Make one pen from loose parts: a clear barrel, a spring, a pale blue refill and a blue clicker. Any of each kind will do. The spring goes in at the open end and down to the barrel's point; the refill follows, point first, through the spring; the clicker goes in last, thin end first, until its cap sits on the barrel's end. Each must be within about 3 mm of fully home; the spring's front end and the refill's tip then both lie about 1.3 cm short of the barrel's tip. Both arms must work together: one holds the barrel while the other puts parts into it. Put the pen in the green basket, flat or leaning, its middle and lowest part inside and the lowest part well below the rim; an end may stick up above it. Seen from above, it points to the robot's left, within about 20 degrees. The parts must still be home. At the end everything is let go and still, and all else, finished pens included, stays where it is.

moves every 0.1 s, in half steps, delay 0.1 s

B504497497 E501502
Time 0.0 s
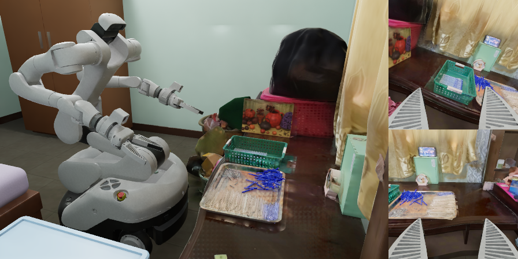C520 R459610489587536467465497406118e319556559 L508606610589536471483468407119e348558648 E500544

B508494499
B512492500
B516490500
B518489501
B518488501
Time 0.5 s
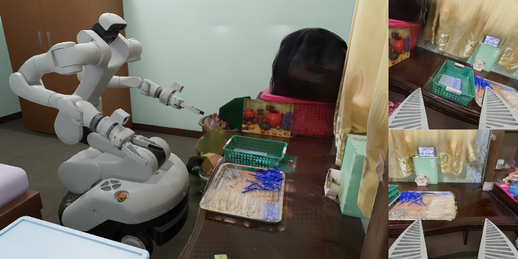C520 R461610487587536467465497406118e320556557 L510606608589536471483468407119e350558646 E500544

B518488501
B518487500
B518488501
B519487501
B519488501
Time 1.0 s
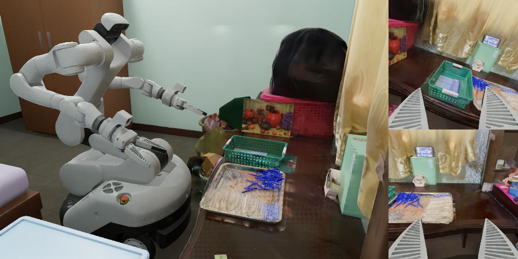C520 R465610483587536467465497406118e324556553 L513606604589536471483468407119e353558641 E500544

B519488501
B519488501
B519488501
B519487501
B518487501
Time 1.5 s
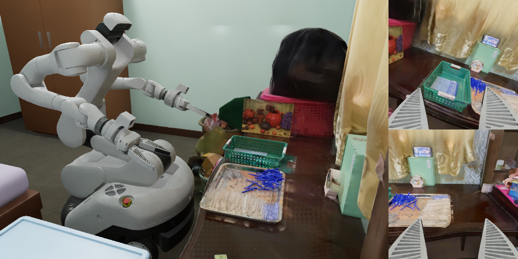C520 R469610477587536467465497406118e328556547 L518606599589536471483468407119e358558636 E500544

B518487501
B518488501
B518488501
B519488501
B519488501
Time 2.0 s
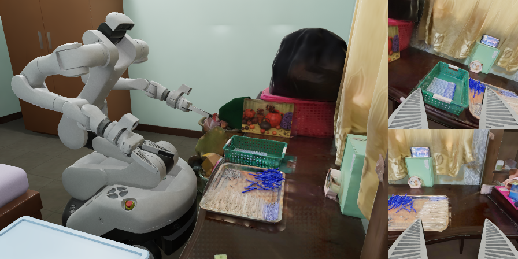C520 R473610473587536467465497406118e332556542 L521606594589536472483468407119e361558631 E500544

B519488501
B519488502
B519488502
B518487501
B518487501
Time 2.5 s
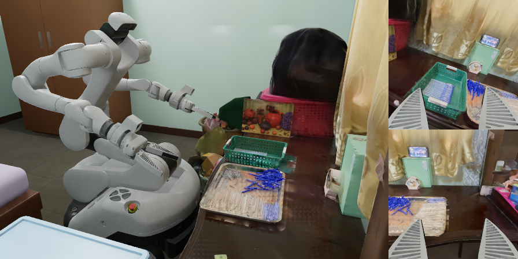C520 R477610468587536467466497406118e335556538 L525606590589536472483468407119e365558627 E500544

B518487501
B519488501
B519488501
B519488501
B519488502
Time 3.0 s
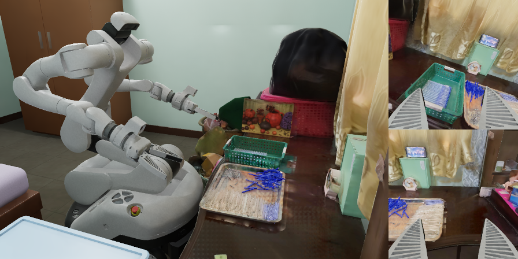C520 R481610464587536467466497406118e339556533 L529606585589536472483468407119e368558622 E500544

B518488502
B518488502
B518488501
B518487501
B519487501
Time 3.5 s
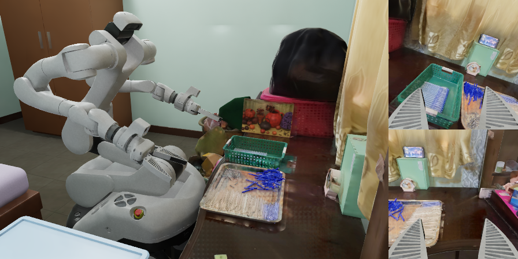C520 R485610459587536467466497406118e343556527 L533606580589536472484468407119e372558616 E500544

B515490501
B511493501
B507496501
hold
hold
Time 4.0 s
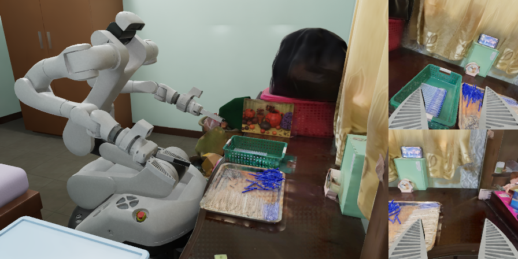C520 R488610456587536468466497406118e346557524 L535606577589536472484468407119e375559614 E500544

hold
hold
R512504492497492503460 L507506483504508501460
R524508484491484505460 L514514466511516501460
R555518469482470510460 L530524429519536500460e582584589
R577526458477456514460 L541532400525550500460e631614611
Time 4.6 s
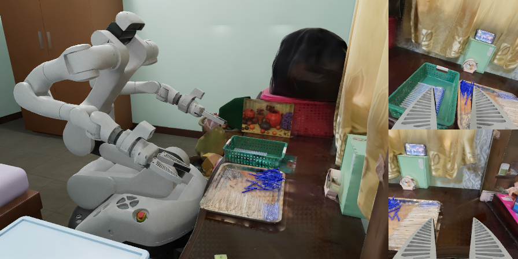C520 R490612453589538473474491404070e348563516 L537609573586539467477473407070e382564618 E500544

R596524446476448516460 L546536378531560498460
R602524439474446517470 L547536373531562498472
R600524434475444519485 L546538378531564498488
R593522432475442521495 L543538379530564501500
R576514437475444519500 L537536381528564501500
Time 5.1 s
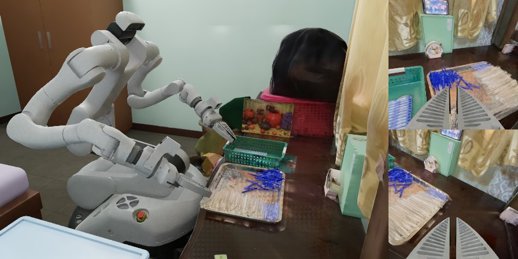C520 R509622439586551506522473406009e365585471 L545620542560552439432492427013e426587639 E500544

R564506444472444518500 L535536388527562500500
R548506459470444518500 L533534395527560498500
R537498459465446516500 L531528402525558498500
R526494469461448515500 L528518405524554496500
R519490473461450515500 L531508408525552492500
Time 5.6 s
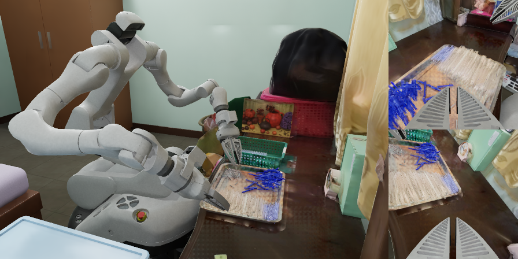C520 R519627429567568530568461437009e388575436 L545634510518569430403499474013e483580637 E500544

R513486477458452514500 L528496411529548486500
R513482475458452512500 L524486412532544483500
R511480482460454513500 L513472416538538481500
R516472478459456511500 L506466422542532480500
R522464478468468504500 L507460439532520483500
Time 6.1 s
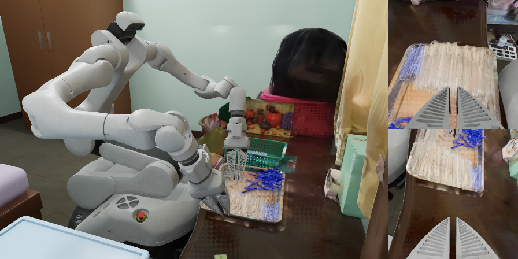C520 R518629426541587528591462486009e403561423 L541640489498588452402507516013e517561610 E500544

R524464484479480500500 L509462455522512489500
R513482494491490499500 L507478477511504494500
R510490499 L507486489
R506496498 L504498501e504488499
R503498497 L503500501e504490501
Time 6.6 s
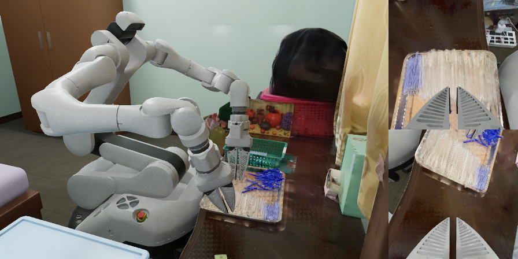C520 R520625423536590522593462503009e410559421 L541635482500593464404510525013e524548590 E500544

R501498497 L507498502
R501498497 L504500501
hold
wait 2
L497506490504500499500
L494512483510500499500
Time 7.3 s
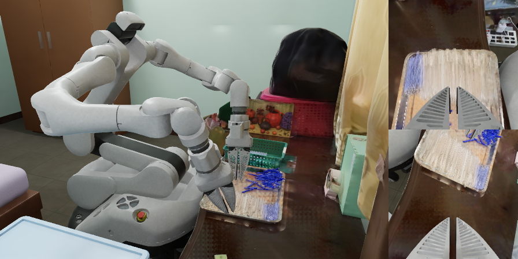C520 R521625423537590522592462502009e410559421 L541636481501594466404510525013e524545585 E500544

L489522459518500498500
L487530441527498498500
L483530434526500496500
L483528434524500496500
L487528454514502498500e441466391
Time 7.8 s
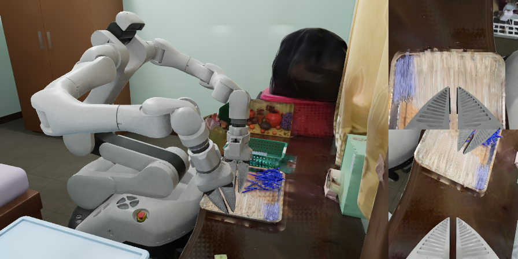C520 R521625423537590522592462503009e410559421 L539645473502599484403506524013e519539563 E500544

L490526468506502498500e459482438
L500520487
L498518492
L497514497
L497512499
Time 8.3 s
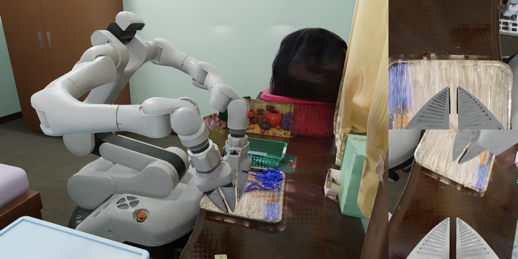C520 R521625423537590522592462502009e410559421 L538650468503599489403506525014e511536549 E500544

L498510501
L498508501
L500504500
L499504498 B501499505
L499504498
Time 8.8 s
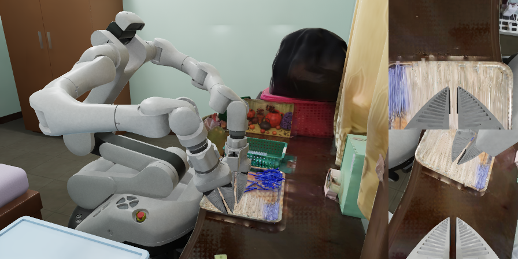C520 R520625422537590522592462502009e409559421 L537651467503599489403506525014e511537549 E500544

hold
hold
L500502500500500500493
L500502500500500500493
hold
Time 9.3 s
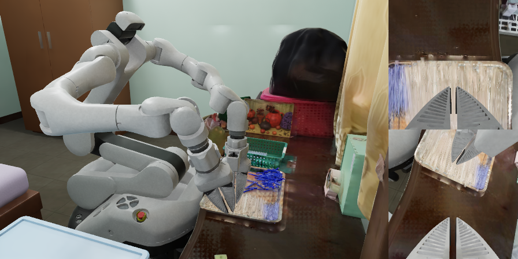C520 R520625423537590522592462502009e410559421 L537651467503599489403505525009e511537549 E500544

hold
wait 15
R503494516506506500500 L504492499499500498495
R504488530513514500500 L504484499499500498495
R507478561527528498500 L508466504500500500495
R508472588536538495500 L509452510501498502505
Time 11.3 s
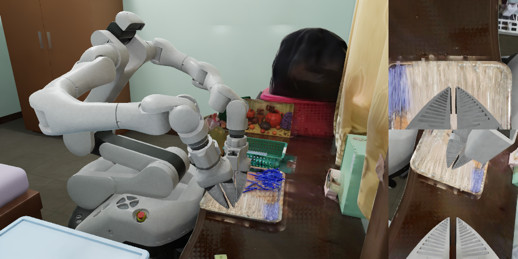C520 R522621428540588526591460493009e408559421 L537649467503599489404506526008e512536551 E500544

R503482606541542497500 L529448531497494509500
R499492618544542498500e466558532 L546450550492492515500
R511488623539538496500e483570537 L570454578487484519500e564468605
R519486629534534495500 L577456593484480522500e562472625
R534486624523526494500 L591452605476472516500
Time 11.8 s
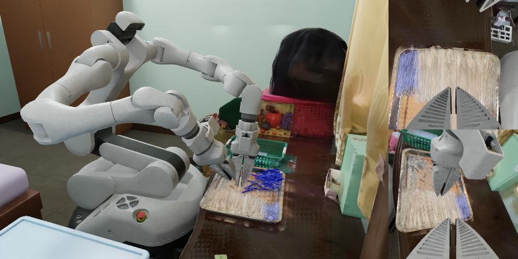C520 R527613459558573537577465446009e404569427 L548637481491598481402494517008e522531571 E500544

R543490619513520496500 L577454605470468518500
R552488601501510496500 L565466622470464516500
R558486588492502496500 L559470622467464515500
R562488566484496497500 L552476628468466512500
R564490553480490498500 L550482629472466511500
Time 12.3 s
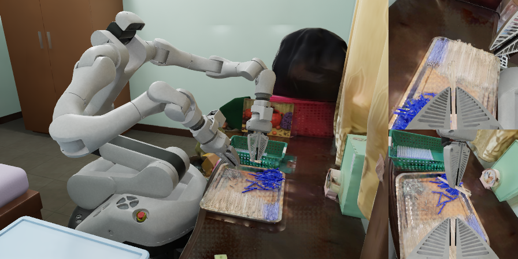C520 R534617484559573534574468440009e417577432 L562624503488587452401484495008e525535608 E500544

R562494543475486500500 L550484629477470512500
R560498537473482500500 L552486628479472513500
R562500535470478504500 L552482620483476512500
R559508533468474506500 L552484614487478511500
R561508531465468507500 L539484582490484508500
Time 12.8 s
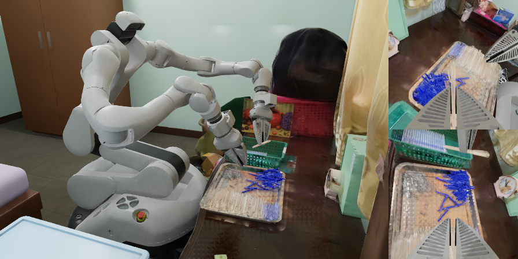C520 R545625496548585524586462465009e447569434 L576618535494574433408470476008e513537636 E500544

R557514532461462509500 L529488556493488504500
R550518530459456511500 L512492525495496504500
R541522529461452515500 L505496509
R524526524466448517500
R513532519470446518500
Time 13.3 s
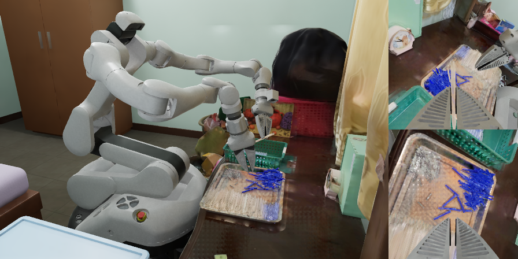C520 R551634501529595510595470507009e469556441 L580616542495571430410467472008e511536639 E500544

R489538510475444521500e550440530
R468540506481444525500e539442523
R466522498490446522500
R450526495497448524500 Le503486501
R453524490498462520500 Le503486501
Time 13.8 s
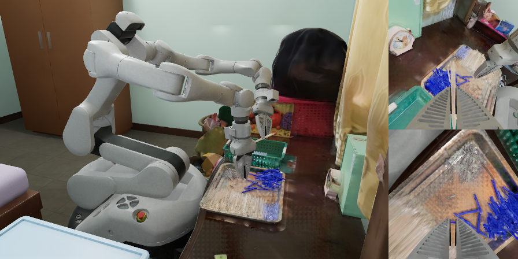C520 R543644501503600504582495558009e479545448 L579617542494571430410466473008e511536639 E500544

R465516490500476513500e510470499 L509492501
R484508495500488506500e510468499
R508492498 L498506501
R507494502
hold
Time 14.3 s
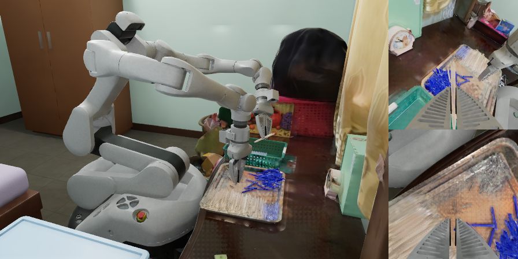C520 R539646500497600504575500566009e479542448 L580616542495571430410467472008e511535639 E500544

hold
hold
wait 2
R498506501
R497510505500498500500
R495520510500496500500
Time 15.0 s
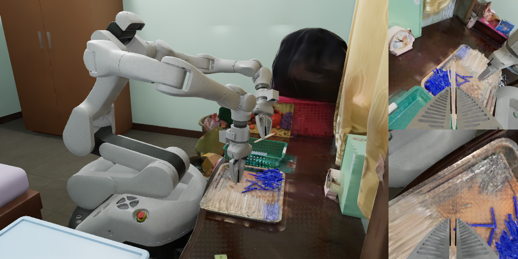C520 R539647500497600503575500566009e480542448 L580616542495571430410467473008e511534639 E500544

R493528511499494498500e509486510
R494530508e511484509
R504516507
R506516504
R500520500
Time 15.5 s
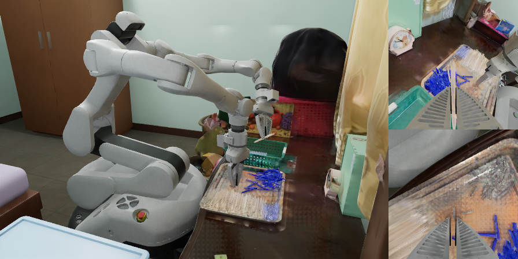C520 R538652502498600503573499569009e481541450 L580616542495571430410467473008e511534639 E500544

R498516501
R499512498e509488508
R500510500e509484508
R500500500 B500500500
R500500500
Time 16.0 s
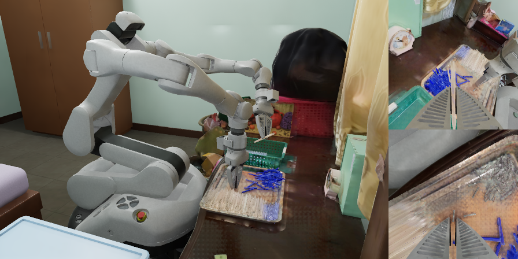C520 R538655502498600503573500568009e481540450 L580616542495571430410467473008e511534639 E500544

R498492501
R499492498
R503496495
R501500496
hold
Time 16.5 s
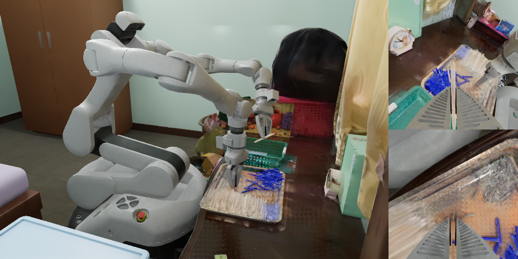C520 R537654502498600503572499569009e482539450 L580616542495571430410467473008e511534639 E500544

R501500497501506502500
R501500496501508502500
R503502497500512500500
R499504498501516502500
R497504499501516502500
R499506496501514502500e506492504
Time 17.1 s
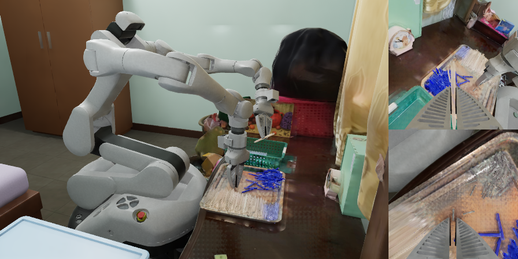C520 R538654502498600504579500561009e482539450 L580616542495571430410467473008e511534639 E500544

R497506499500508500500e506490504
R506500500
R503502501
hold
hold
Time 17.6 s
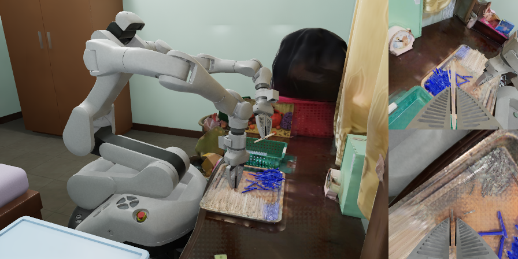C520 R537654502498600504581500558009e482538451 L580616542495571430410467473008e511534639 E500544

hold
hold
hold
R500502500500502500496
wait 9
R500494500
R500486500
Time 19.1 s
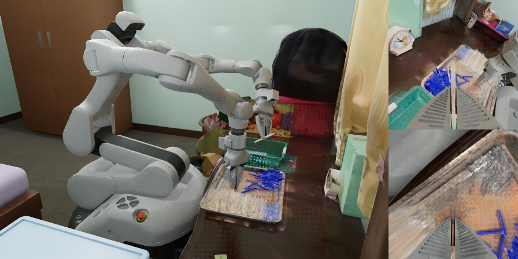C520 R537655502498600504582500558003e482537450 L580616542495571430410467473008e511534639 E500544

R513464502502496493500
R528442503504492486500
R562420509507486470500
R585406516511480456500
R593398520512478448500
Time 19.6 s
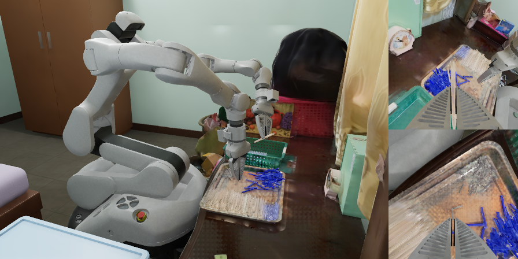C520 R545642506515598510574482565003e479530444 L580616542495571430410467473008e511534639 E500544

R595396520511480444500
R594398518509484443500
R593398520506488441500
R592398523502498441500e487512485
R590398525500506441500e504528505
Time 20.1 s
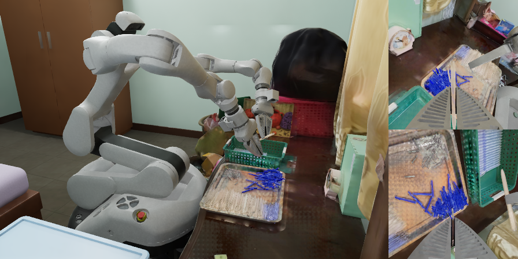C520 R566620511555581521548449571003e472524436 L580616542495571430410467473008e511534639 E500544

R582408532504512446500
R577414536505512452500
R553444535505510465500
R536468533505508475500
R512492525503504489500
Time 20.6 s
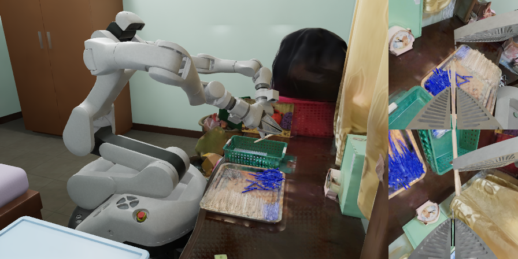C520 R585601519584551516530431566003e477531441 L580616542495571430410467473008e511534639 E500544

R500504519
R499504509
hold
R503500497
R503498497
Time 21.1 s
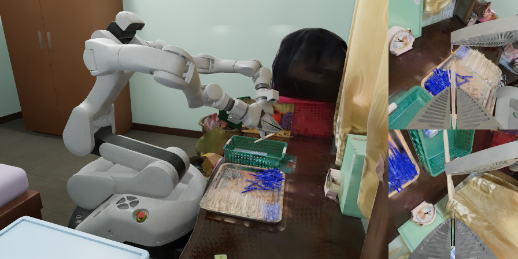C520 R585601522586549516528429565003e479534445 L580616542495571430410467473008e511534639 E500544

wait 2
R500502500
hold
R495506504
R492508507497500499500
R491512511
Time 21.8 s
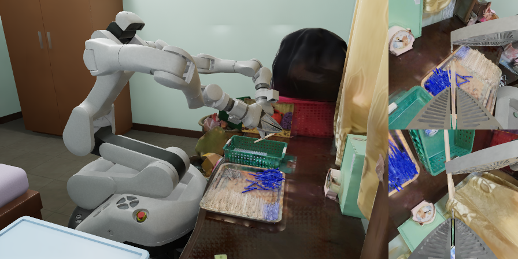C520 R585602522587548515528430565003e479535445 L580616542495571430410467473008e511534639 E500544

R492510515
R492512513
R493512511e499524504
R494512513e499526504
R491514511
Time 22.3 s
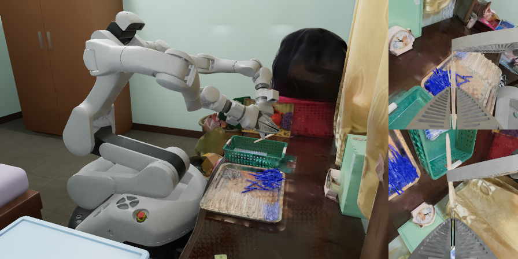C520 R583604525587548515527430566003e480537448 L580616542495571430410467473008e511534639 E500544

R492512513
R494510513
R497510509
R497508505
R499504503e496514499
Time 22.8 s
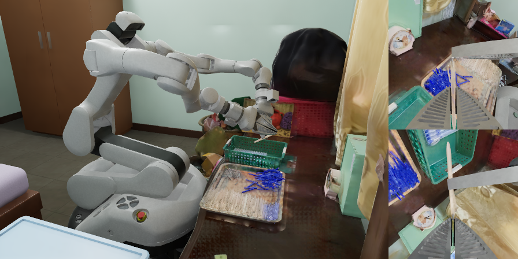C520 R582606527587548515527430566003e481539449 L580616542495571430410467472008e511534639 E500544

Re495514497
R498504501
hold
hold
hold
R500502500501500502511
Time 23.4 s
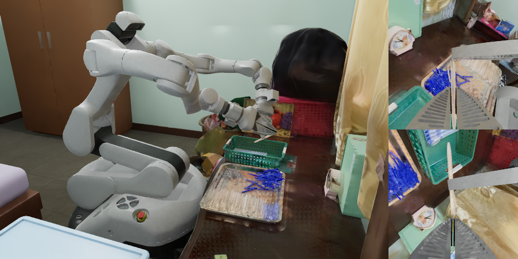C520 R582606527587548515527430566003e480541449 L580616542495571430410467472008e511534639 E500544

R500502500501500502512
R500502500500500500508
hold
hold
hold
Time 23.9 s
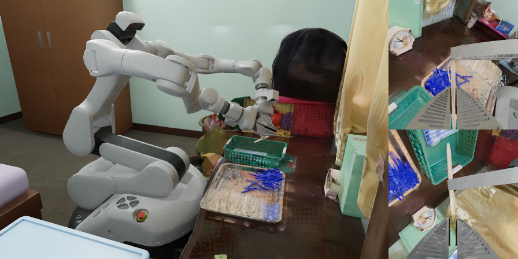C520 R582606527586548515528430565012e480541448 L580616542495571430410467472008e511534639 E500544

R493496498
R485492494
R479498467506506513500
R475506443510512524500
R475528411517518539500 L497504503507498502500
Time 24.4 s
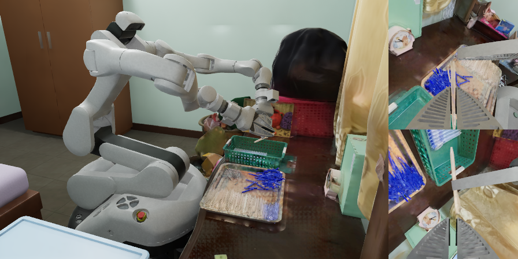C520 R578606524584553514534430563012e478540445 L580616542495571430410467472008e512534639 E500544

R474548388520524548500e444508436 L495506504516498505500
R476560373520530555500e450514449 L490512508533498512500
R473572370519534557500 L487512506543496516500
R476568373519538553500 L490502501547496516500
R477566377518540549500 L490502503550496517500e562426379
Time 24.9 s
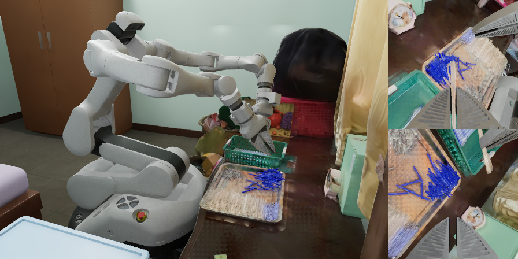C520 R570618498556583509575446538012e469540435 L577622546489586450414466461008e518529630 E500544

R478566379517544547500 L498492494537498511500e545430393
R476566382514548544500 L513476487522498503500
R477566383513552540500 L507486489509500501500
R476566388514554536500 L504494494
R479562395511552528500 Le501480491
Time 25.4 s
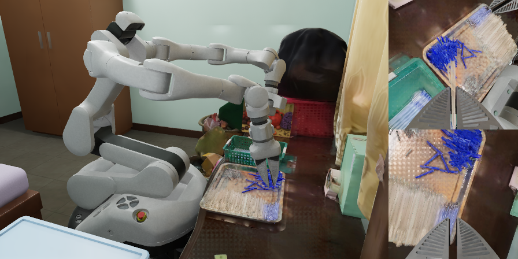C520 R563634466520598505598481489012e472544438 L575622546482594471417470452008e526518611 E500544

R481560403510548524500 Le501476489
R488550437507534515500 L511492501
R493540466504520507500
R498526492503508503500 L496504501
R502516499e508494506 L496504501e500478487
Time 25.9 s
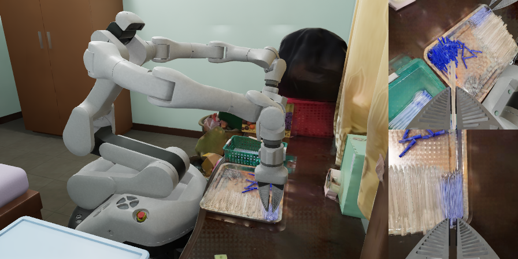C520 R560645451509599506593494463012e475548444 L576622546482594472417470453008e526516610 E500544

R504506505e507490502 Le500478487
R510492499 L512490498
R509492501
R509494501 L496506501
R508494499 L496506501
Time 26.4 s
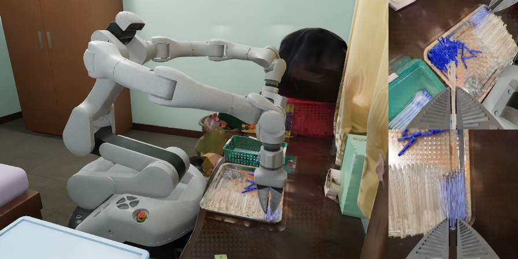C520 R559646452508599506593495464012e475548444 L576622546482594472417470453008e526513610 E500544

R508494499
R507496502
R503498501
hold
hold
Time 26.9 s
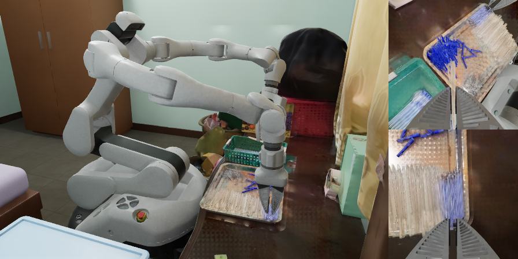C520 R560646452509599506593494464012e475548444 L576622546482594472417470452008e526513609 E500544

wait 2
R500504500
R500506500
R498512501
R495518504
R495522504
R496520506e507498508
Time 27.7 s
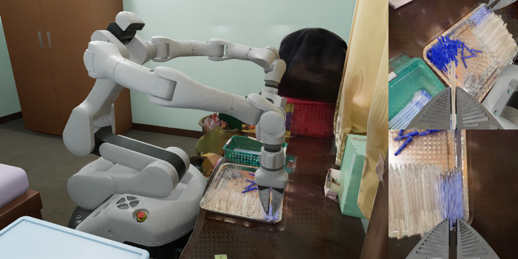C520 R561647451509599506593493463012e475548445 L575622546482594472417470452008e526513609 E500544

R497518505e507496508
R502510499
R500508500
R496508501
R494508502
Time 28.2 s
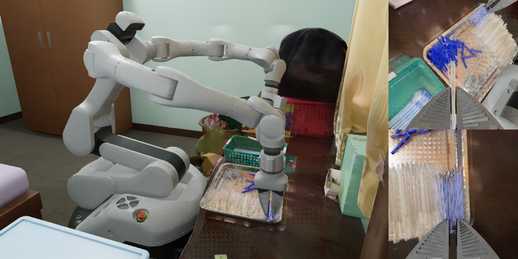C520 R561649452510599506593493463012e476548445 L575622546482594472417470452008e526513609 E500544

R494508502
R494508502
R494508502
R497506503
R499504503
hold
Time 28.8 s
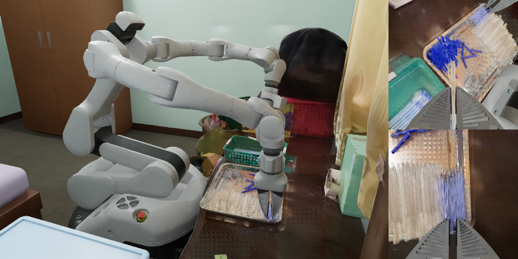C520 R561650452509599506593494464012e476549445 L575622546482594472417470452008e526513609 E500544

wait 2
R496502501
R492502502
R492502501501500502496
R494500500
R496500499
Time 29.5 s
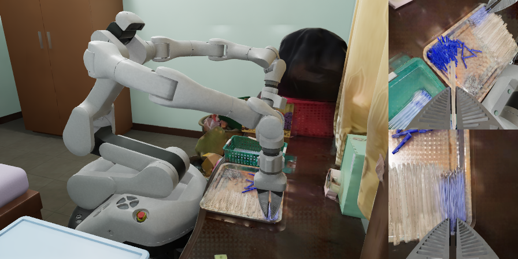C520 R560650452509599507593494464007e475549445 L575622546482594472417470452008e526513609 E500544

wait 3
R497502499
hold
R499504498
R500504500
R500504500
hold
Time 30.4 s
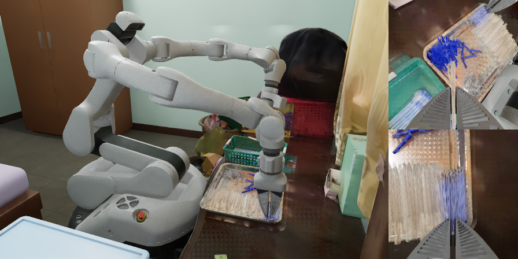C520 R560650452509599507593494464007e476549445 L575622546482594472417470452008e526513609 E500544

hold
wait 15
R498502501500500500495
R498504501500500500495
R501502497
hold
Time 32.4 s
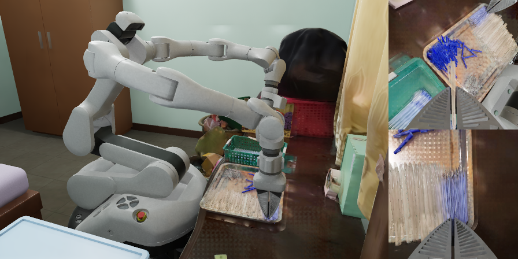C520 R560651453508599507593495464001e476549445 L575622546482594472417470452008e526513609 E500544

hold
R501500497500502500507
hold
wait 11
R503494497
R503486497
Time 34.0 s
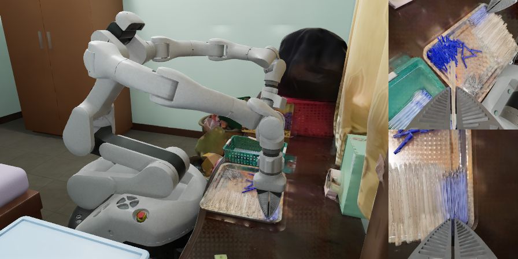C520 R559651453508599507593495464001e475548445 L575622546482594472417470452008e526513610 E500544

R511470507500496494500
R523456513501490489500
R548446533503478478500
R570442553506466467500
R577442570508458460500
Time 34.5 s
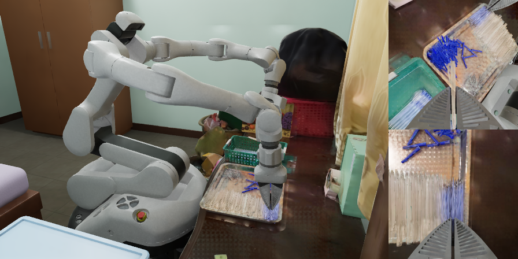C520 R565643460519598512596484478001e472546440 L575622546482594472417470452008e526513610 E500544

R578442573509456457500
R572442580509456455500
R564444582508456453500
R551444586505460452500
R543442587505462452500
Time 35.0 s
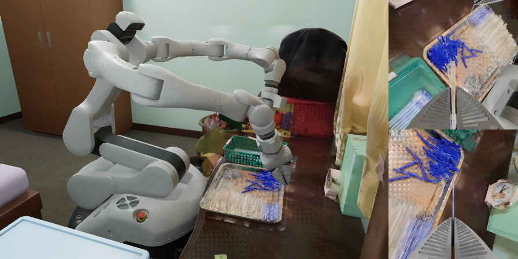C520 R580633477544585528587452509001e466546433 L575622546482594472417470452008e526513610 E500544

R535444589505462452500
R533446588505462450500e475534493
R532450586505462452500e487538506
R532458584507462458500
R521468571505472469500
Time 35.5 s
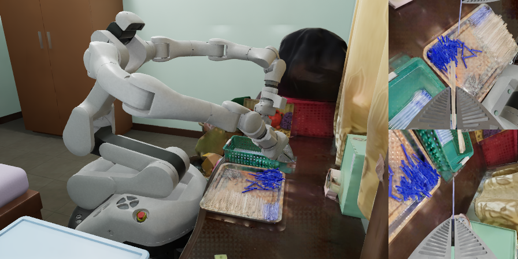C520 R590621497563560549552420531001e460551431 L575622546482594472417470452008e526513610 E500544

R512472563503480478500
R503484541503490489500
R499492523
R501492510
R505492503
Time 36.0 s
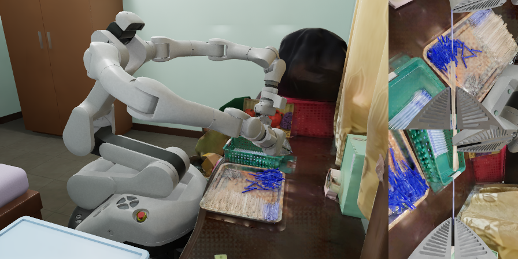C520 R592619507563551558538414535001e462554434 L575622546482594472417470452008e526513610 E500544

R506492500
R506492498
R506492498
R506492498
R506492498
R504494499
R504496499
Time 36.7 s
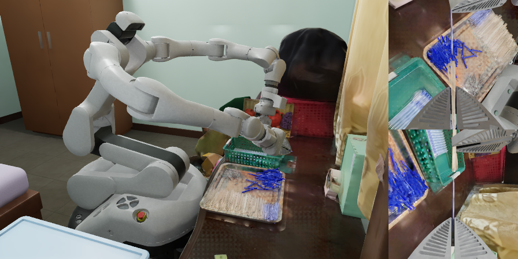C520 R592618508563551558538414535001e462554433 L575622546482594472417470452008e526513610 E500544

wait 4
R500500500
R498500501
R493502504500502500500
R492502507
R489506510
R489508510501500502500
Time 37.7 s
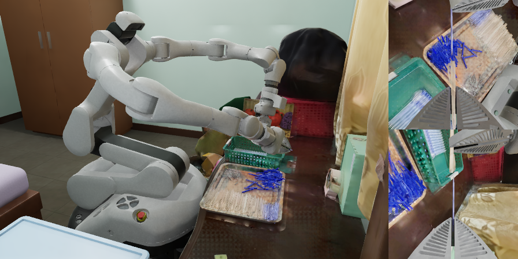C520 R592617509564550558537414534001e461554433 L575622546482594472417470452008e526513610 E500544

R487510517
R484510522
R477512533
R471514539
R468516544
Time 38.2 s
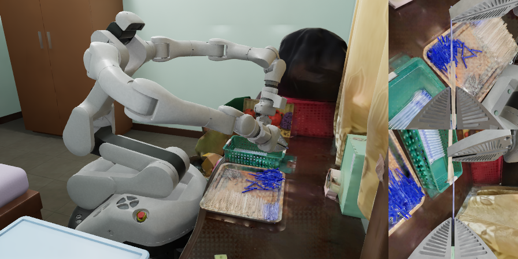C520 R589617514564550558537413533001e460555433 L575622546482594472417470452008e526513610 E500544

R466518545
R466518545
R465518543
R474516531e493520504
R480514523e494518506
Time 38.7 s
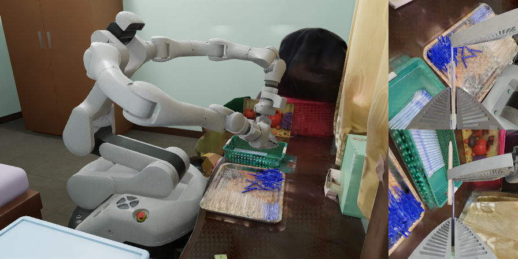C520 R583619524565550558537413534001e459557433 L575622546482594472417470452008e526513610 E500544

R486514515501500502514
R490510509501500502514
R495506504501500502509
R495504504
R495506504
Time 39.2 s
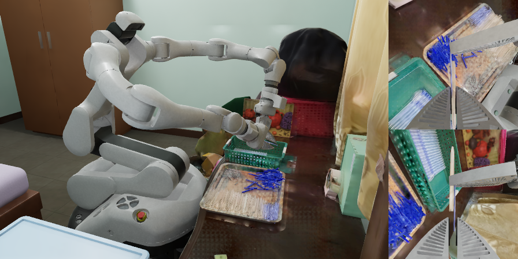C520 R581620526565550558537413533013e458559433 L575622546482594472417470452008e526513610 E500544

R497506503
R501504496498504501500
R505502490497506499500
R512500479494512496500
R519502467491518492500
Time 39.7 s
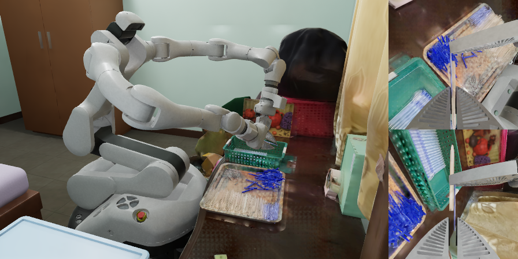C520 R582620525568550554538414533013e458559434 L575622546482594472417470452008e526513610 E500544

R517502469492518494500
R513504477492516496500
R512498492495510497500
R510498505
R506498511
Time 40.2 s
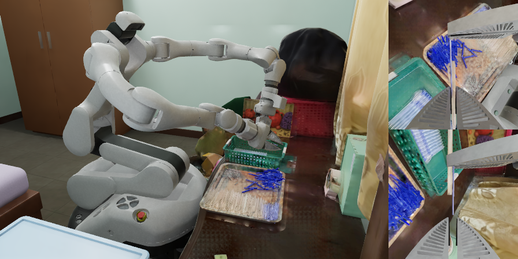C520 R586619520575550543538414533013e458561435 L575622546482594472417470452008e526513610 E500544

R504496511
R501496515
R495496516
R491500518
R489504518
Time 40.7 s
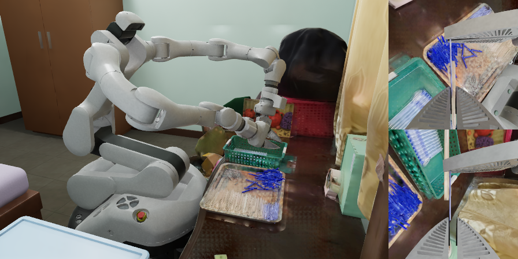C520 R586618523575550543538414533013e460561436 L575622546482594472417470452008e526513610 E500544

R487506519
R485508519
R488508516
R491508511
R496506506
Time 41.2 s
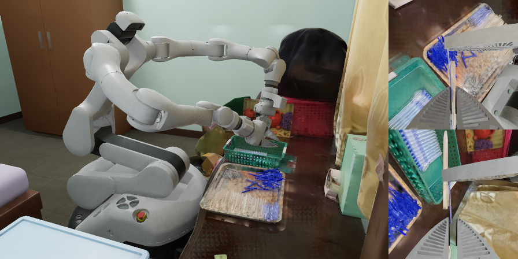C520 R584618527575550543538414533013e460562437 L575622546482594472417470452008e526513610 E500544

R497506503
R496506501
R496506501
R498506501
hold
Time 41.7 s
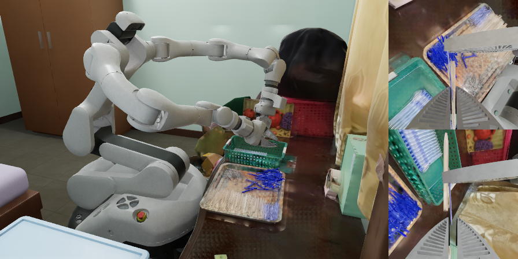C520 R584619528575550543538414533013e460562437 L575622546482594472417470452008e526513610 E500544

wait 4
R500502500497500499500
R501502502
R503504501497498497500
R505504503495496497500
R503504503495496497500
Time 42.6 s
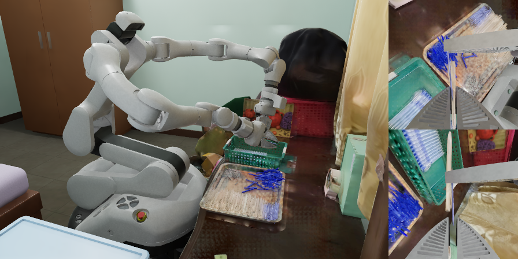C520 R584620527575550542537414535013e460562437 L575622546482594472417470452008e526513610 E500544

R504500505
R503500503
R501498504
hold
hold
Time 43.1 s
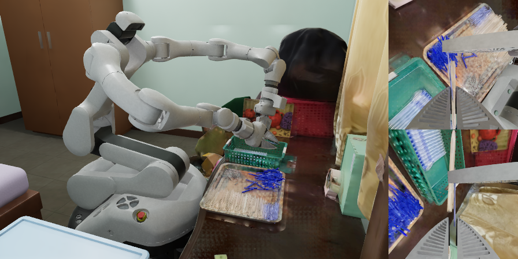C520 R584620528575550542536414537013e461562438 L575622546482594472417470452008e526513610 E500544

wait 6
R503498501
hold
R503498501
R504498499
R503498497
R503500497
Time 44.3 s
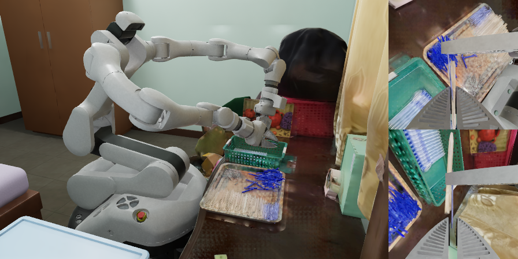C520 R584620529575550543535414538013e461562438 L575622546482594472417470452008e526513610 E500544

hold
hold
R501500497
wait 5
R501500497500500500495
R501500497500500500495
R500500500500500500495
hold
hold
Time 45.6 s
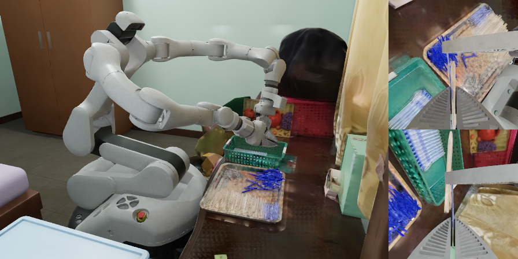C520 R585619528575550543536414538003e461562438 L575622546482594472417470452008e526513610 E500544

hold
hold
hold
R500502500500500500496
hold
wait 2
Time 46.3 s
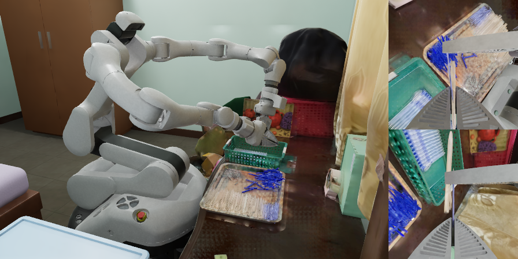C520 R585619528575550543536414538001e461562438 L575622546482594472417470452008e526513610 E500544

hold
R500500500500500500507
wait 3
R506500492
R510498486
R522494472
R531490460
R535490447499504498500
R536490442499508498500
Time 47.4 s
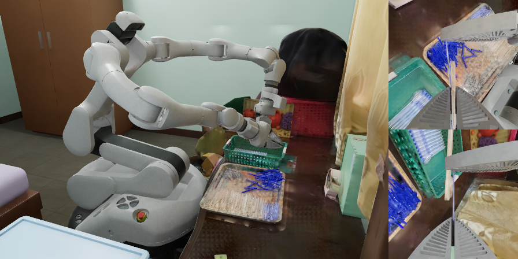C520 R590619521576550542536414537001e461560437 L575622546482594472417470452008e526513610 E500544

R533490441502510499500
R531490440502512499500
R517498450500510500500
R508502460499508498500
R496508474e483512493
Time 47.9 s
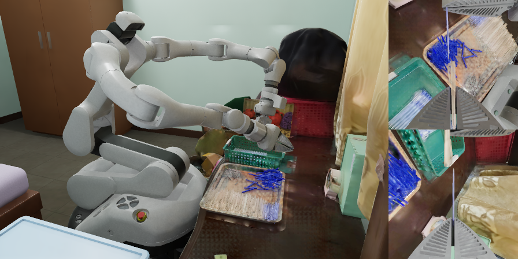C520 R595618509579549536538414534001e460560435 L576622546482594472417470452008e526513610 E500544

R487512487
R485514499
R490508501
R492506502
R494508502
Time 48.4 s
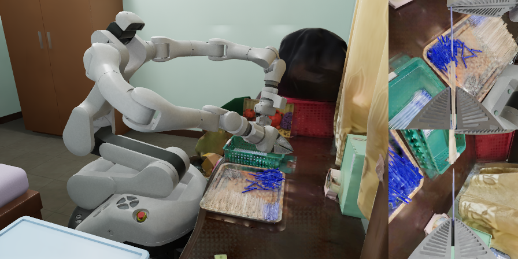C520 R593618508580549535538414534001e458561434 L576622546482594472417470452008e526513610 E500544

R496508499
R497506499
R497506499
R499506498
R499506498
R499504498
hold
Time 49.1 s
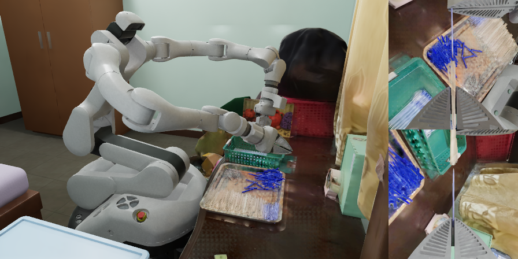C520 R593619508580549535538414534001e457561434 L576622546482594472417470452008e526513610 E500544

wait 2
R500502500
R498502501
R497502503
R496502506
R494502508
R494502508
R495502510
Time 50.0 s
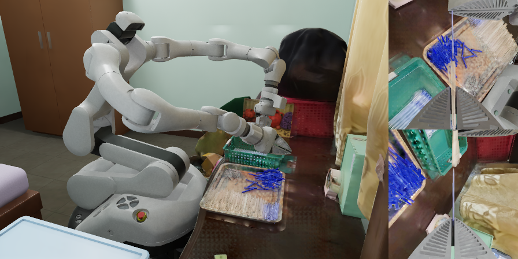C520 R592620509580549535538414534001e457562434 L576622546482594472417470452008e526513610 E500544

R494502513
R495500512
R497500509
R497500505
R497500505
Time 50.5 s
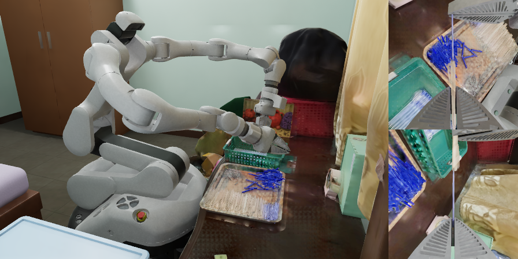C520 R591620510580549535538414534001e457562435 L576622546482594472417470452008e526513610 E500544

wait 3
R499500504
R498500507503500501500
R490502516
R485502526
R480502536
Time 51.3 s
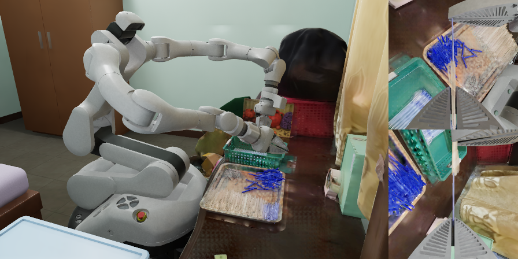C520 R590620512580549535538414533001e457563435 L576622546482594472417470452008e526513610 E500544

R478504541
R474506544
R475504546
R474504544
R476504543
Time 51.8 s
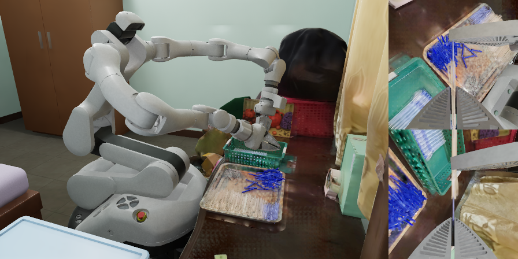C520 R584621522580549535539414533001e458565438 L576622546482594472417470452008e526513610 E500544

R483504533
R488502523
R495500510500500500514
R497500505501500502514
R500500500500500500510
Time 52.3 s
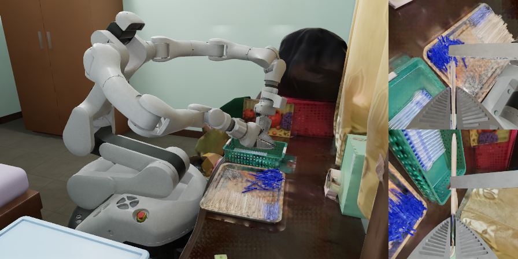C520 R581622528579549535539414533012e459567440 L576622546482594472417470452008e526513610 E500544

Re496506501
hold
hold
hold
R504498494503496501500
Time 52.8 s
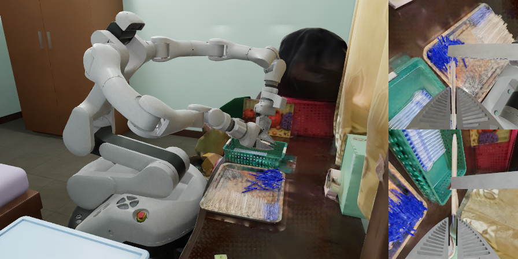C520 R580622528580549535539414533014e459567439 L576622546482594472417470452008e526513610 E500544

R507498489503494501500
R515498476503492503500
R522494470506490504500
R526488475504492501500
R525488486502494499500
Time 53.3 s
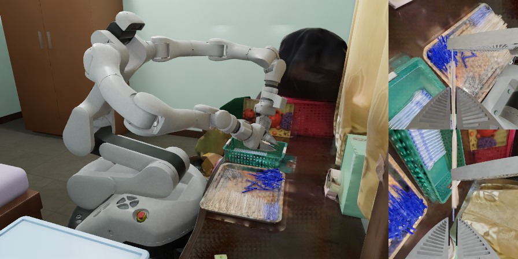C520 R584621524575550543539414533014e458565437 L576622546482594472417470452008e526513610 E500544

R518488503
R512486511
R502492518
R497496516
R493498517
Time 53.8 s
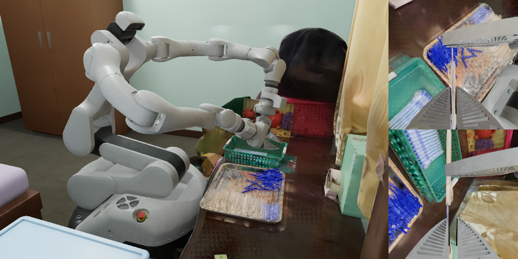C520 R585620526575550544538414533014e459564437 L576622546482594472417470452008e526513610 E500544

R491502518
R492506513
R493506511
R497504505
R499504503
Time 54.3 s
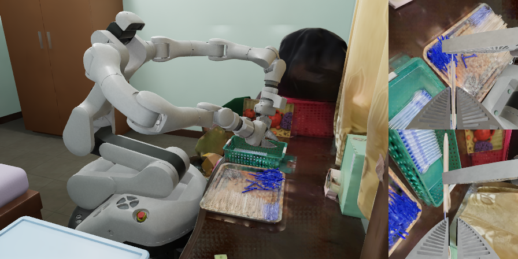C520 R584619529575549544538413533014e460564438 L576622546482594472417470452008e526513610 E500544

R498504501
R499504498
R499504498
R500504500
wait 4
R500502500
R498502501
R497500503
R497500505
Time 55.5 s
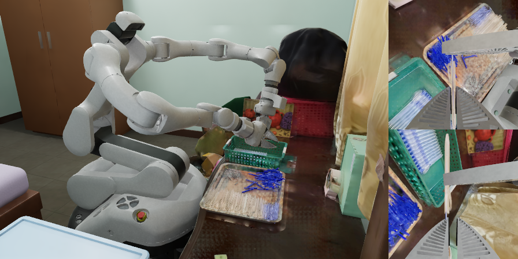C520 R584620529575550544538414533014e460565438 L576622546482594472417470452008e526513610 E500544

R496500508
R494502508
R494500508
R496500508
R498500507
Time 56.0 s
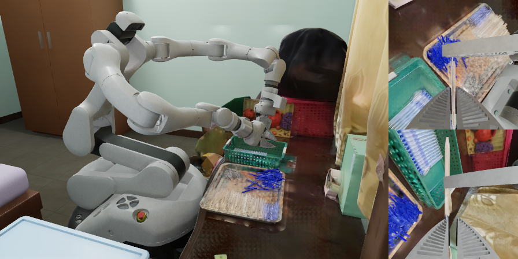C520 R583620530575550544538414533014e460565439 L576622546482594472417470452008e526513610 E500544

R497502505
R497500503
hold
hold
hold
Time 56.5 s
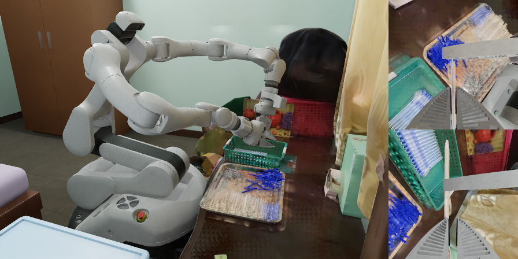C520 R583620531575550544538414533014e460565438 L576622546482594472417470452008e526513610 E500544

hold
R496496495
R494494487
R489494472493496504500
R486496463486490509500 Le500482487
R486508464474476517509 L504498499497500499500e498482501
R487520466463468522509 L518488496495500491500
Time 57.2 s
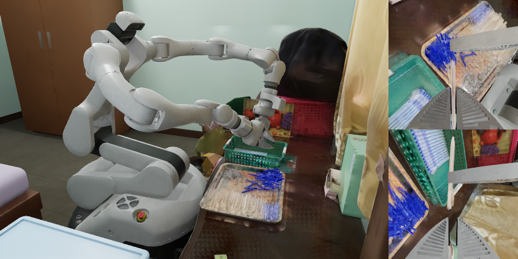C520 R578622524567560544541421545018e461558436 L576622546482594471417470453008e525512611 E500544

R495516466457464524505 L512496498490498489500
R496516474456460527500 L506502498485498486500
R491522473456460527500 L509504503482500483500
R484530471456460527500e575460575 L508504504482500483500e470508575
R471548461456460525500e566476581 L509504501482500483500e466506570
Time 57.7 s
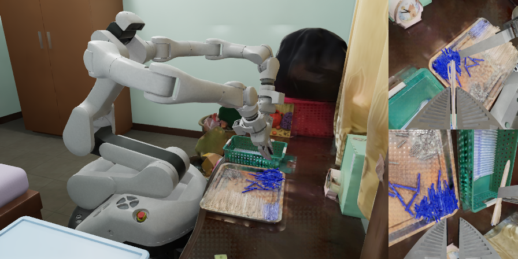C520 R576629513535588531536457582021e476545445 L580620544496591459413477456008e520514625 E500544

R461562458455458523500 L512498498481500481500
R458570448455460523500 L511498496477498480500
R459568452457462522500 L510500497477498480500
R468552466467470515500 L514500498473498475500
R474534485480480511500 L518496492467500471500
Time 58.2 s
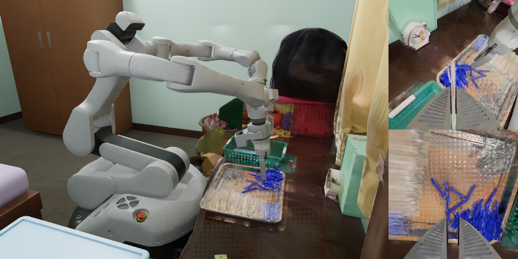C520 R568644499512599502512496599021e487543463 L586616543515580442409489460008e511518640 E500544

R485518499492490507500 L521496493462500468500
R493506504 L524496496461498464500
R498502507 L522500497460498462500
R497502505 L524500496459498463500
R495502504 L527500498459498463500
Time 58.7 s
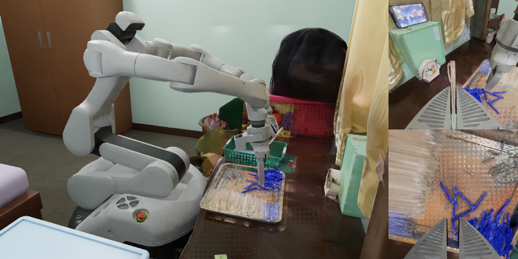C520 R567646498510600499508500600021e488544470 L594610540537547420408508463008e503528648 E500544

R495502504 L527502498459498463500
L525502494462498466500
L523504493464498467500
L517506493471498476500e519604441
L510506492479498486500e509582451
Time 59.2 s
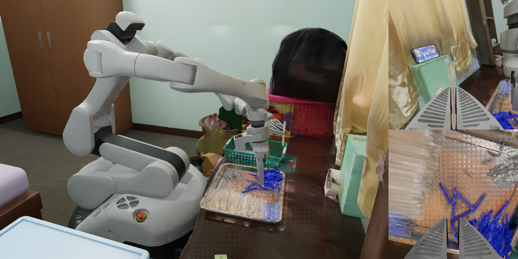C520 R566646499509600499508500600021e488544470 L600606539545510411412524458008e507545641 E500544

L498522501491498497500
L501512502
L506502504
L504500505
L504498505
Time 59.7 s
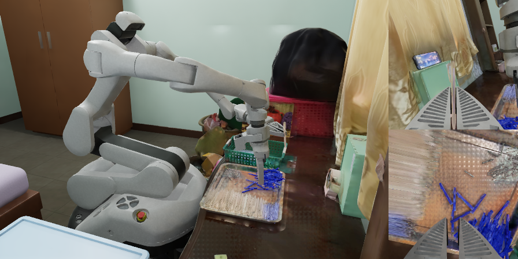C520 R566646499509600499508500600021e488544470 L600607538545502411414526457008e508554635 E500544

L506500504
L505500503
hold
hold
hold
hold
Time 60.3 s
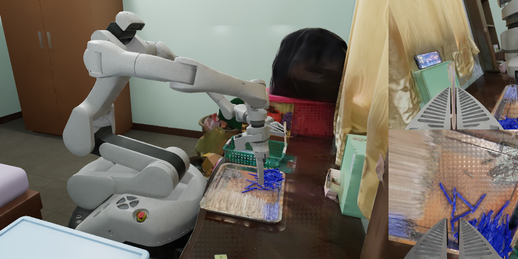C520 R566646499509600499508500600021e488545470 L601607539546502411414525456008e508554635 E500544

hold
R496504501
R492508502
R490516501499502498500
R487524500
R491526499
R497524497
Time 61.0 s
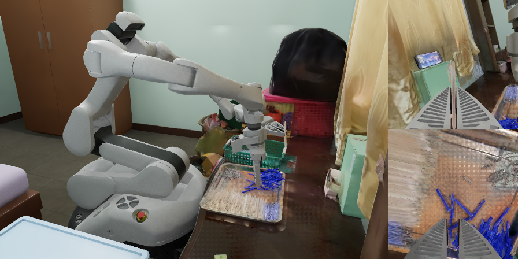C520 R563650500509600500508500600021e487546467 L601607539546502411414525456008e508554635 E500544

R503520497
R505516496
R506510498
R504506499
R504504499
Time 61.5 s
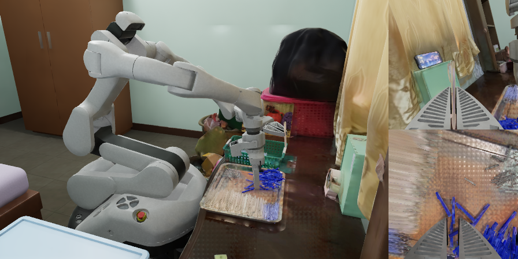C520 R563654500509600500508500600021e486548467 L601607539546502411414525456008e508554635 E500544

R504504499
R506502498
R506500500
R506500498
R506500498
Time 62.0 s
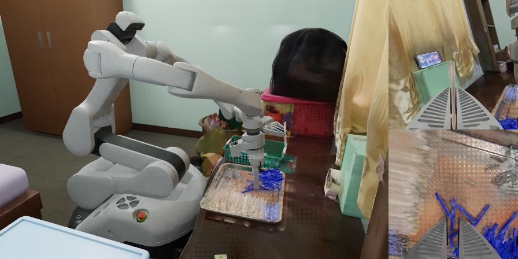C520 R563654500509600500508500600021e486548467 L601607539546502411414525456008e508554635 E500544

R504500499
hold
hold
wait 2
R502500499501500504500
R502500499501500508500
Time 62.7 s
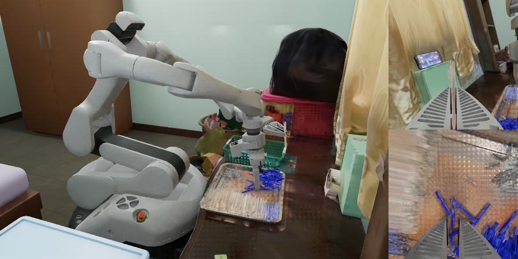C520 R563654499509600499509500600021e487548469 L601607539546502411414525456008e508554635 E500544

R499500503502500512500
R498502507501500510500
R495502510502500508500
R493502511502498506500
R495502504
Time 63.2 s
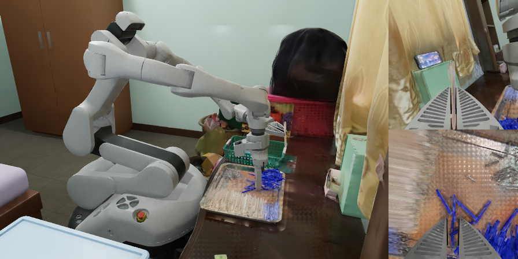C520 R564654499504600500509500600021e488552485 L601607539546502411414525456008e508554635 E500544

R497500503
R497500503
hold
hold
hold
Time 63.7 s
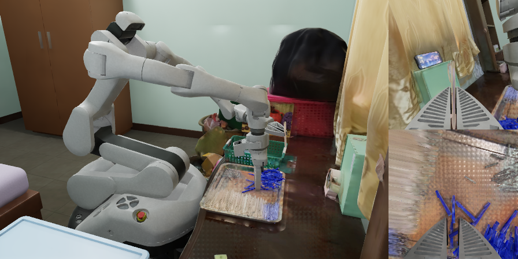C520 R564654500504600500509499600021e487552486 L601607539546502411414525456008e508554635 E500544

hold
hold
R500500500500500500484
R500500500500500500484
R500500500500500500495
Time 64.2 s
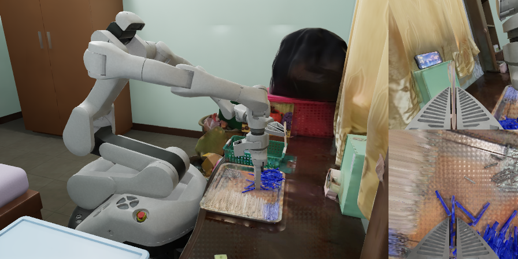C520 R564654500504600500509499600006e487552487 L601607539546502411414525456008e508554635 E500544

hold
hold
hold
R500500500500500500505
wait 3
R500494500
R500486500
R512462498503496497500
R523442501508494493500
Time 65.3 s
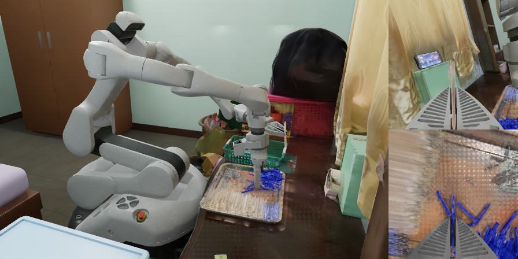C520 R563653499503600500508500600006e488550484 L601607539546502411414525456008e508554635 E500544

R547418495518488484500e506436370
R570402490525484475500e498432364
R584390485533480464500e480436361
R583390490534482462500
R569404499530484457500
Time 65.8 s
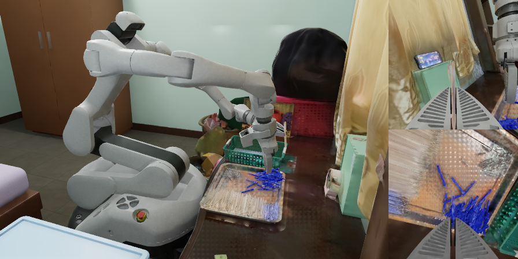C520 R576634500519596521490480598006e486539461 L601607539546502411414525456008e508554635 E500544

R561410507529486453500
R550416517529486446500
R543424522528488443500
R529432531527490441500
R522432535526490439500
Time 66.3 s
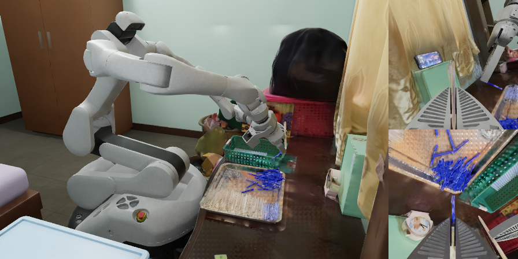C520 R590613506556567549461469587006e468542435 L601607539546502411414525456008e508554635 E500544

R513434540526492439500
R509434541525492439500e433586488
R502430544524494438500e446592507
R493438544525496439500
R488428546525496439500
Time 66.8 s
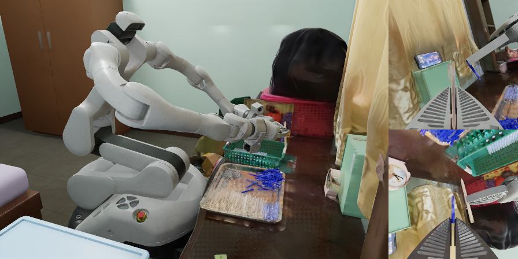C520 R593598516575524562441480579006e454559431 L601607539546502411414525456008e508554635 E500544

R489412550522496438500
R488414548521498441500
R488418546518500446500
R491454537514500464500
R498484526508500480500e512544570
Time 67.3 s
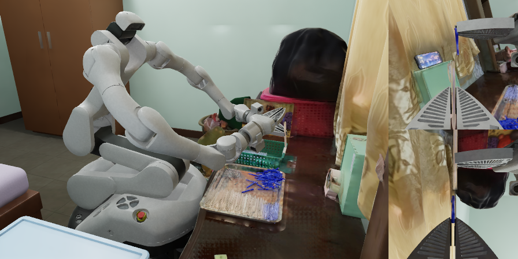C520 R591578527573474563434501575006e455578447 L601607539546502411414525456008e508554635 E500544

R502502514504500492500
R500512506
hold
R501494497
R503490495
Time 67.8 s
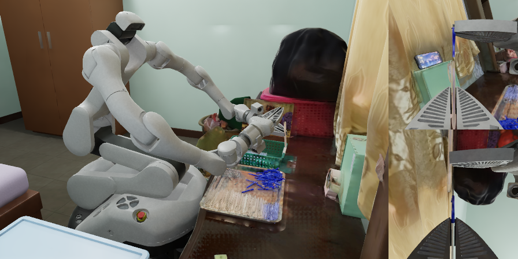C520 R591581530572471564434502575006e456583455 L601607539546502411414525456008e508554635 E500544

R503490495
R503490495
R501490496
R501494496
R501496496
R501498497
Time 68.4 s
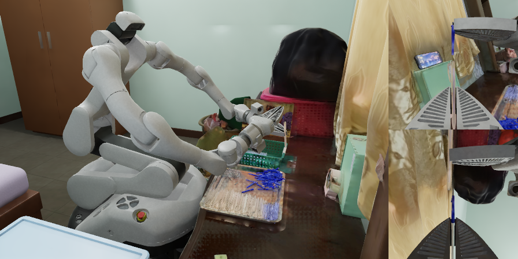C520 R591579529571470563434502575006e456583455 L601607539546502411414525456008e508554635 E500544

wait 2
R503500497
R504502494
R506504494501500504500
R507506496502498506500
R508510498500498506500
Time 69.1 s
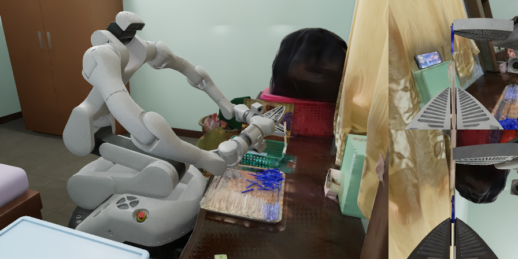C520 R592579528572470563434500576006e456582455 L601607539546502411414525456008e508554635 E500544

R508510498
R504508501
R503506501
R501504504
R501504504
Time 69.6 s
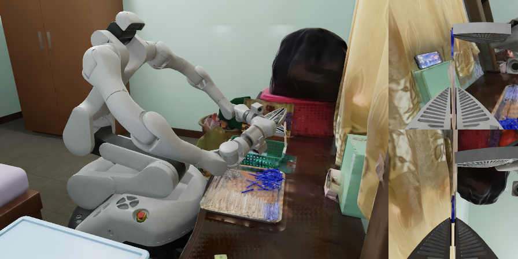C520 R593581527573472563434499575006e456582455 L601607539546502411414525456008e508554635 E500544

R501504504
R499502504
hold
hold
hold
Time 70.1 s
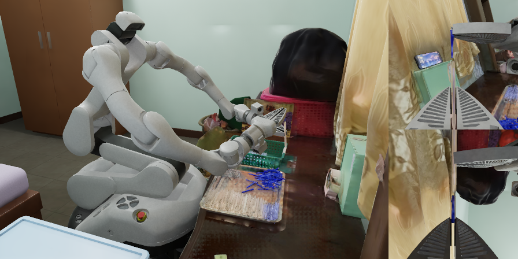C520 R593581528572472563434499575006e457582455 L601607539546502411414525456008e508554635 E500544

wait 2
R500502500
R500504500
R501504502
R499506503
R497504503
R497502503
R497500503
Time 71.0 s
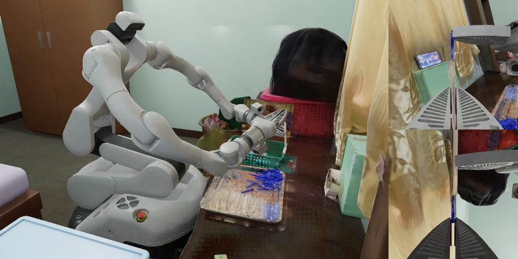C520 R593582527573473563434499575006e457583455 L601607539546502411414525456008e508554635 E500544

R497500503
R497500503
R497498503
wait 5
R498498501
R498496501
R498496501
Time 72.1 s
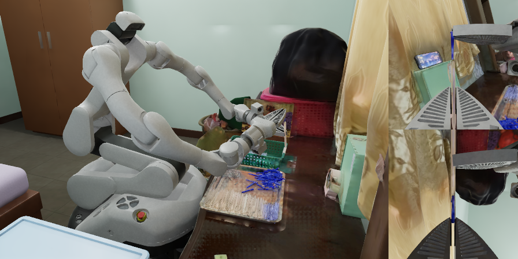C520 R593582528572472563434499575006e456583455 L601607539546502411414525456008e508554635 E500544

hold
R500502500
R502506499
R503508501
R503508501
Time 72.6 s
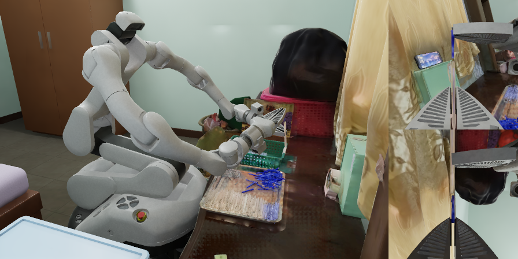C520 R593582528573472563434499575006e456583455 L601607539546502411414525456008e508554635 E500544

R499506504
R499506504
R499504503
hold
hold
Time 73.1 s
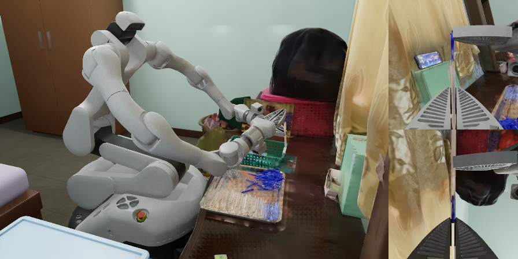C520 R593582528573472563434499575006e457583456 L601607539546502411414525456008e508554635 E500544

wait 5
R500502500500500500508
hold
R503504501
R503506501
R503510501
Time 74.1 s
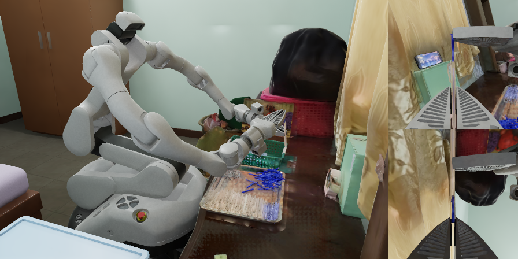C520 R593583529572472563434499575006e457583457 L601607539546502411414525456008e508554635 E500544

R503512501
R505512503
R505514503
R505518503
R506522504
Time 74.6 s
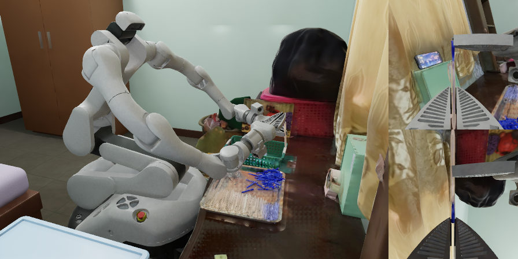C520 R594587529572472563434499575006e457585461 L601607539546502411414525456008e508554635 E500544

R506524506
R504524507
R504518505
R503512503
R501504502
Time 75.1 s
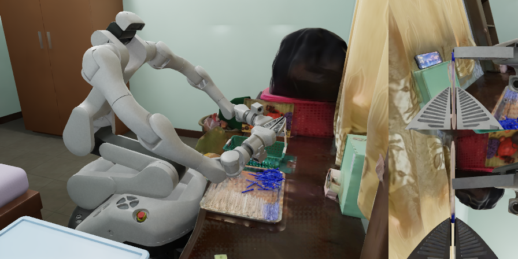C520 R595592530572472563434499575006e458587468 L601607539546502411414525456008e508554635 E500544

hold
hold
hold
hold
R502500499500500500514
R502500499500500500511
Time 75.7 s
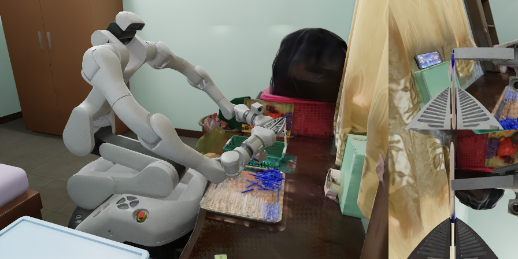C520 R595592531572472563434499575008e458587469 L601607539546502411414525456008e508554635 E500544

R500500500500500500507
hold
hold
hold
R495504491
R487504485
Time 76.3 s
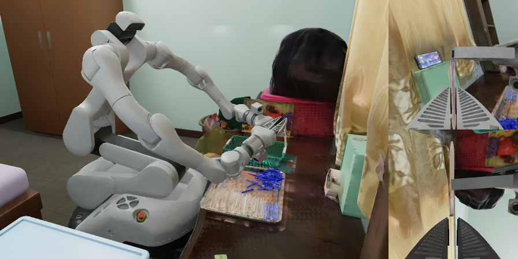C520 R594592530572472563434499575016e458587468 L601607539546502411414525456008e508554635 E500544

R471500461
R456498441
R449494414
R446490404
R458492421
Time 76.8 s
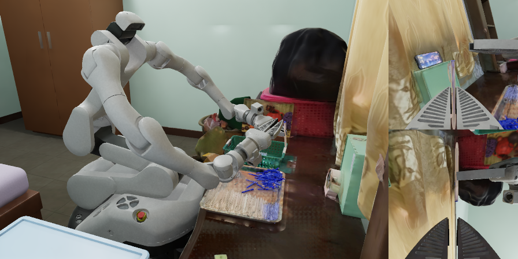C520 R586590518572472563434499575016e451586455 L601607539546502411414525456008e508554635 E500544

R471496444
R485498473
R494500489
hold
hold
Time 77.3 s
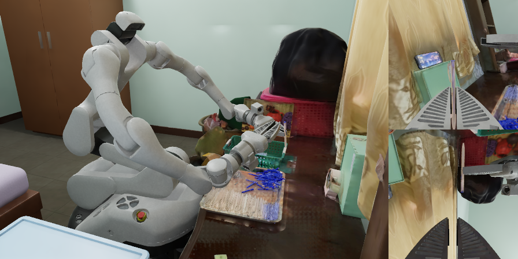C520 R581589508572472563434499575016e445584446 L601607539546502411414525456008e509553635 E500544

hold
L503502503508506504500
L506504506515510506500
L517502513530520509500
L522502516544530511500
L533492523554532510500
L533490523557532509500
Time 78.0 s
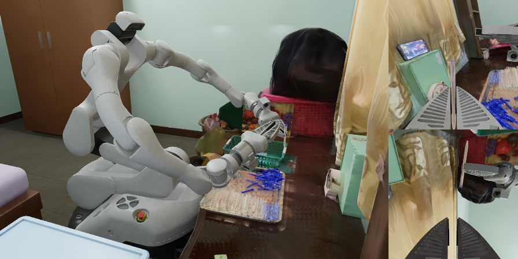C520 R581589508572472563434499575016e445584446 L602611541528528408406526479008e513543635 E500544

L526486521558528504500
L521486519557524500500
L506496525560520497500
L497504530564514496500
L484522541564510496500
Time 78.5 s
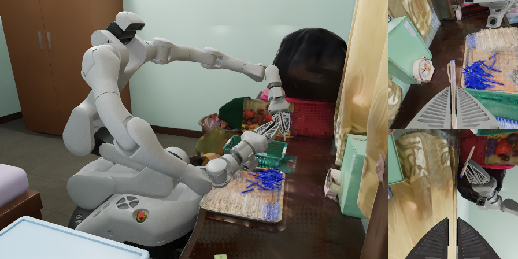C520 R581589508572472563434499575016e445584446 L603616548507578437404523517008e521524625 E500544

L477536552564508496500e506456485
L474560561561508499500
L472576562558508504500
L478588543542506505500
L489586518524504503500
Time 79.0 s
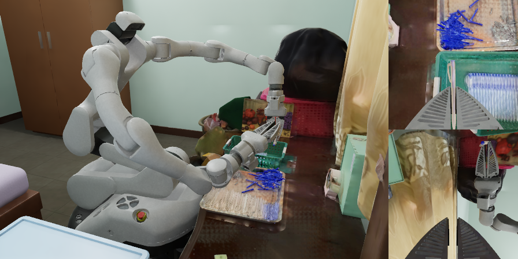C520 R581589508572472563434499575016e445584446 L597631562504598479406511531008e523517619 E500544

L495594510511502501500
L496594501
L496578499
L494562500
L498544501
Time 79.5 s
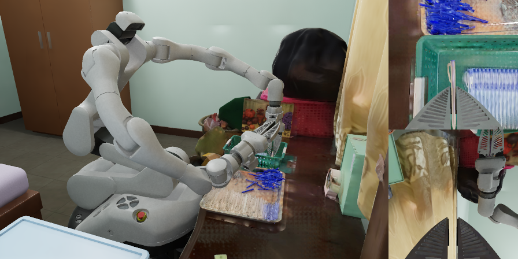C520 R581589508572472563434499575016e445584446 L597652563504599486406508533008e527525610 E500544

L499534503e505512475
L499522503e504504480
L504506494
L503502495
hold
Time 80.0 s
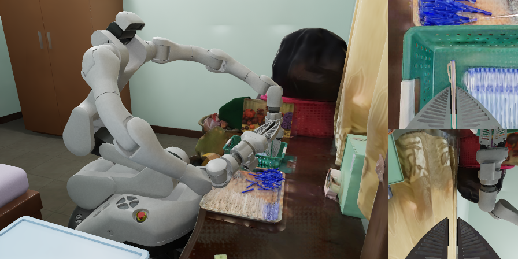C520 R581589508572472563434499575016e445584446 L596657563504599487406508533008e527528607 E500544

hold
hold
L500502500501500502514
L500502500501500502511
L497502499500500500507
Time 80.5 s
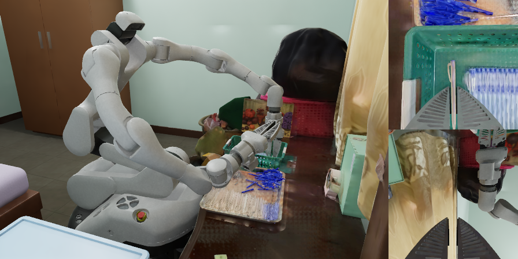C520 R581589508572472563434499575016e445584446 L597657563503599487406508533014e527528606 E500544

hold
hold
L503498503
L503492501
L501488502
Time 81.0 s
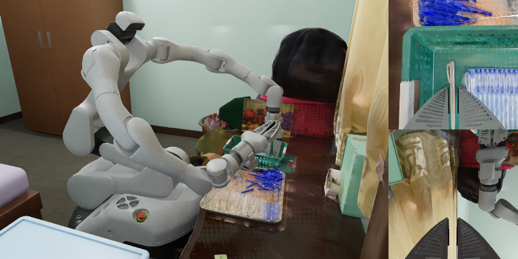C520 R581589508572472563434499575016e445584446 L596657563504599487406508533017e527527607 E500544

L499472504
L498458507
L501434510
L502416512
L504404513
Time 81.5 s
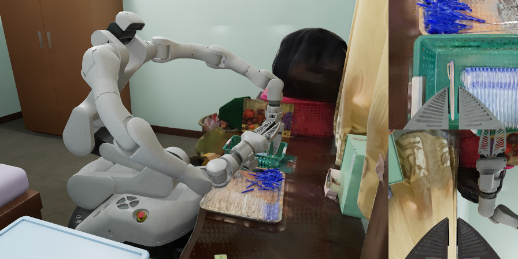C520 R581589508572472563434499575016e445584446 L596647564503599487406507533017e526522611 E500544

L505402515
L505424515
L506448511
L502474506e497476497
L501490504e500484494
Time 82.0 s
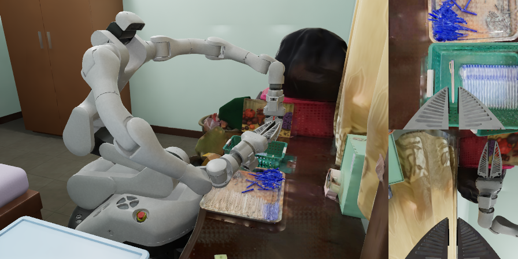C520 R581589508572472563434499575016e445584446 L595630568502599487406507533017e524512617 E500544

L506490494
L504496492
L503498495
L501498496
hold
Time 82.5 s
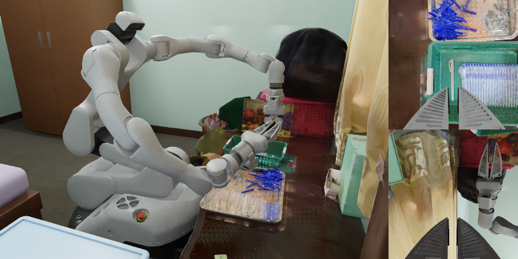C520 R581589508572472563434499575016e445584446 L596629568503599487406507533017e524511616 E500544

hold
hold
hold
hold
hold
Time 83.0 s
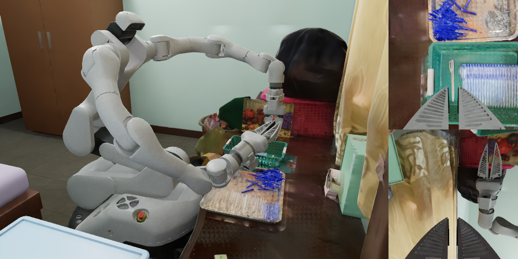C520 R581589508572472563434499575016e445584446 L596629567503599487406508533017e524511617 E500544

hold
hold
hold
hold
hold
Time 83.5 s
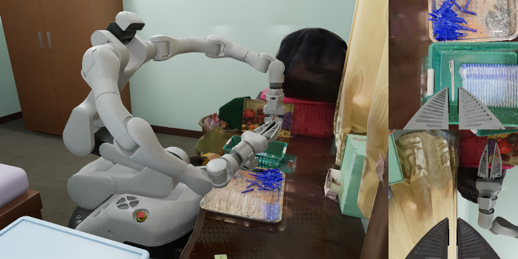C520 R581589508572472563434499575016e445584446 L596629567503599487406508533017e524511617 E500544

hold
hold
hold
hold
hold
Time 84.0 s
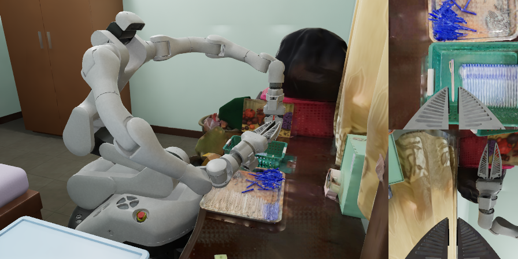C520 R581589508572472563434499575016e445584446 L596629567503599487406508533017e524511617 E500544

done
